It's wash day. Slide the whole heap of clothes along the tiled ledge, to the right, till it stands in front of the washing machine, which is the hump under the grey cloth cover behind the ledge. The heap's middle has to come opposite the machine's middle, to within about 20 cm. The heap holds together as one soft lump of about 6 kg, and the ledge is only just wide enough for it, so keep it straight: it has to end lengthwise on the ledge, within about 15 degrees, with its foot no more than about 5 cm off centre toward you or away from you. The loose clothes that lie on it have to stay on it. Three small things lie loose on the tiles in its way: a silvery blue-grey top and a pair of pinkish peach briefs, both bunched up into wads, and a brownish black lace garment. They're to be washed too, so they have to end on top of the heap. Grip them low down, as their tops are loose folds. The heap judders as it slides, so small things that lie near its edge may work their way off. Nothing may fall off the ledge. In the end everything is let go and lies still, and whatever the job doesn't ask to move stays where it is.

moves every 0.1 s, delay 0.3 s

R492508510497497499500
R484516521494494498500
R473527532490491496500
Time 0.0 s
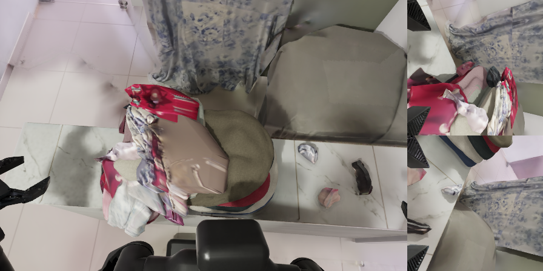C568 R654703292467559574591499542103e632702187 L380701306544559568584501445104e388713211

R468533538488490495500
R464536540488489494500
R464538540488489494500
R464539538488489493500
R463541537489489492500
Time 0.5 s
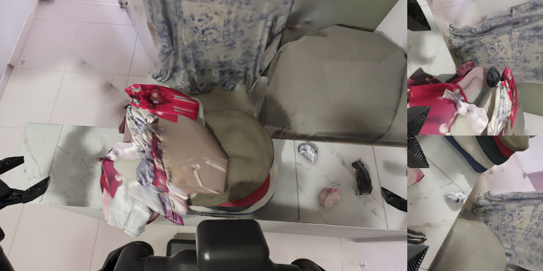C568 R643714306462570561585500553103e637697197 L380701306544559568584501445104e388713211

R464542535490490491500
R464544533490490490500
R467542529491491491500
R471541525492492492500
R479536518495495495500
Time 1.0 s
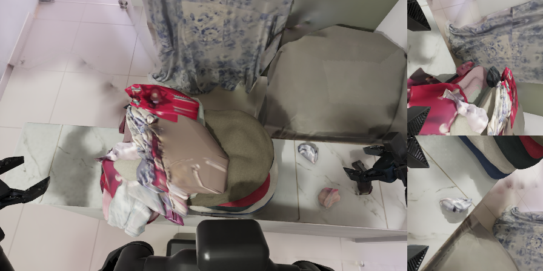C568 R626734326464584540574500567103e644689220 L380701306544559568584501445104e388713211

R483532512497497497500
R493519505
R497507500
hold
hold
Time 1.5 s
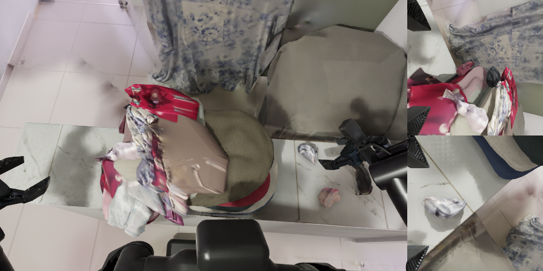C568 R615751337470591529568499574103e644686238 L380701306544559568584501445104e388713211

hold
R497514505498499498485
R494527510497498496485
R490537510497498497488
R489539509498499499495
R490538506
R490535505
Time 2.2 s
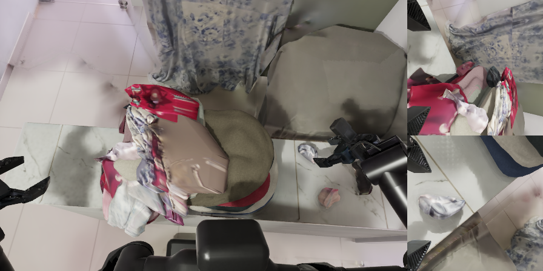C568 R614758340473592527566498575091e643686243 L380701306544559568584501445104e388713211

R492527504
R494522503
R497512502499500500460
R499505499499500500460
R499500500500500500460
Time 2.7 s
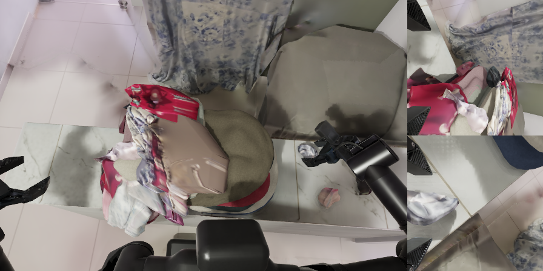C568 R609774344473593525566499575088e641689250 L380701306544559568584501445104e388713211

R500500500500500500460
R501501499500500499460
R501502499500500499460
R501502499500500499460
R501502499500500500460
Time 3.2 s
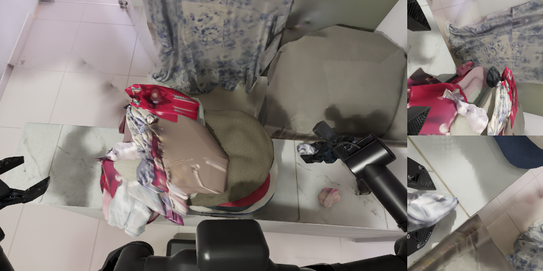C568 R608775344473593525566499575048e641689251 L380701306544559568584501445104e388713211

R502502499
R502502499
R501502499
R501502499
R501502499
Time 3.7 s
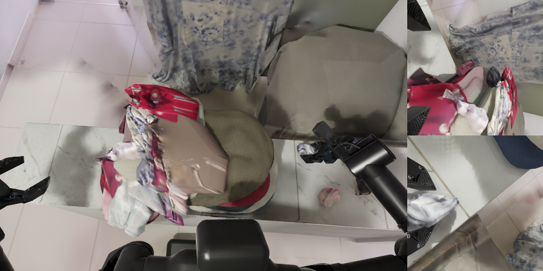C568 R608775344473593525565499576048e641689251 L380701306544559568584501445104e388713211

R501501499
R501501499
R501502499
R499485499
R498467499
R486445502502497503490
R477432503504495505490
R469431501504493505490
R462433499504492506490
R454438497503490507490
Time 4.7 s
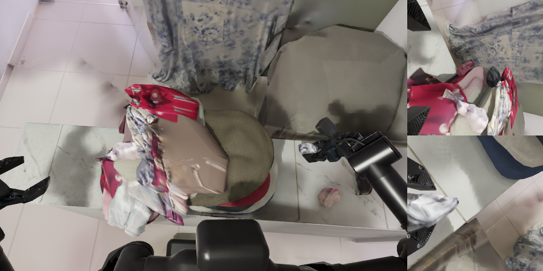C568 R606763342471593523564502577048e641686250 L380701306544559568584501445104e388713211

R452441496503489507490
R448446494503488506490
R446448493503487505490
R442453491502485504490
R440457490501484503490
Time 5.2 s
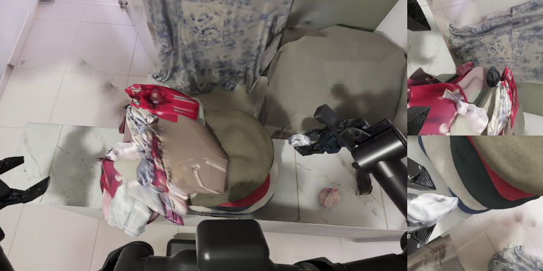C568 R585734339457588519551506586048e639680253 L380701306544559568584501445104e388713211

R438463488501483501490
R436467487502482499490
R434473484502482499490
R434477482502483499490
R433481481503484498490
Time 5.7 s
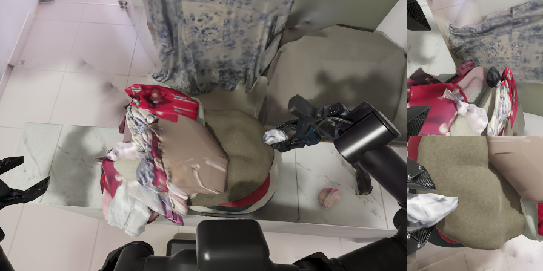C568 R556715334450586507527508596048e631671266 L380701306544559568584501445104e388713211

R433483480503484498490
R433485478503484499490
R433487478504484499490
R432489476504484499490
R432490476504485499490
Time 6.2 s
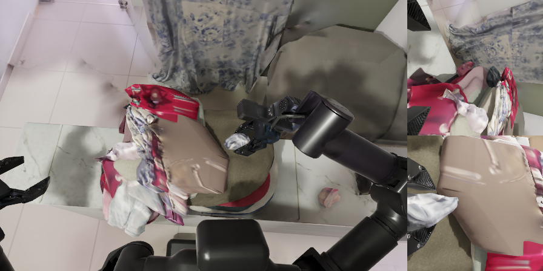C568 R523708326453588496499505600048e614662281 L380701306544559568584501445104e388713211

R434494476504485499490
R435497476504485499490
R444503479503488499490
R453507481503490499490
R469512488502493500490
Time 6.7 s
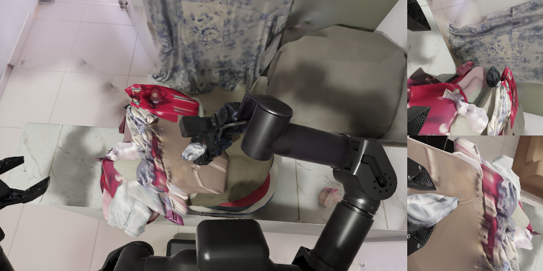C568 R490705316458590489474499597048e590656292 L380701306544559568584501445104e388713211

R481516491500496500490
R492509496
R496502496
R498501497
R499500497
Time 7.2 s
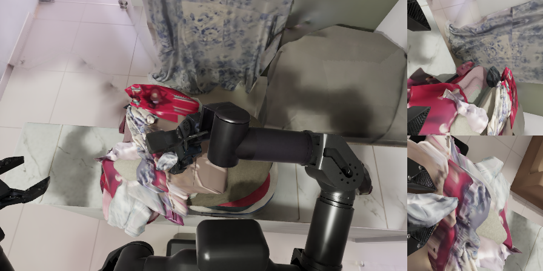C568 R473710311460591488463496593048e575657295 L380701306544559568584501445104e388713211

R499500497
R499500497
R499500497
R499500497
R499500498
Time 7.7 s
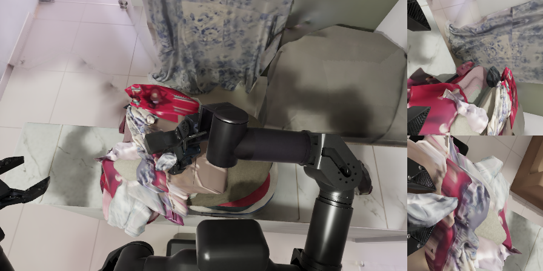C568 R473711311460591487463496593048e574657296 L380701306544559568584501445104e388713211

hold
hold
hold
hold
hold
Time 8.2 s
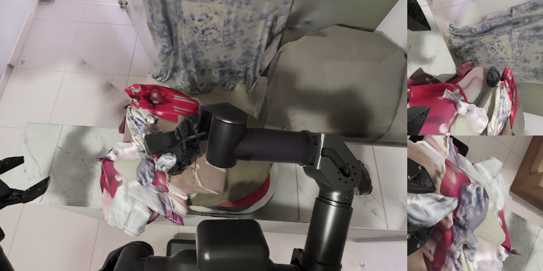C568 R473711310460591487462496592048e574657296 L380701306544559568584501445104e388713211

hold
hold
hold
hold
hold
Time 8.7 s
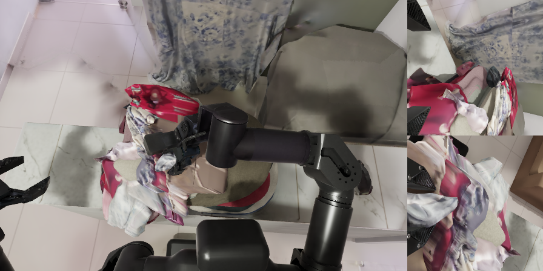C568 R473711310460591487462497592048e574657296 L380701306544559568584501445104e388713211

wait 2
R500500500501500500540
R500500500501500500540
R500500501500500500536
R500499502500500500518
R500499502501500500505
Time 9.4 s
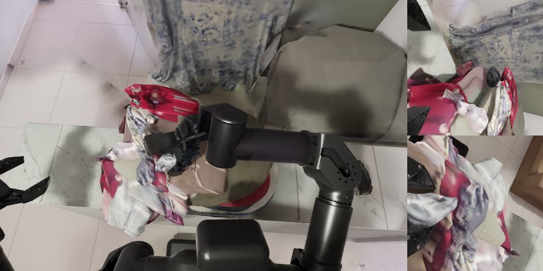C568 R472711310460591487462497592060e574657296 L380701306544559568584501445104e388713211

hold
hold
hold
R509486503500501499500
R518472506499502498500
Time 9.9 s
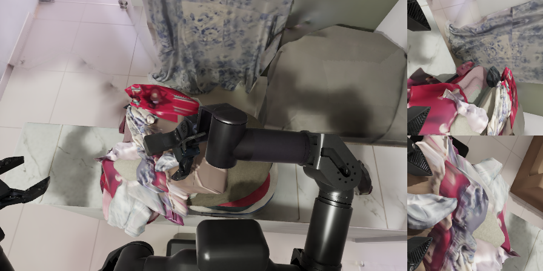C568 R472711310460591487461497592087e574656295 L380701306544559568584501445104e388713211

R538470513499508494506
R554477516499513489506
R563490516498515486513
R565501515497516486511
R566511514496517486509
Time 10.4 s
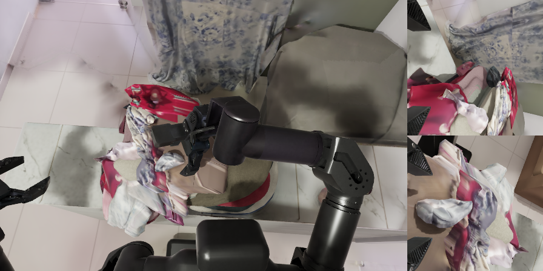C568 R484703312466593487468502595089e578651292 L380701306544559568584501445104e388713211

R566515513496517486500
R565518512496517486500e519489485
R566520512495517487500e518489485
R567519511496517489500
R567520510495517490500
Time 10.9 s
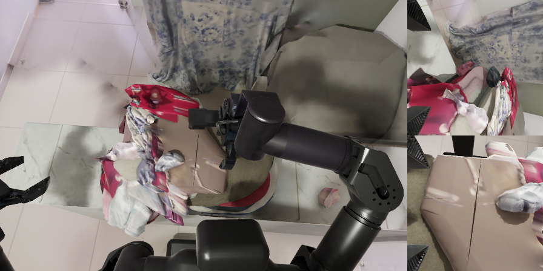C568 R517706318486598486498514599102e589644285 L380701306544559568584501445104e388713211

R566519509495517492500
R566520508495517493500
R566519506496517494500e523501487
R565519505496516495500e523501486
R566517505497516497500
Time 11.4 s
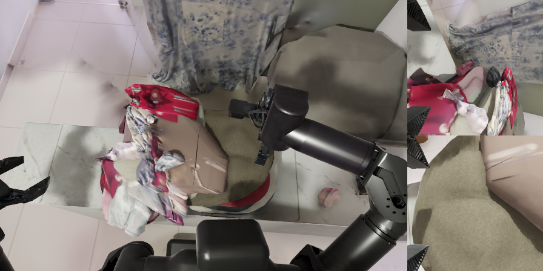C568 R550716322498598480530520593102e599643279 L380701306544559568584501445104e388713211

R567518504498517498500
R566517502499517498500
R565517500499517499500
R566517498500517499500
R566517497501517499500e523509481
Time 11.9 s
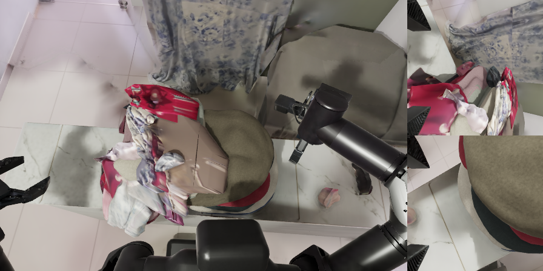C568 R584725324499597475556522580102e612646272 L380701306544559568584501445104e388713211

R565516496503517498500e522509479
R566515494504518497500
R566516492505518498500
R565517491505517498500
R564518490506518497500
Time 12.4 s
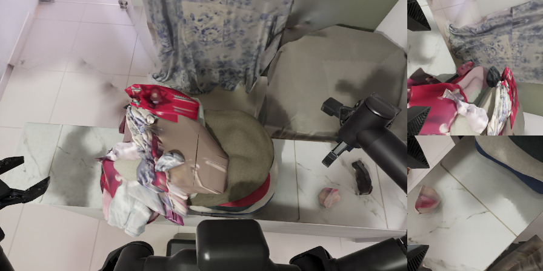C568 R617734322495598478578517560102e624652263 L380701306544559568584501445104e388713211

R564519490506518497500
R558521489506516497500
R553523490506515497500
R537524491504511498500
R526526493503508499500e507513493
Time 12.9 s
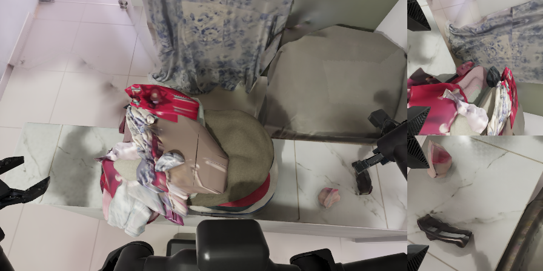C568 R650743317497599490593507535102e635662252 L380701306544559568584501445104e388713211

R510516496501503500500
R504505498
hold
hold
hold
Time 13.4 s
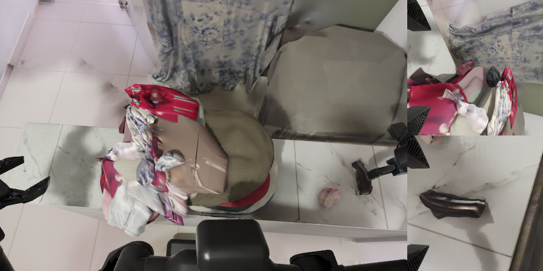C568 R664753314499600496598502522102e639669248 L380701306544559568584501445104e388713211

hold
R499513493504504500488
R498526487507508501488
R494536489505507503490
R495538496503504502495
R498539497
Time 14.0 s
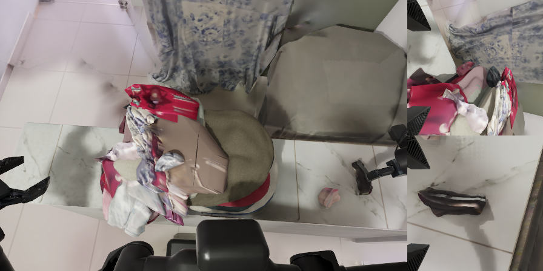C568 R665756312500600499598500518098e640672245 L380701306544559568584501445104e388713211

R499539496
R499530498
R500523498
R500512499500500500460
R501505498500501500460
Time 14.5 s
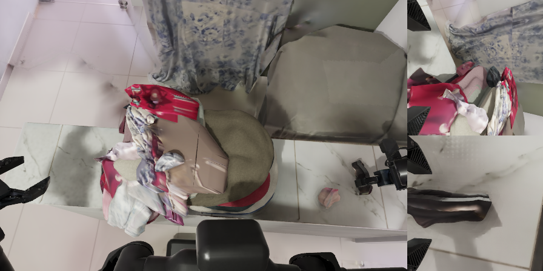C568 R663774311498600504599501513091e643681241 L380701306544559568584501445104e388713211

R500501499500501500460
R497502499500500501460
R495503496499500501460
R496503494499500501460
R500500500500500500500
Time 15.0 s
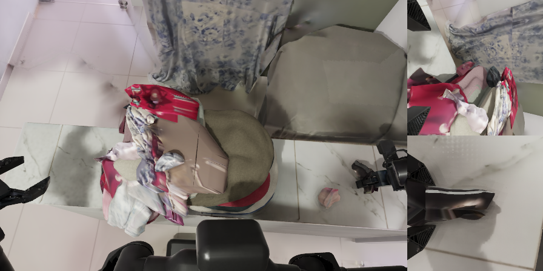C568 R665777312500600504599500512050e643682242 L380701306544559568584501445104e388713211

R500500500500500500507
R500501499500500500507
R500501499500500500506
hold
hold
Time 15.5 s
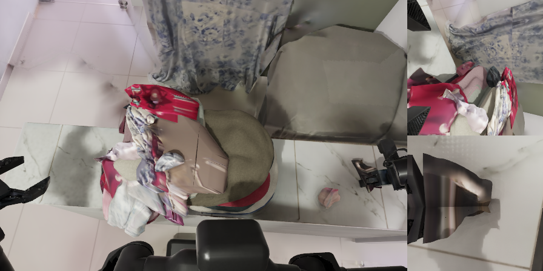C568 R664776312499600505599500513026e643682242 L380701306544559568584501445104e388713211

hold
hold
hold
R500500499500500500469
R500500499500500500469
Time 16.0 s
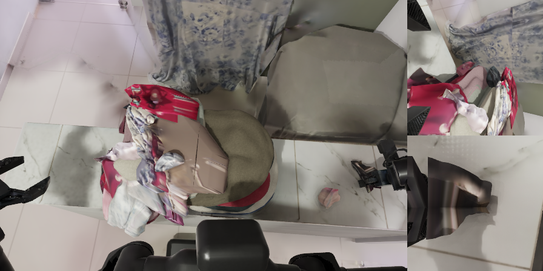C568 R664776312499600505599500513030e643682242 L380701306544559568584501445104e388713211

R499500499499500500476
R499501499499500500477
R500501499500500500477
hold
hold
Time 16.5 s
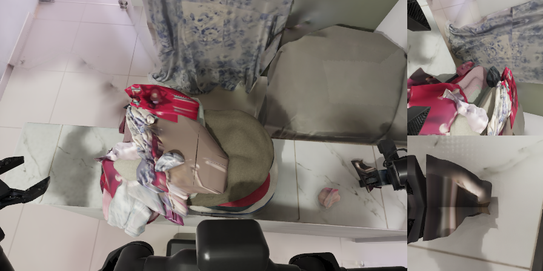C568 R664776312500600505599500513024e643682242 L380701306544559568584501445104e388713211

hold
hold
R497485500
R495469501499499501490
R480454513500494502490
R468449519500490502490
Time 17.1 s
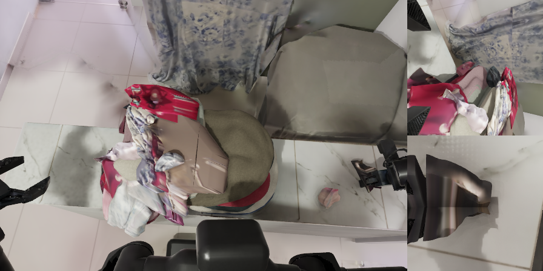C568 R664776311499600504599500512024e643681242 L380701306544559568584501445104e388713211

R456453522500486503490
R450460523499484503490
R445468522498483503490
R443472522498483504490
R442474519498483504490
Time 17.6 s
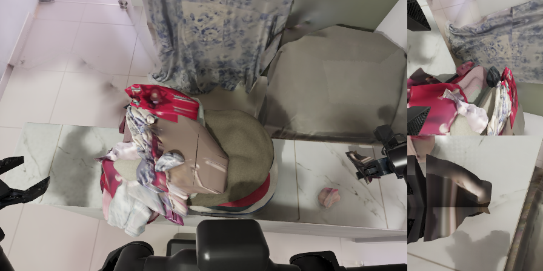C568 R649756317493600501596506527024e640672246 L380701306544559568584501445104e388713211

R442474518499482503490e476469523
R440472517500482502490e474469521
R444469514500484500490
R442467511501484501490
R441467509502484501490
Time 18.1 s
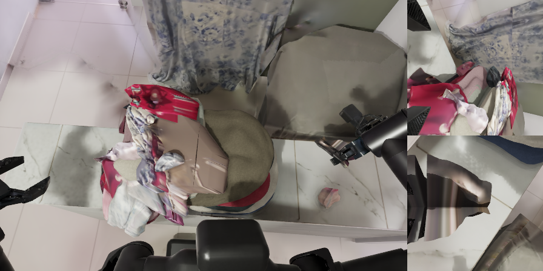C568 R620742327486599495583514554024e631658257 L380701306544559568584501445104e388713211

R440467507503484500490
R439466505503483500490
R438468503504483501490
R438470502505483501490
R437472501505483500490
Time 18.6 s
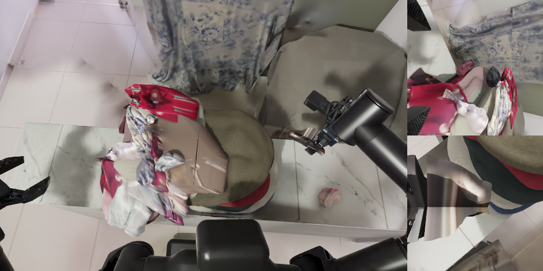C568 R591727331487599492565514574024e619647264 L380701306544559568584501445104e388713211

R435474499505483500490
R434477499505482501490
R434479499505482502490
R433483498504482502490
R432485497505482502490
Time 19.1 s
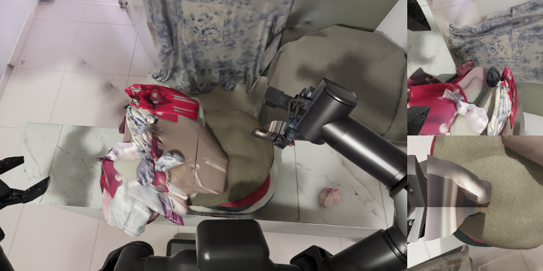C568 R560713332488599496541509591024e606638269 L380701306544559568584501445104e388713211

R432487497505481502490
R432489497505481502490
R434493497505482501490
R435496496504483501490
R443502496503485502490e470511517
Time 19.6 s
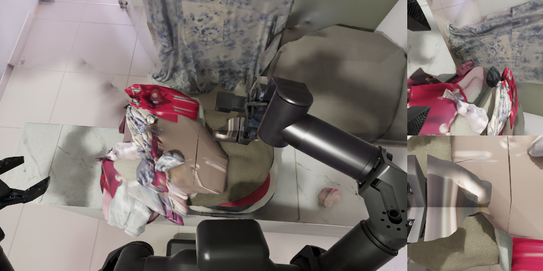C568 R527705333485599500510501599024e590634274 L380701306544559568584501445104e388713211

R452506497503487502490e477514518
R466513496501492502490
R478517496500495501490
R490511497
R495503497
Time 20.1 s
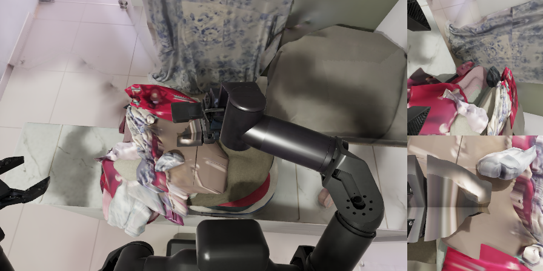C568 R501706333483598504485494599024e576636281 L380701306544559568584501445104e388713211

R497499498
R497499499
R497499499
R497499498
R498500499
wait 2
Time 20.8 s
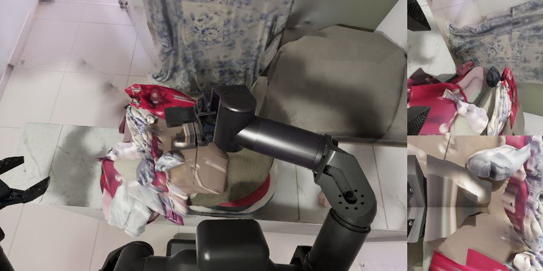C568 R497709332482598503482494598024e573638283 L380701306544559568584501445104e388713211

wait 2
R500506500
R500511500
R501509498500500500540
R501504499500500500540
R506480499499500501540
R511459498498500502540e510492492
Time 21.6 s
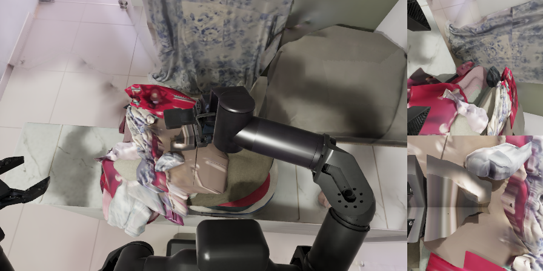C568 R496711332482598503482493598025e574638283 L380701306544559568584501445104e388713211

R530456499497501508537e540497491
R545468493494502513527
R559489491492503516518
R561504488491503517509
R562517488491504517505
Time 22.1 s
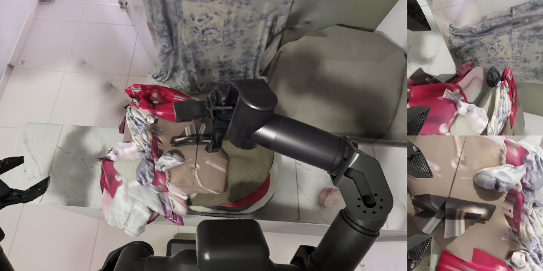C568 R504699330475597498482497598088e584639280 L380701306544559568584501445104e388713211

R561523488492505516500
R561527487494506515500
R561528487496507514500
R560528487498508512500
R559528487500510510500
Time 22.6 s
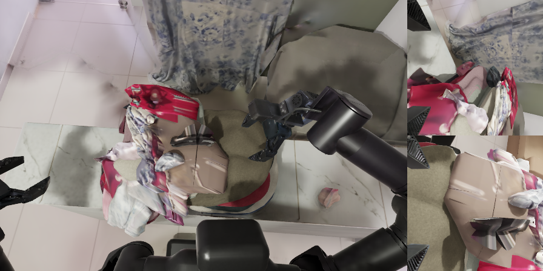C568 R534703324447584490487504599102e621655268 L380701306544559568584501445104e388713211

R558528486501511507500
R557528485501512505500
R556527484502513502500
R556526484502514500500
R556524482500515496500
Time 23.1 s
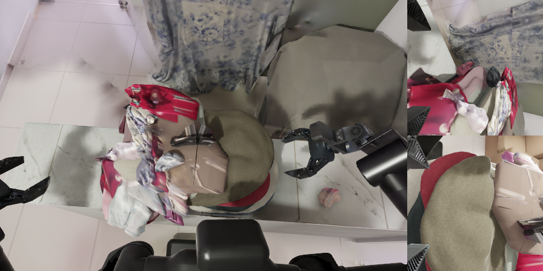C568 R564716317433574500503503600102e642678242 L380701306544559568584501445104e388713211

R557523481499515494500
R556521479497515490500
R557522478495516488500e494508464
R555521477494515486500e494499469
R558524475492515484500
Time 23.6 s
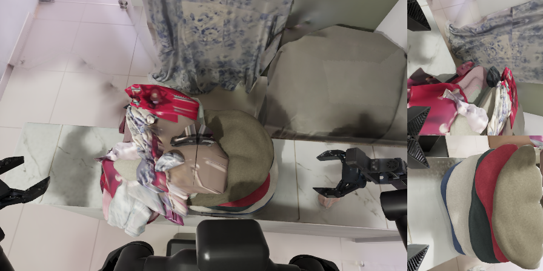C568 R594729308441579517528500596102e643696217 L380701306544559568584501445104e388713211

R550525476491513484500
R544526478491512485500
R529527484493509489500
R518528489494506493500e499489494
R507518494496503497500e500491497
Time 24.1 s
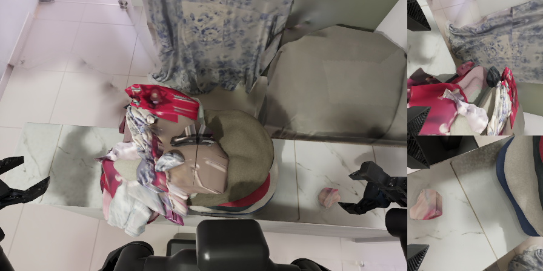C568 R622741296470594518552500585102e640697204 L380701306544559568584501445104e388713211

R502507496
hold
hold
hold
R496513503499500498500
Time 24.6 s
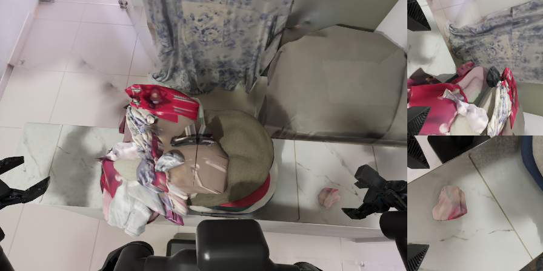C568 R629749293479597514558501581102e640694202 L380701306544559568584501445104e388713211

R492527507498500495500
R489538505497499497500
R490540503498499499500
R492539501
R492536500
R494528500
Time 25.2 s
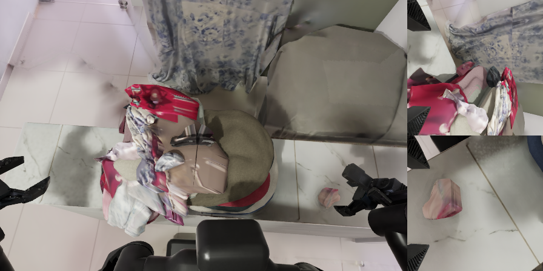C568 R627759296484598513559499581102e641694206 L380701306544559568584501445104e388713211

R495522500
R497511500499499500460
R498503499499499500460
R500500500500500500460
R500500500500500500460
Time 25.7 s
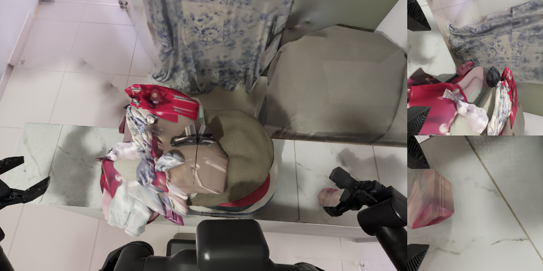C568 R624774297484598511558500581100e642695209 L380701306544559568584501445104e388713211

R500501500500500500460
R500501500500500500460
R500501500500500500460
R500501500500500500460
hold
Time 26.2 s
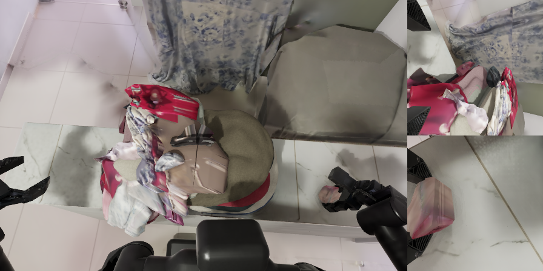C568 R624774297484598511558500581065e642695209 L380701306544559568584501445104e388713211

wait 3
R498484500
R495468501500500501490
R483451509504501506490
R472445512505502510490
R459448515506502513490
R450454517507501515490
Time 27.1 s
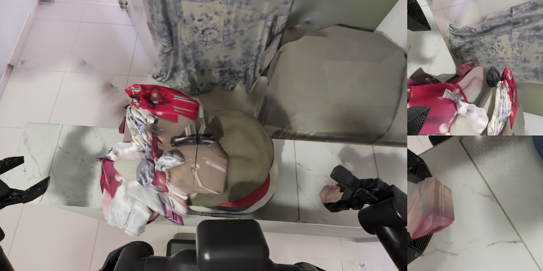C568 R621766296481598510558503581065e642694210 L380701306544559568584501445104e388713211

R447459517505500515490
R447462517504498514490
R447462515502495510490
R448461513500494508490
R448459511499491504490
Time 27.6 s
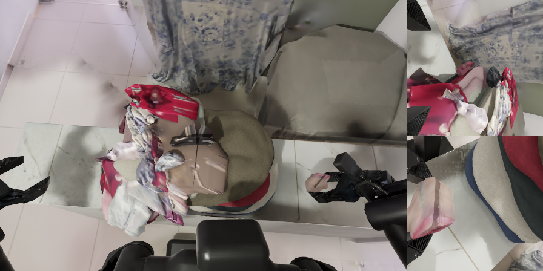C568 R597744303457588517558513580065e643694217 L380701306544559568584501445104e388713211

R449459509498490501490
R447459507498490497490
R446461505498490495490
R443465503499491492490
R441469502500493491490
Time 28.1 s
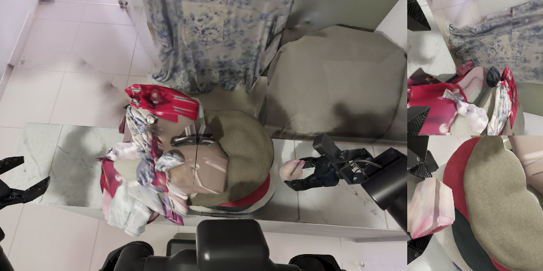C568 R569725307446584508545522587065e642678238 L380701306544559568584501445104e388713211

R439472501501494489490
R437475500502495488490
R437482499503497488490e429438518
R438487499504499488490e423440505
R450497501505500488490
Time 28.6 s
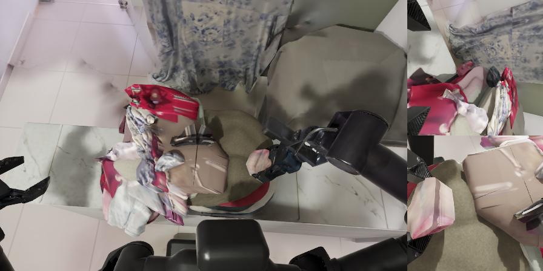C568 R539710309458591499537518591065e623651263 L380701306544559568584501445104e388713211

R456504501505500490490
R473513500503500493490
R485517500502500496490
R495511501
R499504499e496496497
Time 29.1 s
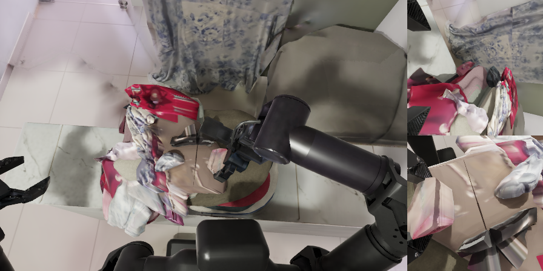C568 R512708308475597503537507592065e591630269 L380701306544559568584501445104e388713211

Re498497496
hold
hold
hold
R500499500500500500527
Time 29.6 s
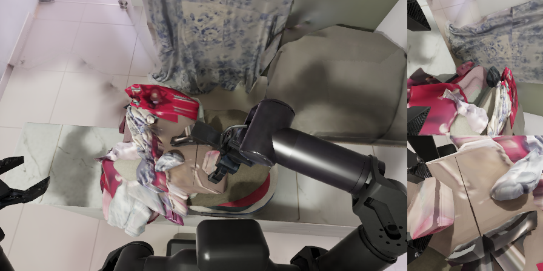C568 R510711308477597504538506592065e586628269 L380701306544559568584501445104e388713211

R499499500500500500527
R500500500500500500523
R500500500500500500510
hold
hold
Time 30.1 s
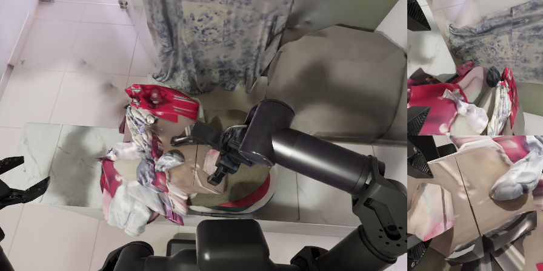C568 R510711308477597504538505592085e586628269 L380701306544559568584501445104e388713211

hold
hold
R512489496 L501507513495502498484
R524478491500500501500 L502514526490505497484
R534473482500501505500 L505520533487506496470
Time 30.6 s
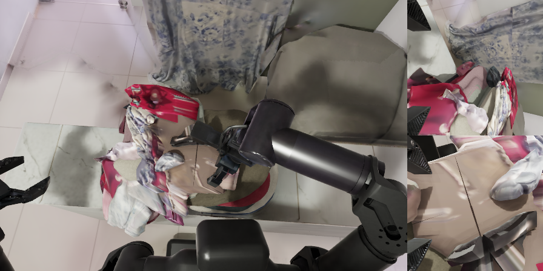C568 R510711308477597504538505592091e587628268 L380701306544559568584501445104e387712212

R540474475499501507500 L506522533487506496477e487468526
R544484468498501511500 L506524532487506495469e489468527
R543493465498502513500e570527458 L504528531486505496478
R539507463495504516481e568539457 L505530529486504496469
R535516466494506517481 L507530528487504496478
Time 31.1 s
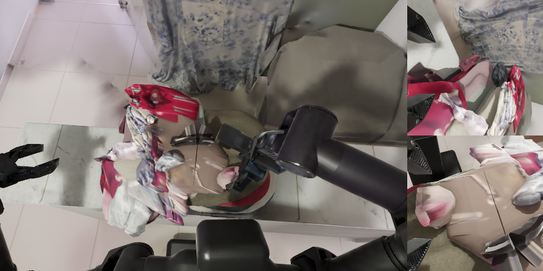C568 R525701300470595502538510592091e604631259 L382709319553566554579486440072e383702222

R528528469491508518460 L507532526488504495469
R522534473489509519470 L507533524489503495478
R513542476486510520460 L507534522489502495472
R506546479484512520468 L508535520490502495481
R497550480482514520460 L509537519491501495482
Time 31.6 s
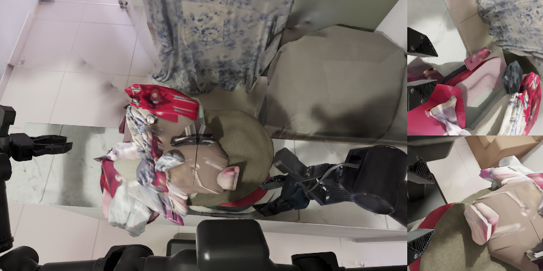C568 R542708283444583499542530586061e635657240 L385723333562571535572467439031e381691238

R490550481482515521468 L509538517491500494491
R480549480484517521480 L510538515492500494500
R473547480485518520500 L510540514493500494500
R467539487487515517500e467550443 L511540513494500493500
R465533494490512513500e472529458 L512542512494499493500
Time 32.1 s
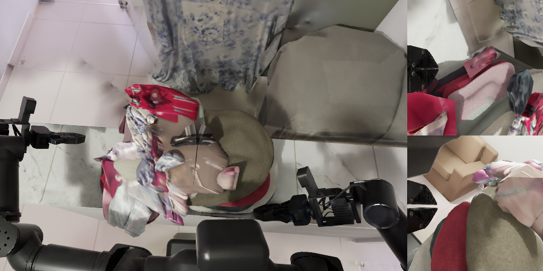C568 R542732275418557499544564564002e642704223 L391739343570567523566451444000e384687255

R471524498493507508500 L515542509495499493500
R475514503496503505500 L517541507495499494500
R487507504 L517535503496499496500
R496501500 L517528501498500497500
L510515499
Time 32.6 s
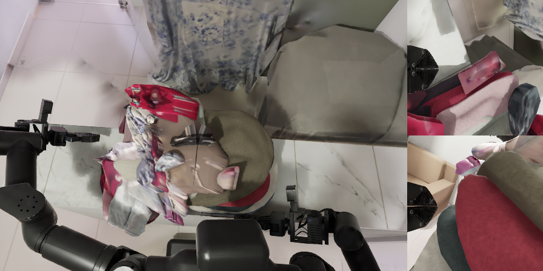C568 R527749274408538511539581543000e629728202 L398756350578559520559438448000e390691269

L504506499
hold
hold
hold
hold
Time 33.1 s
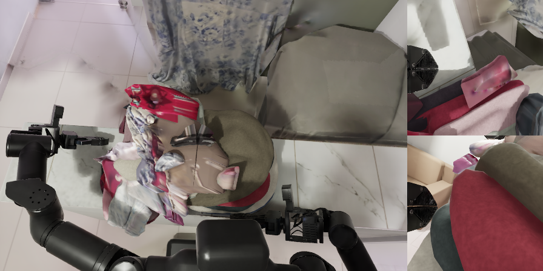C568 R525750274408538511539582543000e628729204 L402765350580557519557435450000e392696272

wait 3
L502500500
L503500499
L503499499
L502499499
L502499499
L502499499
hold
L501498499
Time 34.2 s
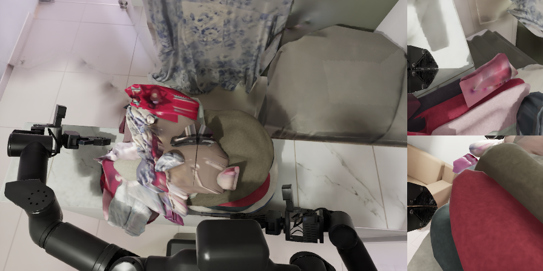C568 R525750274408538511539582543000e629729204 L404766350580557518557435450000e391695271

L501498499
L502498499
L502499500
L502499500
L502499499
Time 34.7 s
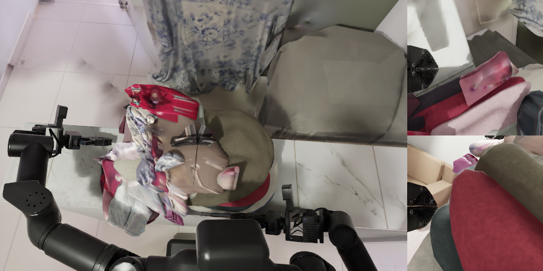C568 R525750274408538511539582543000e629729204 L406765350580557518557435450000e391695270

L501498499
L501498499
L502499499
L502499499
L502499499
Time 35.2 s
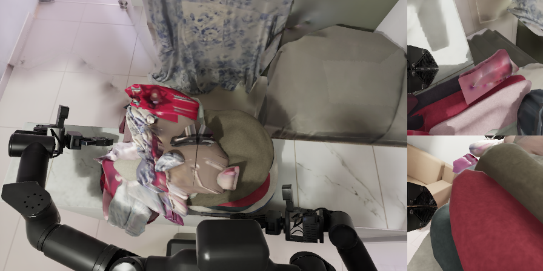C568 R525750274408538511539582543000e629729204 L407765350580557518557435450000e390695269

L502498499
L502498499
hold
L501499500
L501499500
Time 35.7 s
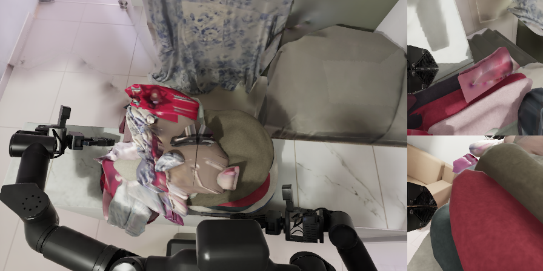C568 R525750274408538511539582543000e629729204 L409765349580557518557435450000e390694268

L502499499
L502499499
L502499499
L502498499
L501498499
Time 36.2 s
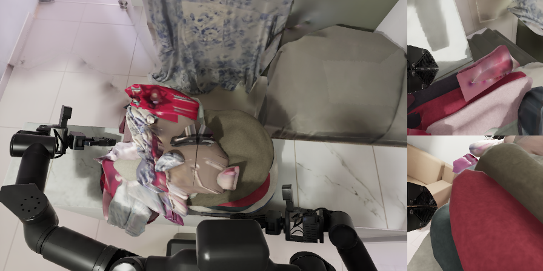C568 R525750274408538511539582543000e629729204 L410765349580557518557435450000e389694268

L501499500
L502499499
L502499499
L502499499
L502499499
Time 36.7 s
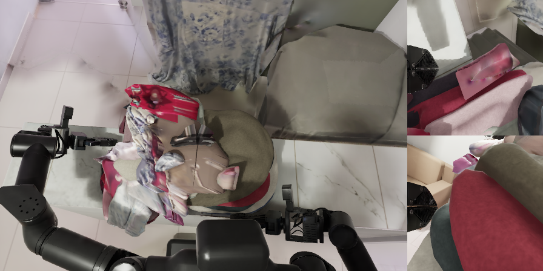C568 R525750274408538511539582543000e629729204 L411765349580557518557435450000e389694267

L502499499
hold
L501499499
L502499499
L502498499
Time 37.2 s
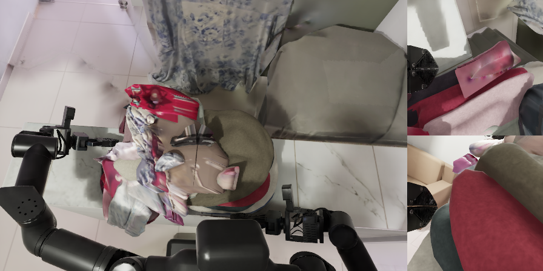C568 R525750274408538511539582543000e629729204 L413765349580557518557435450000e388694266

L502498499
L502499500
L502499499
hold
L501499499
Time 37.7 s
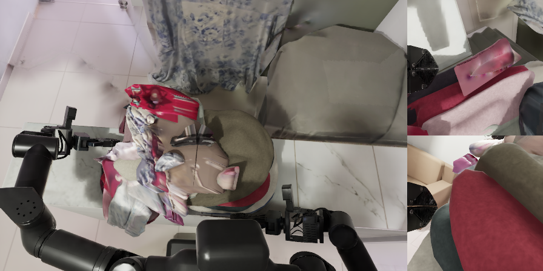C568 R525750274408538511539582543000e629729204 L414765349580557518557435450000e388693265

L502499500
L502498499
L502498499
L502499499
L503499499
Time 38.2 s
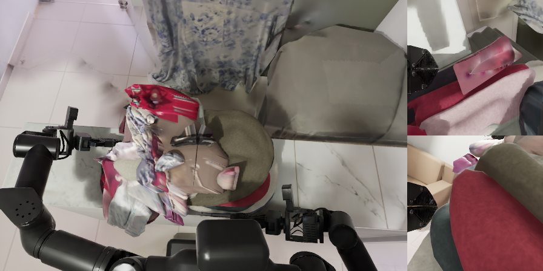C568 R525750274408538511539582543000e629729204 L415765348580557518557435450000e388693265

hold
L501499500
L501499500
L502499499
L502499499
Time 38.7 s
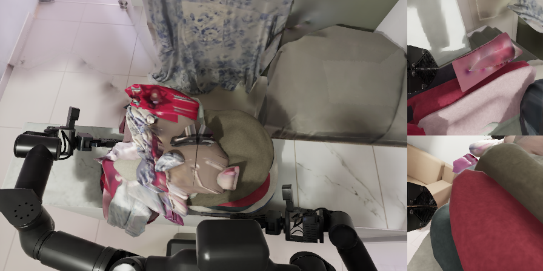C568 R525750274408538511539582543000e629729204 L417765348580557518557435450000e387693264

L502499499
L502499499
hold
L501499499
L502499499
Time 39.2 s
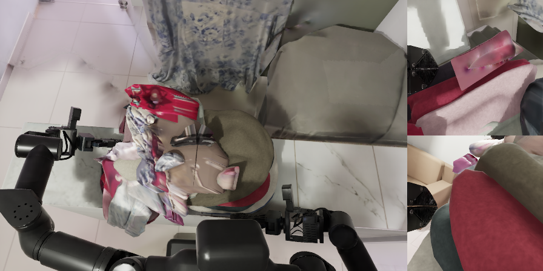C568 R525750274408538511539582543000e629729204 L418765348580557518557435450000e387693264

L502498499
L502498499
L502499500
L502499499
hold
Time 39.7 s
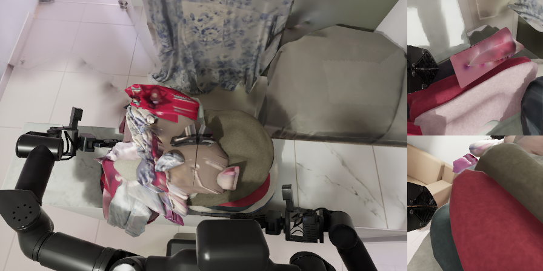C568 R525750274408538511539582543000e629729204 L420765348580557518557435450000e387693263

L501499499
L502499500
L502499499
L502499499
L502499499
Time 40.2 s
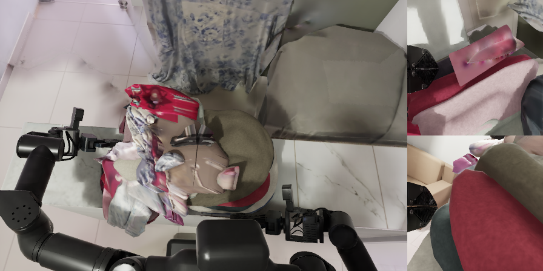C568 R525750274408538511539582543000e629729204 L421765348580557518557435450000e387693262

L503499499
hold
L501499499
L501499499
L502498499
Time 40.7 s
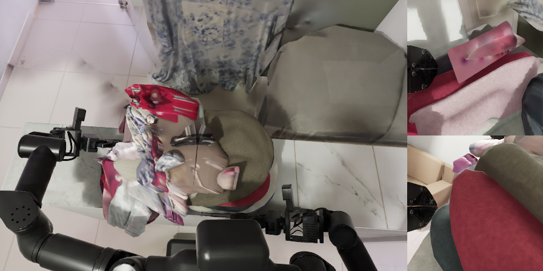C568 R525750274408538511539582543000e629729204 L423765347580557518557435450000e386693262

L502498499
L502499500
L502499500
hold
L501499499
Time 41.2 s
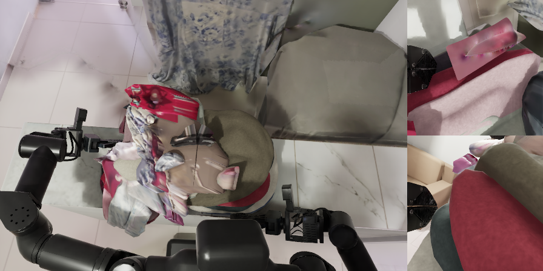C568 R525750274408538511539582543000e629729204 L424765347580557518557435450000e386693261

L502499499
L502499499
L502499499
L502499499
L503499499
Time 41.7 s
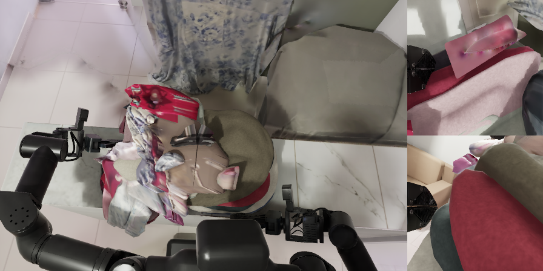C568 R525750274408538511539582543000e629729204 L425765347580557518557435450000e386693261

hold
hold
hold
hold
hold
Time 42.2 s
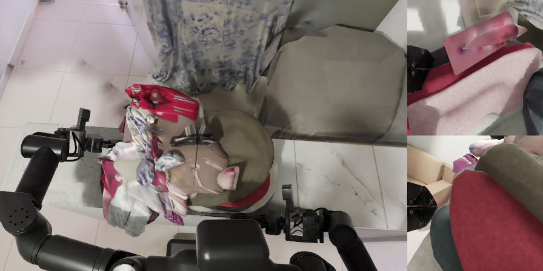C568 R525750274408538511539582543000e629729204 L427765347580557518557435450000e386693262

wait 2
L501500500495502500500
L502500499491505499500
L505500502490506499500
L504501502492505500500
L505500502494504500500
L506499501494504500500
L506499502494504500500
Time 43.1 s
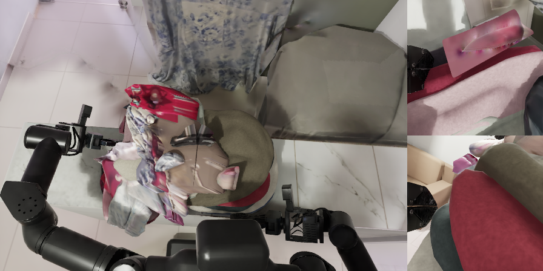C568 R525750274408538511539582543000e629729204 L427764346582557507554429455000e390692269

L507499502495504499500
L500500500500500500500
L500500500500500500500
L500498499
hold
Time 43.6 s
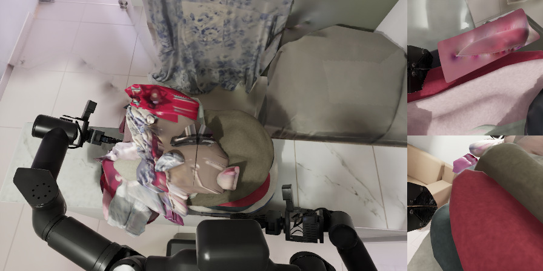C568 R525750274408538511539582543000e629729204 L427765346581558498553425460000e395692277

hold
hold
R500500501 L504499500
L507497500499501500500
R502500502 L511495500
R503500503499501500500 L515493500499502498500
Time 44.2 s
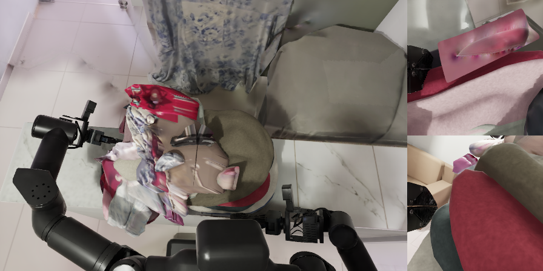C568 R525750274408538511539582543000e629729204 L427765346581558498553425460000e394692276

R509500503498503499500 L520491500499503497500
R514500503498505499500 L525489500499503496500
R517501502497506499500 L530489501500504496500
R519501501497507499500 L533489502500504495500
R521502501497507498500 L535487502500504495500
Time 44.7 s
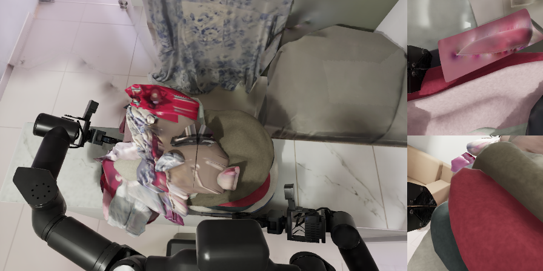C568 R528749275409538513540582540000e629728202 L429765345580560496555425463000e395691277

R522501501496508498500 L536487502500504494500
R522501501496508498500 L537486502500504494500
R523502501497508498500 L536486502500504494500
R523502501497508498500 L536485502500504494500
R522501501496508498500e497485482 L537485503500503494500
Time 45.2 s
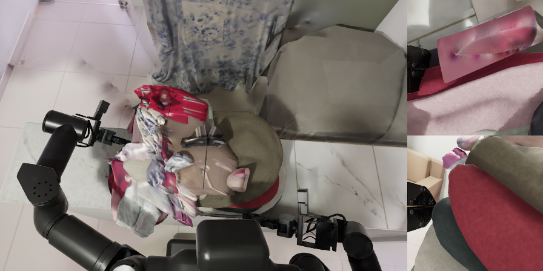C568 R537749275411541521546584531000e625725193 L438766344580560492553424463000e396691278

R523501501496508498500e498482483 L537484503501503494500
R523502501497508497500 L537484502501503494500
R523502502497508497500 L537484501501503494500
R524501502497508498500 L537483501501503494500
R524501502497508498500 L537483501501503494500
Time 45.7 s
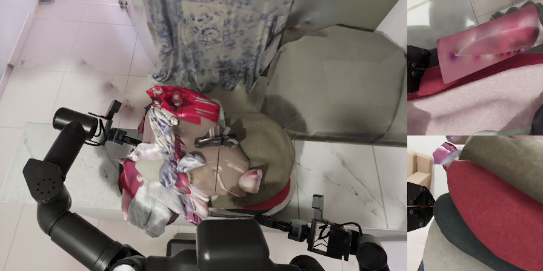C568 R547749275416545530551584519000e623719184 L448766344580559489552422464000e398692281

R524501502497508498500e497483486 L537483502501503494500
R524502502497508498500e498481487 L537482502501503494500
R524502502497508497500 L537482501501503494500
R524501502497508497500 L537482500501503493500
R524501502497508498500 L538482500501503493500
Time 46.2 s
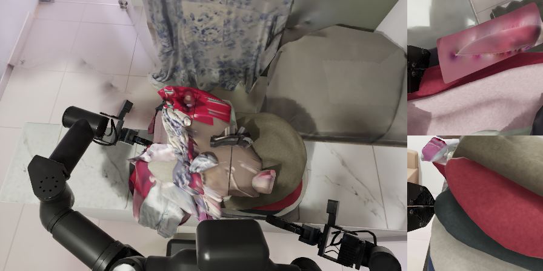C568 R558749275421549537555583508000e620714177 L459766343580558488551422464000e399692282

R521501502497507498500 L535481501501503494500
R519501502498506498500 L533481501501502494500
R513501501499504499500 L528481501501502494500
R510500501499503499500e499490496 L524482501501502494500
R505500501e501490498 L520482502501502494500
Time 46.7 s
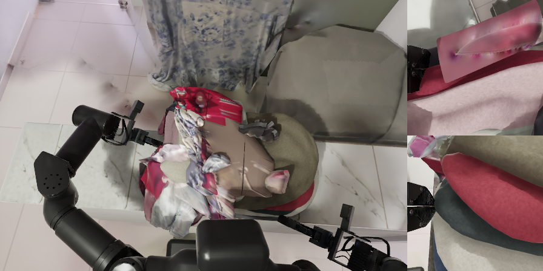C568 R569750275428554544559581497000e618708173 L469766342581557486550421463000e401693285

R503501501 L518482501502502494500
L516482501502501494500
L515482501501501494500
L515482501501501494500
L515482501501502494500
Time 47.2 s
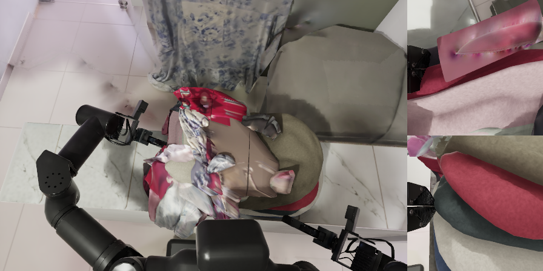C568 R572750275430555545559580494000e617705172 L472765342581557486549421463000e402693285

L515482501501502494500
L515482501501501494500
L515482502501501494500
L515482502501501494500
R506485497502500500500 L515482502501502494500
R512470494503500501500 L515482502501502494500
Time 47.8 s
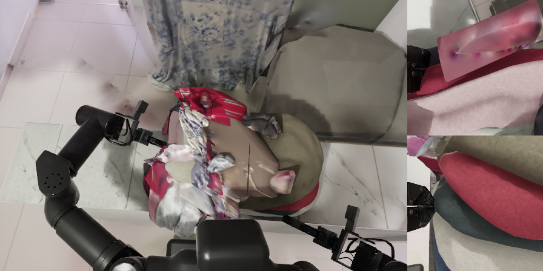C568 R572750276430555545559580494000e617705172 L472765342581557486549421463000e402693285

R519455503508499501500 L515482502501501495500
R523448514513498502500 L514482502501501495500
R522446529518496502500e519498519 L514482502501501494500
R521443543522495502500e526501528 L514482502502501494500
R517444552523493501529 L513483503502501495500
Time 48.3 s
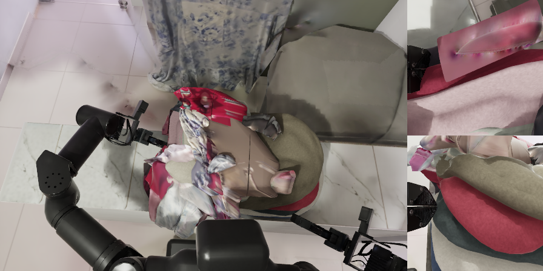C568 R577737275428550548558582501000e618703172 L472765342581557485549421463000e402693285

R511454549522490499529 L511484503501501495500
R502457552520486496540 L510484503501501495500
R497458554519484493536e534482567 L510485503501501495500
R489463552516481489540e530466572 L510485503502501496500
R485471549513479485539 L510485503502501496500
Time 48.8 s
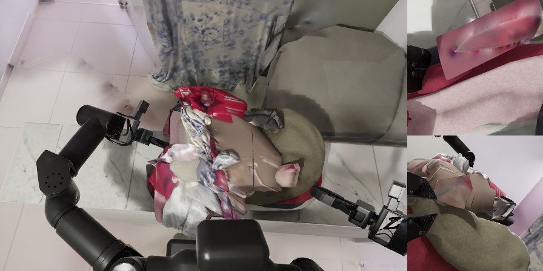C568 R586712297421532553555575537025e632704191 L473765342581556485548420463000e402693285

R481476547510478482540 L510485503502500496500
R479480544508479480534 L510485503501500496500
R478485541506479478522 L510485503501501495500
R478487540504479477510 L510485503501501495500
R476490538503479475500 L511486503502501496500
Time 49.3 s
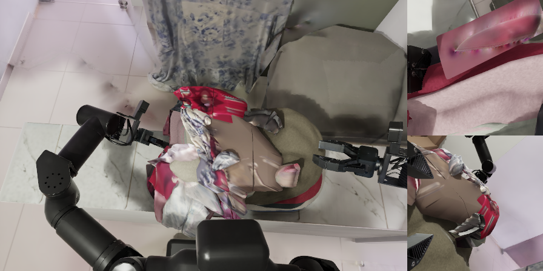C568 R582697323416543532551548571086e643687227 L473765342581556485548421463000e402693285

R477493537502479473500 L511486503502501496500
R477498535501479472500 L511486503501501496500
R477502535501480472500 L511486503501500495500
R479512527501485477500 L511486503502500495500
R480519519500489482500 L511486503502501496500
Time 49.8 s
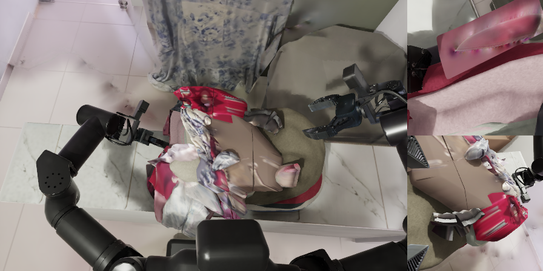C568 R573693343436577506535523591103e631664262 L473764342581556485548420463000e402693285

R491513509499495491500 L510486503501501496500
R496506502499499497500 L510486503501501496500
R502501500 L511486503502501496500
L511486503502501496500
L511486503502501496500
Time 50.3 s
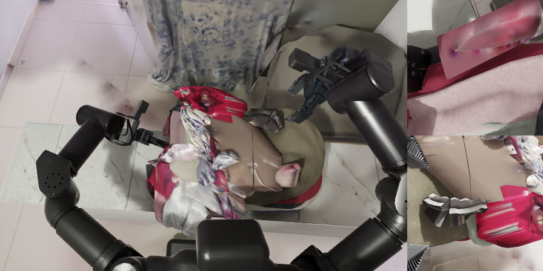C568 R565697353462593495520513597103e612654279 L473764342582556485548420463000e402693285

L511486503502501496500
L511486503502501496500
L511486503502501496500
L511486503501501496500
R496514502497505496495 L511486503501501496500
R491527504493510491495 L511486503502501496500
R486538501494507492500 L511486503502501495500
R486541499497503496500 L511486503502501495500
R488539496497501499500 L511486503502501496500
R488536495 L510486503502501496500
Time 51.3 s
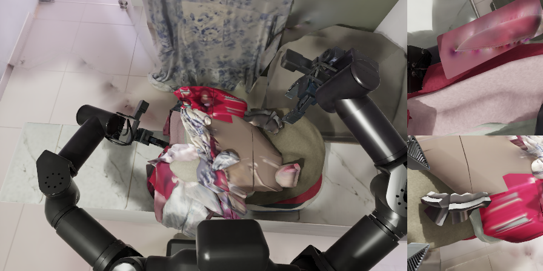C568 R564704354469595494531516594099e608654282 L473764342581556485548420463000e402693285

R490529495 L511486503501501496500
R492522495 L511486503501501496500
R496511498499500500460 L511486503502501496500
R498504499499500500460 L511486503502501496500
R499501499500500500460 L511486503502501496500
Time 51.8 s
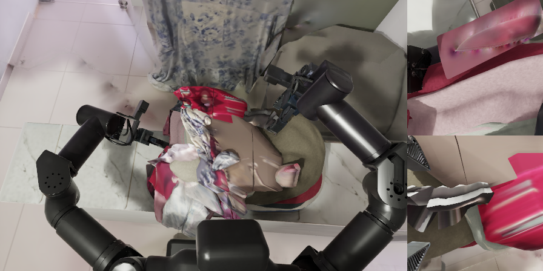C568 R558721353471595492533518593098e608659285 L473764342581556485548420463000e402693285

R499501499500500500460 L511486503502501495500
R499500499500500500460 L511486503502501495500
R499500500500500500460 L511486503501501496500
R499500500500500500461 L510486503501501496500
R499500500500500500467 L511486503502501496500
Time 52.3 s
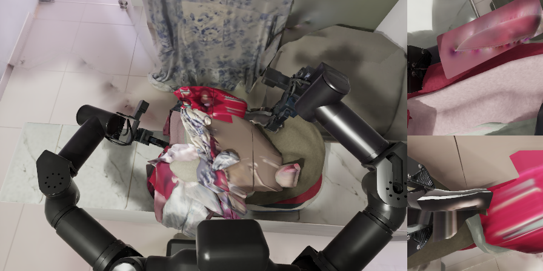C568 R558723353471595492533518593045e608660285 L473764342582556485548420463000e402693285

R500500500500500500467 L511486504502501496500
R500500500500500500467 L511486503502501496500
L511486503502501496500
L511486503502501496500
L511486503502501496500
L511486503502501496500
L511486503501501496500
L511486503501501495500
L511486503502501495500
L511486504502500496500
L510486503502500496500
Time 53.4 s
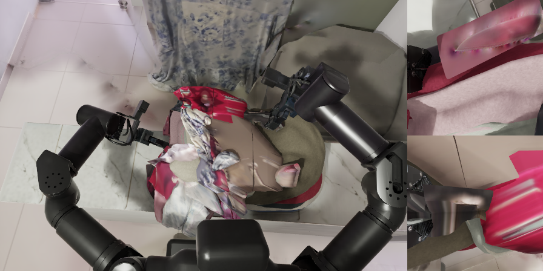C568 R558723353471595492533518593034e608660285 L473764342581556485548420463000e402693285

L510486503502501496500
L510486503501501496500
L510486503501501496500
L511486503502501496500
L510486503502501496500
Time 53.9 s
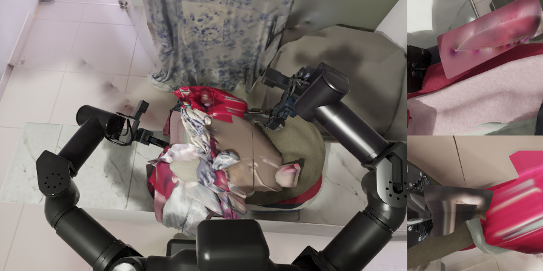C568 R558723353471595492533518593034e608660285 L473764342581556485548420463000e402693285

L510486503502501496500
R499486498 L510486503502501496500
R498472496500499500490 L510486503502501496500
R494460495503496501490 L510486503501501496500
R490457493504493501490 L510486503501501496500
R481461490505487501490 L511486503502501496500
R474466488506483501490 L511486503502501496500
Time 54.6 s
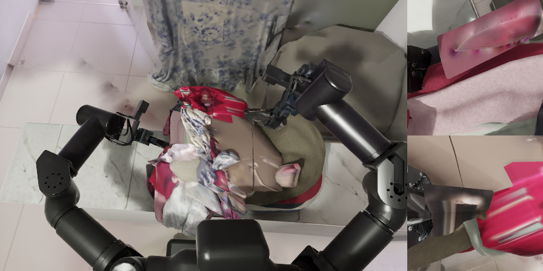C568 R557716351471595491532519593034e607657284 L473764342581556485548420463000e402693285

R467477485507479501490 L510486503502501496500
R463484484508476501490 L510486503502501495500
R461493481507474500490 L511486503502501495500
R461499481506474500490 L510486503501501496500
R466511482504478499490 L510486503501501496500
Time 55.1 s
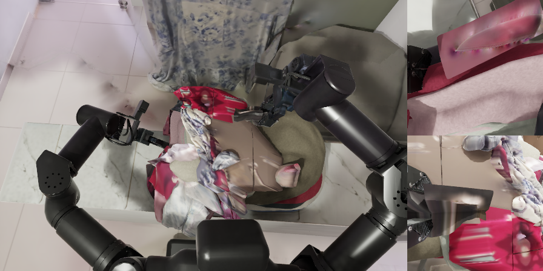C568 R544701346471595491504510599034e605651282 L473764342581556485548420463000e402693285

R472520485503482499490e492500504 L510486503501501496500
R484522491502489499490e496501503 L510486503502501496500
R495521496501495499490 L510486503502500496500
R499512499 L510486503502500496500
R501506499 L511486503501501496500
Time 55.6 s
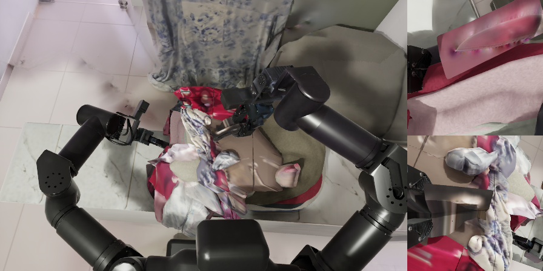C568 R527704338475596489467502594034e601650284 L473764342581556485548420463000e402693285

L511486503501501495500
L511486503502501495500
L510486503502501496500
L510486503502501496500
L510486503502501496500
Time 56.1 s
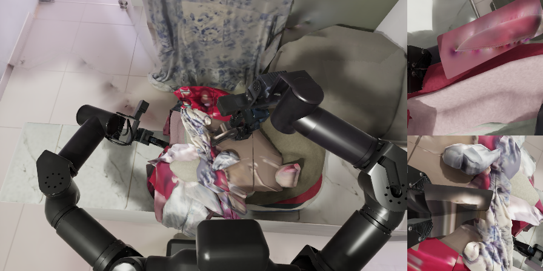C568 R526709337475596489464502593034e601651285 L473764342582556485548420463000e402693285

L510486503502501496500
R500504500 L510486503501501496500
R500508500 L510486503501501496500
R500507500500500500537 L510486503502501496500
R501504500500500500537 L510486503502501496500
R506488500499501501533 L510486503502501496500
R512471501499501502515 L510486503502501496500
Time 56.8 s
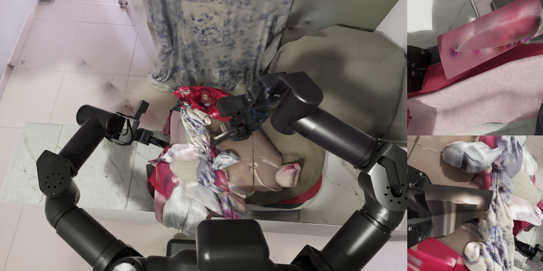C568 R526710337475596490464501593035e602652284 L473764342582556485548420463000e402693285

R523458498499504508505 L510486503502501496500
R532454493499506513500 L510486503502501496500
R541459487497509518500 L510486503501501496500
R545465481496510522500 L510486503501501496500
R549474477495512525492 L510486503502501496500
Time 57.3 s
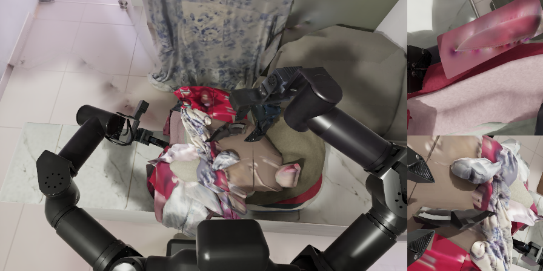C568 R533700336468594488467501594069e608652280 L473764342582556485548420463000e402693285

R549480473494514526492 L510486503502501496500
R550488469492515526469 L510486503502501496500
R550492468491516526472 L510486503502501496500
R547499465489518526460 L510486503502501496500
R545503462488519526468 L510486503502501496500
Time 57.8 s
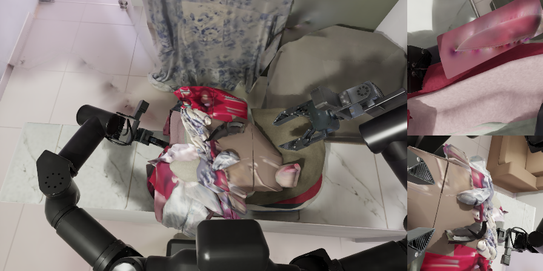C568 R555685324431572491487499599061e633665257 L473764342582556485548420463000e402693285

R539511459485520523466 L510486503501501496500
R534517458482520521478 L510486503501500496500
R526525456481520518490 L511486503502500496500
R522531456479521515500 L511486503502501496500
R513538458478520511500 L511486503502501496500
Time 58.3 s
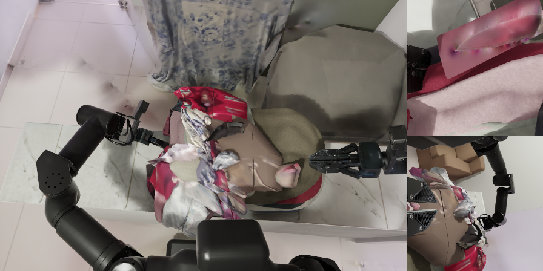C568 R576686305406534508516522596005e643690222 L473764342582556485548420463000e402693285

R508543462478519508500 L511486503501501496500
R502548465479517505500 L511486503501501496500
R499551468479516503500 L511486503502501495500
R494553473479514501500 L511486503502501495500
R492555477480513500500 L511486503502501496500
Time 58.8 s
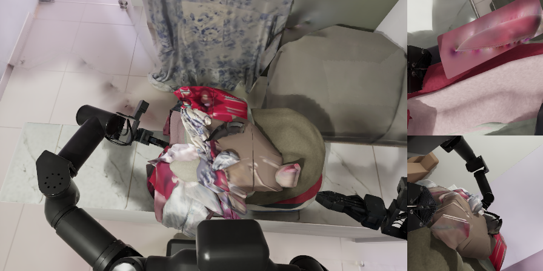C568 R584705285408520533539560570000e631708190 L473764342581556485548420463000e402693285

R489556482481511499500e476483470 L510486503501501496500
R487557486481510498500e483478476 L510486503501501496500
R486551494484508498500 L511486503502501496500
R486543503488506499500 L511486503502501496500
R488529510493503500500 L510486503502501496500
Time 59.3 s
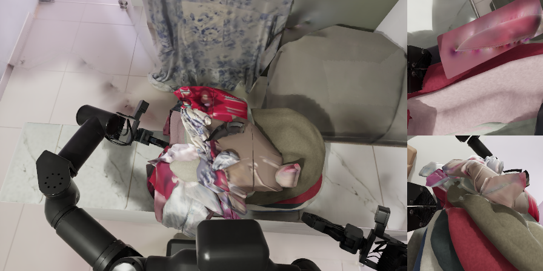C568 R581733274418535546553578535000e617709172 L473764342582556485548420463000e402693285

R490518513496500501500 L510486503502501496500
R494508509 L511486503502501496500
R497502503 L511486503502501496500
L510486503501501496500
L511486503501501496500
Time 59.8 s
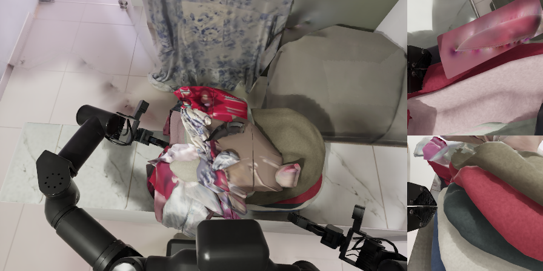C568 R576750278423543546556581518000e618706172 L473764342581556485548420463000e402693285

L511486503502501496500
L511486503502501495500
L511486503502501495500
L510486503502501496500
L510486503501501496500
L510486503501501496500
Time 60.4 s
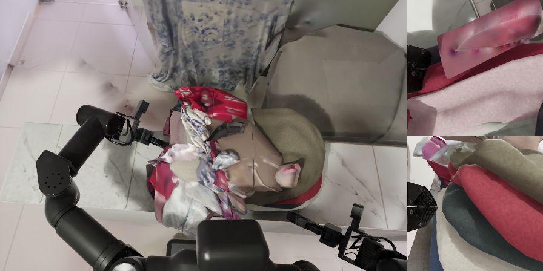C568 R576750278422543546556581518000e619707173 L473764342581556485548420463000e402693285

R500499501 L513486504502501496500
R499500502 L516486505502501495500
R504500503500502499500 L520486504502501495500
R509500503 L524486504502501495500
R514500503499503499500 L527486502502502495500
R515500503499504499500 L530485501501502495500
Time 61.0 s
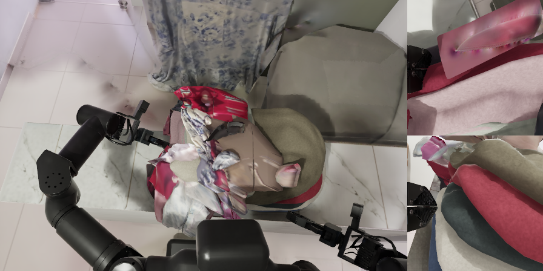C568 R576750279423543546556581518000e619706174 L474764342582556485548420463000e402693286

R516500500499504498500 L533485500501502495500
R518501498498505498500 L534484499501503494500
R520501498498505498500 L536484498501503494500
R521501497498505498500 L537483499501502494500
R521500497498505498500 L538483499501503494500
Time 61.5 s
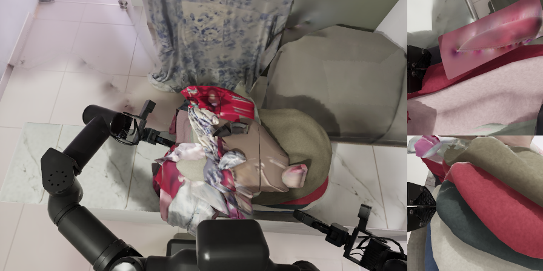C568 R582749280426545550558580514000e619706173 L480765343581556485548421463000e404694287

R522501497498505498500 L538482499501503494500
R521501497499505499500 L538482499501502494500
R521501497499505498500 L538481499501502493500
R521500496498505498500 L538481499501502493500
R521500496498505498500 L538481499501502494500
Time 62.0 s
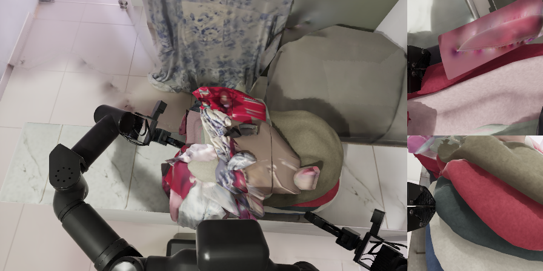C568 R593749279432548555561579507000e617703171 L490765342581556484547421462000e407695290

R521501496499506498500 L538480498501502494500
R521501496499506498500 L539480498501502493500
R521500496499505498500e498489496 L539480498501502493500
R521500496498505498500e499488497 L539480498500502493500
R521501496498505497500 L538479498500502494500
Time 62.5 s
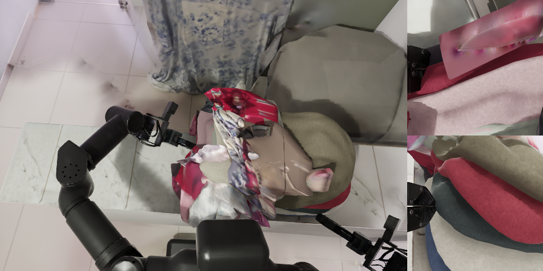C568 R603750277439551560564577500000e615702169 L501766341582555484546420461000e410696293

R521501496499505498500 L538479499501502494500
R521500496499505498500 L538479500501501493500
R521500496499505498500 L538479499500501493500
R521500496499505497500 L538479498500501493500
R521501496499505497500 L538478498501501493500
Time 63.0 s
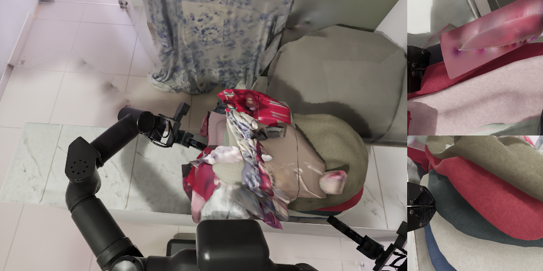C568 R613750276446554564566574493000e614699168 L512766340582555483545420461000e415697296

R521501496499505498500 L538478498501501493500
R522500496498505498500e500491499 L538478497500502493500
R519500497499504498500e501491499 L536478497500502494500
R516500497499503498500 L533478498500501494500
R511500498499503498500 L527478499500501493500
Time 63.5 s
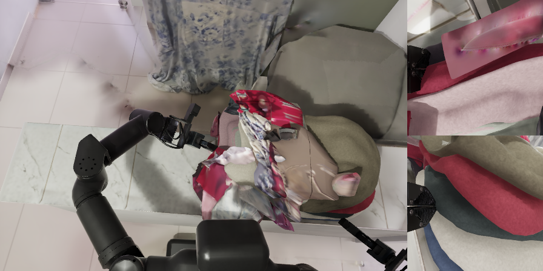C568 R623750274454557568568572486000e613698167 L523766339583554483544419461000e419699298

R509500499 L523478500501500493500
R504499500 L518478500501500494500
R502500500 L516478500500501494500
L514478500500501494500
L514478500500501494500
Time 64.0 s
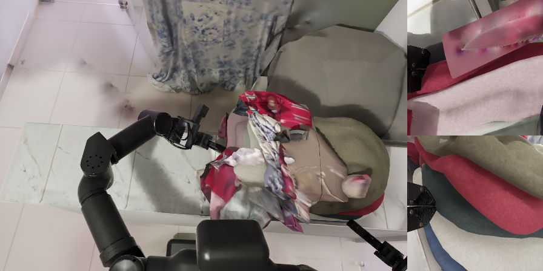C568 R629750273458559569569570482000e614695167 L530766339583553482543419460000e423700300

L514479500500501494500
L514479500500500494500
L514479500501500494500
L514479500501500494500
L514479500500501495500
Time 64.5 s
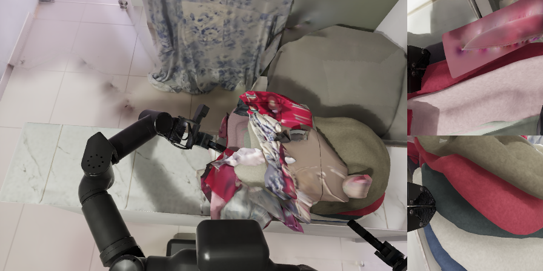C568 R630750273458559569569570482000e614695167 L530765338583553482543419461000e423700300

L513479500500501495500
L514479500500501494500
L514479500501501494500
L514479500501501494500
R500500499 L516479500501501494500
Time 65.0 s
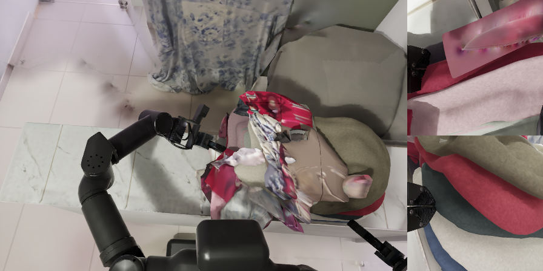C568 R630750273459559569569570482000e614695167 L530765338583553482543419461000e423700300

L518479500500500494500
R503500498 L522479500500500494500
R505500498500501499500 L525479499501501494500
R510500497500503499500 L528479499501501494500
R512500497500503499500 L529479498500501494500
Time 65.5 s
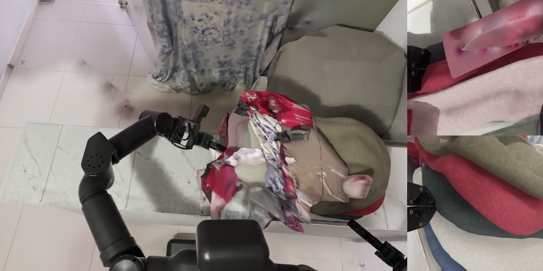C568 R630750273458559569570570482000e614695167 L531765339583553482543419461000e424700300

R515500498500503498500 L530479498500500494500
R516500499500503498500 L531479498500500494500
R518500499500503498500 L532478497501501494500
R519500499500504497500 L534478496500501494500
R520499500500504497500 L534478496500500494500
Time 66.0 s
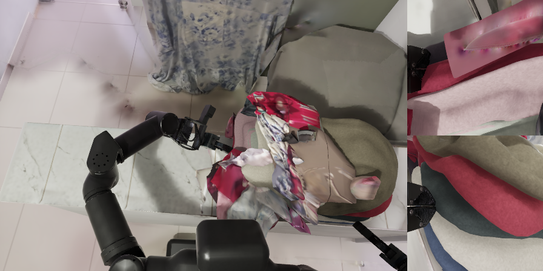C568 R635750272463560571570568479000e613695167 L537765338583553483543419461000e427701302

R520499500501504497500 L535478496500500493500
R520499500501504497500 L534478496500501493500
R520499500500504498500 L534478495500501494500
R520499501500503498500 L534478495501500494500
R520499501500503497500 L533478495501500493500
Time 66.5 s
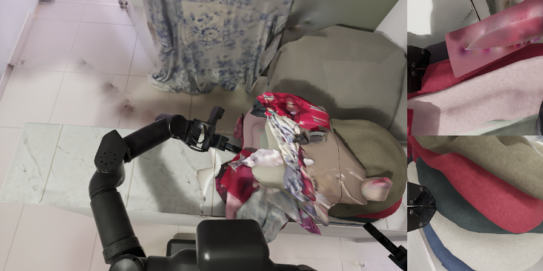C568 R645750271470562573572564474000e614695167 L546766338584552484543419460000e432702303

R520499501501504497500 L533478494500500493500
R520499501501504497500 L534478493500500493500
R520499501500504497500 L534477493500501493500
R520499501500503497500 L534477492500501494500
R520498501501503498500 L534477493500500494500
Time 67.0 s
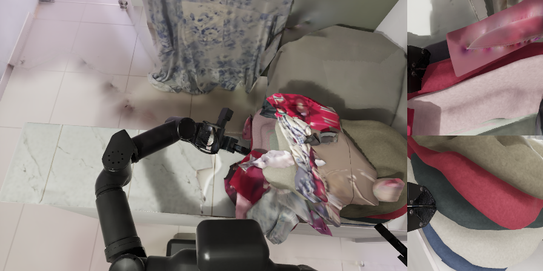C568 R655750270478563574573561470000e616695168 L555766337585552486543419460000e436704305

R519498501501503498500 L534477493500500493500
R519499501501503497500 L533477492500500493500
R520499502500504497500 L533477492500500493500
R519499502500504497500 L533477492500501493500
R519498502501503497500 L533477492500501493500
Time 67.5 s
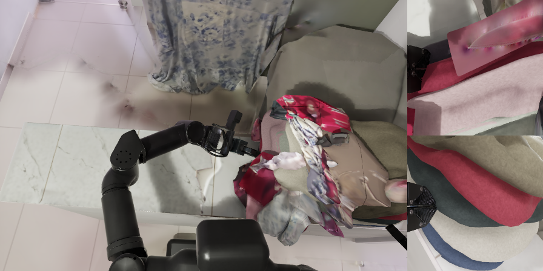C568 R665750270485565575574557465000e617694170 L564766335585551488542419460000e441706305

R519498501501503497500 L534477493500500493500
R519498502501503498500 L533477494500500493500
R519499502501503498500 L533477494500500493500
R519499502501503497500 L533477494500500494500
R519499501501504497500 L533477494501499494500
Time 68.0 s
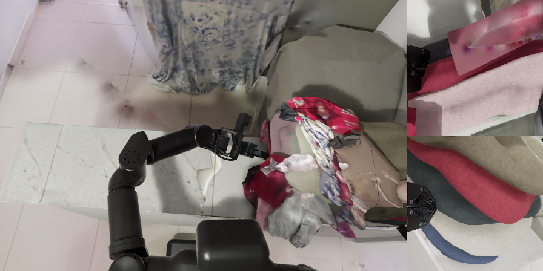C568 R675750269494566575575553460000e619695171 L574766333586549489541418459000e447708306

R518499501500504497500 L532477494501499493500
R518499501500503498500 L532477493500500493500
R519499501501503498500 L532477492500501493500
R519499501501503497500 L533477493501500493500
R518499501500503497500 L533477494501500493500
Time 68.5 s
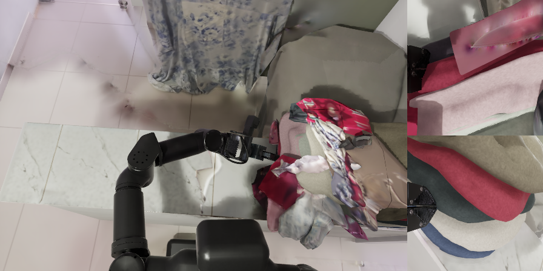C568 R685750269502566575574549455000e621695173 L583766332588548492541418459000e453710306

R516500501500503498500 L531477494500500493500
R515499502501503498500 L529477494500500493500
R512499502501502498500 L526477495500500494500
R509500501 L523477495500500494500
R506500501500501499500 L520477496500500494500
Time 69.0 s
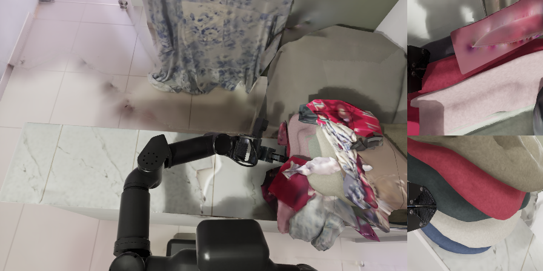C568 R694750268509566575574546451000e623695175 L592766331589546494540418459000e459711305

R504500501 L518477496500500494500
R501500502 L516477496500500494500
L514477496500501495500
L513478496500501495500
L512478496500501495500
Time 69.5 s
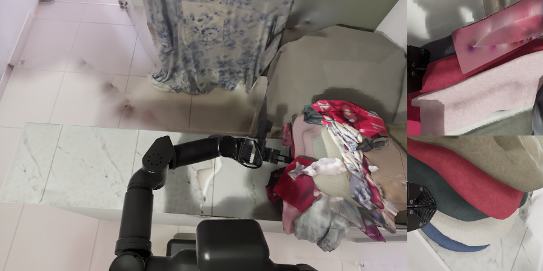C568 R698750268512566574574544449000e624696176 L596765331589545495539418459000e463712305

L512478496500501495500
L512478496500501495500
L512478496500501495500
L512478496500501495500
R500499491 L505488497500501495500
R501498482 L498498498500501495500
R503497474 L482497500500500495500
R504496471 L466497504
R504494471 L457491509
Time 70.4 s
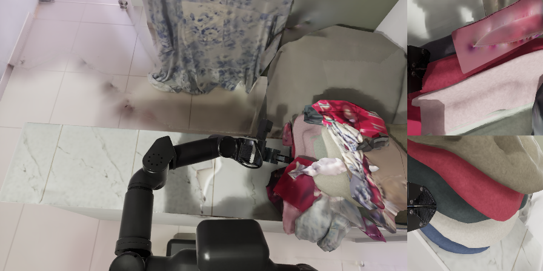C568 R697750267511565575574545450000e623695175 L596765331590543495538417459000e461712305

R503492471 L457485510
R502490472499501499536 L460476510500500500515
R501489472499501499536 L461474511500500500515
R500488473499501500540 L463473511501499500540
R500487474499501500540 L465474509501499500540
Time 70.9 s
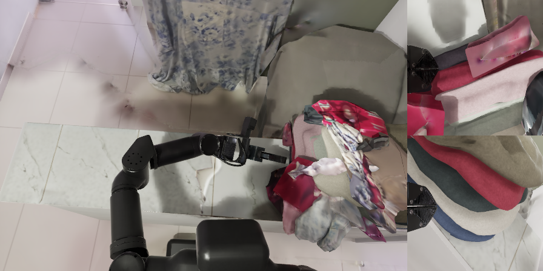C568 R697746255511565575574545450003e619692171 L580760332591540494534415459001e446711305

R500487475499501499540 L471479507501499500540
R499487477499501499540 L477483507501499500540
R500492486499501500540 L488491504500500501540
R501497494499501500529 L495496503500499501540
R501500497499501500517 L499499502500499500530
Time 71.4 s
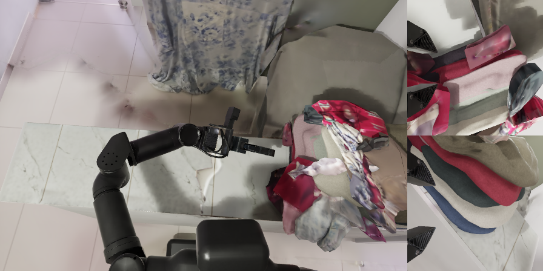C568 R696740244512564576574545450067e615688167 L564749335591540494534416459053e433704303

R501500498499501500506 L499500501500500500518
R500500498 L499501502500500500507
R500500498
hold
hold
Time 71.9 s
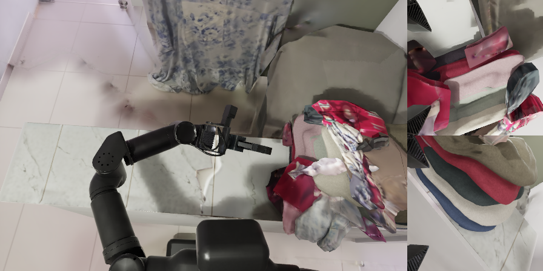C568 R696739242512565575574544449103e614686166 L562747336591541494535416459102e431703303

hold
hold
hold
hold
hold
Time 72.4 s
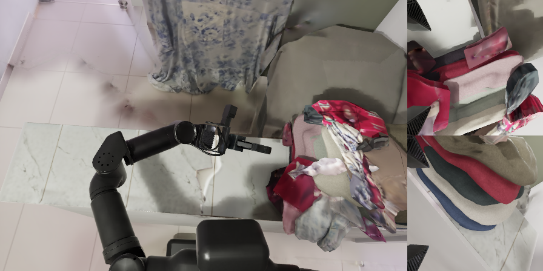C568 R696739241513565575574544449103e613686166 L562747336591541494535416459103e431703303

hold
hold
hold
hold
hold
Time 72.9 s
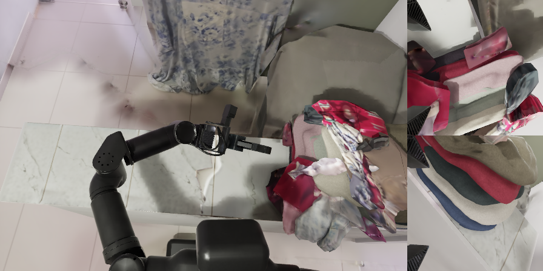C568 R696739241513565575574544449103e613686166 L562747336591540494535416459103e431703303

hold
hold
hold
hold
hold
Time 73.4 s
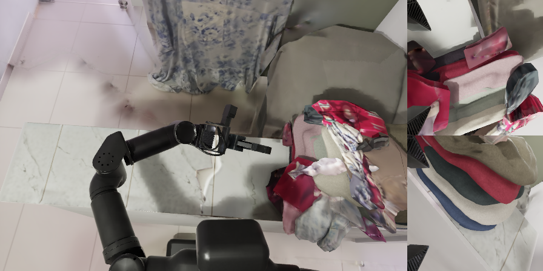C568 R696739241513565575574544449103e613686166 L562747336591541494535416459103e431703303

done
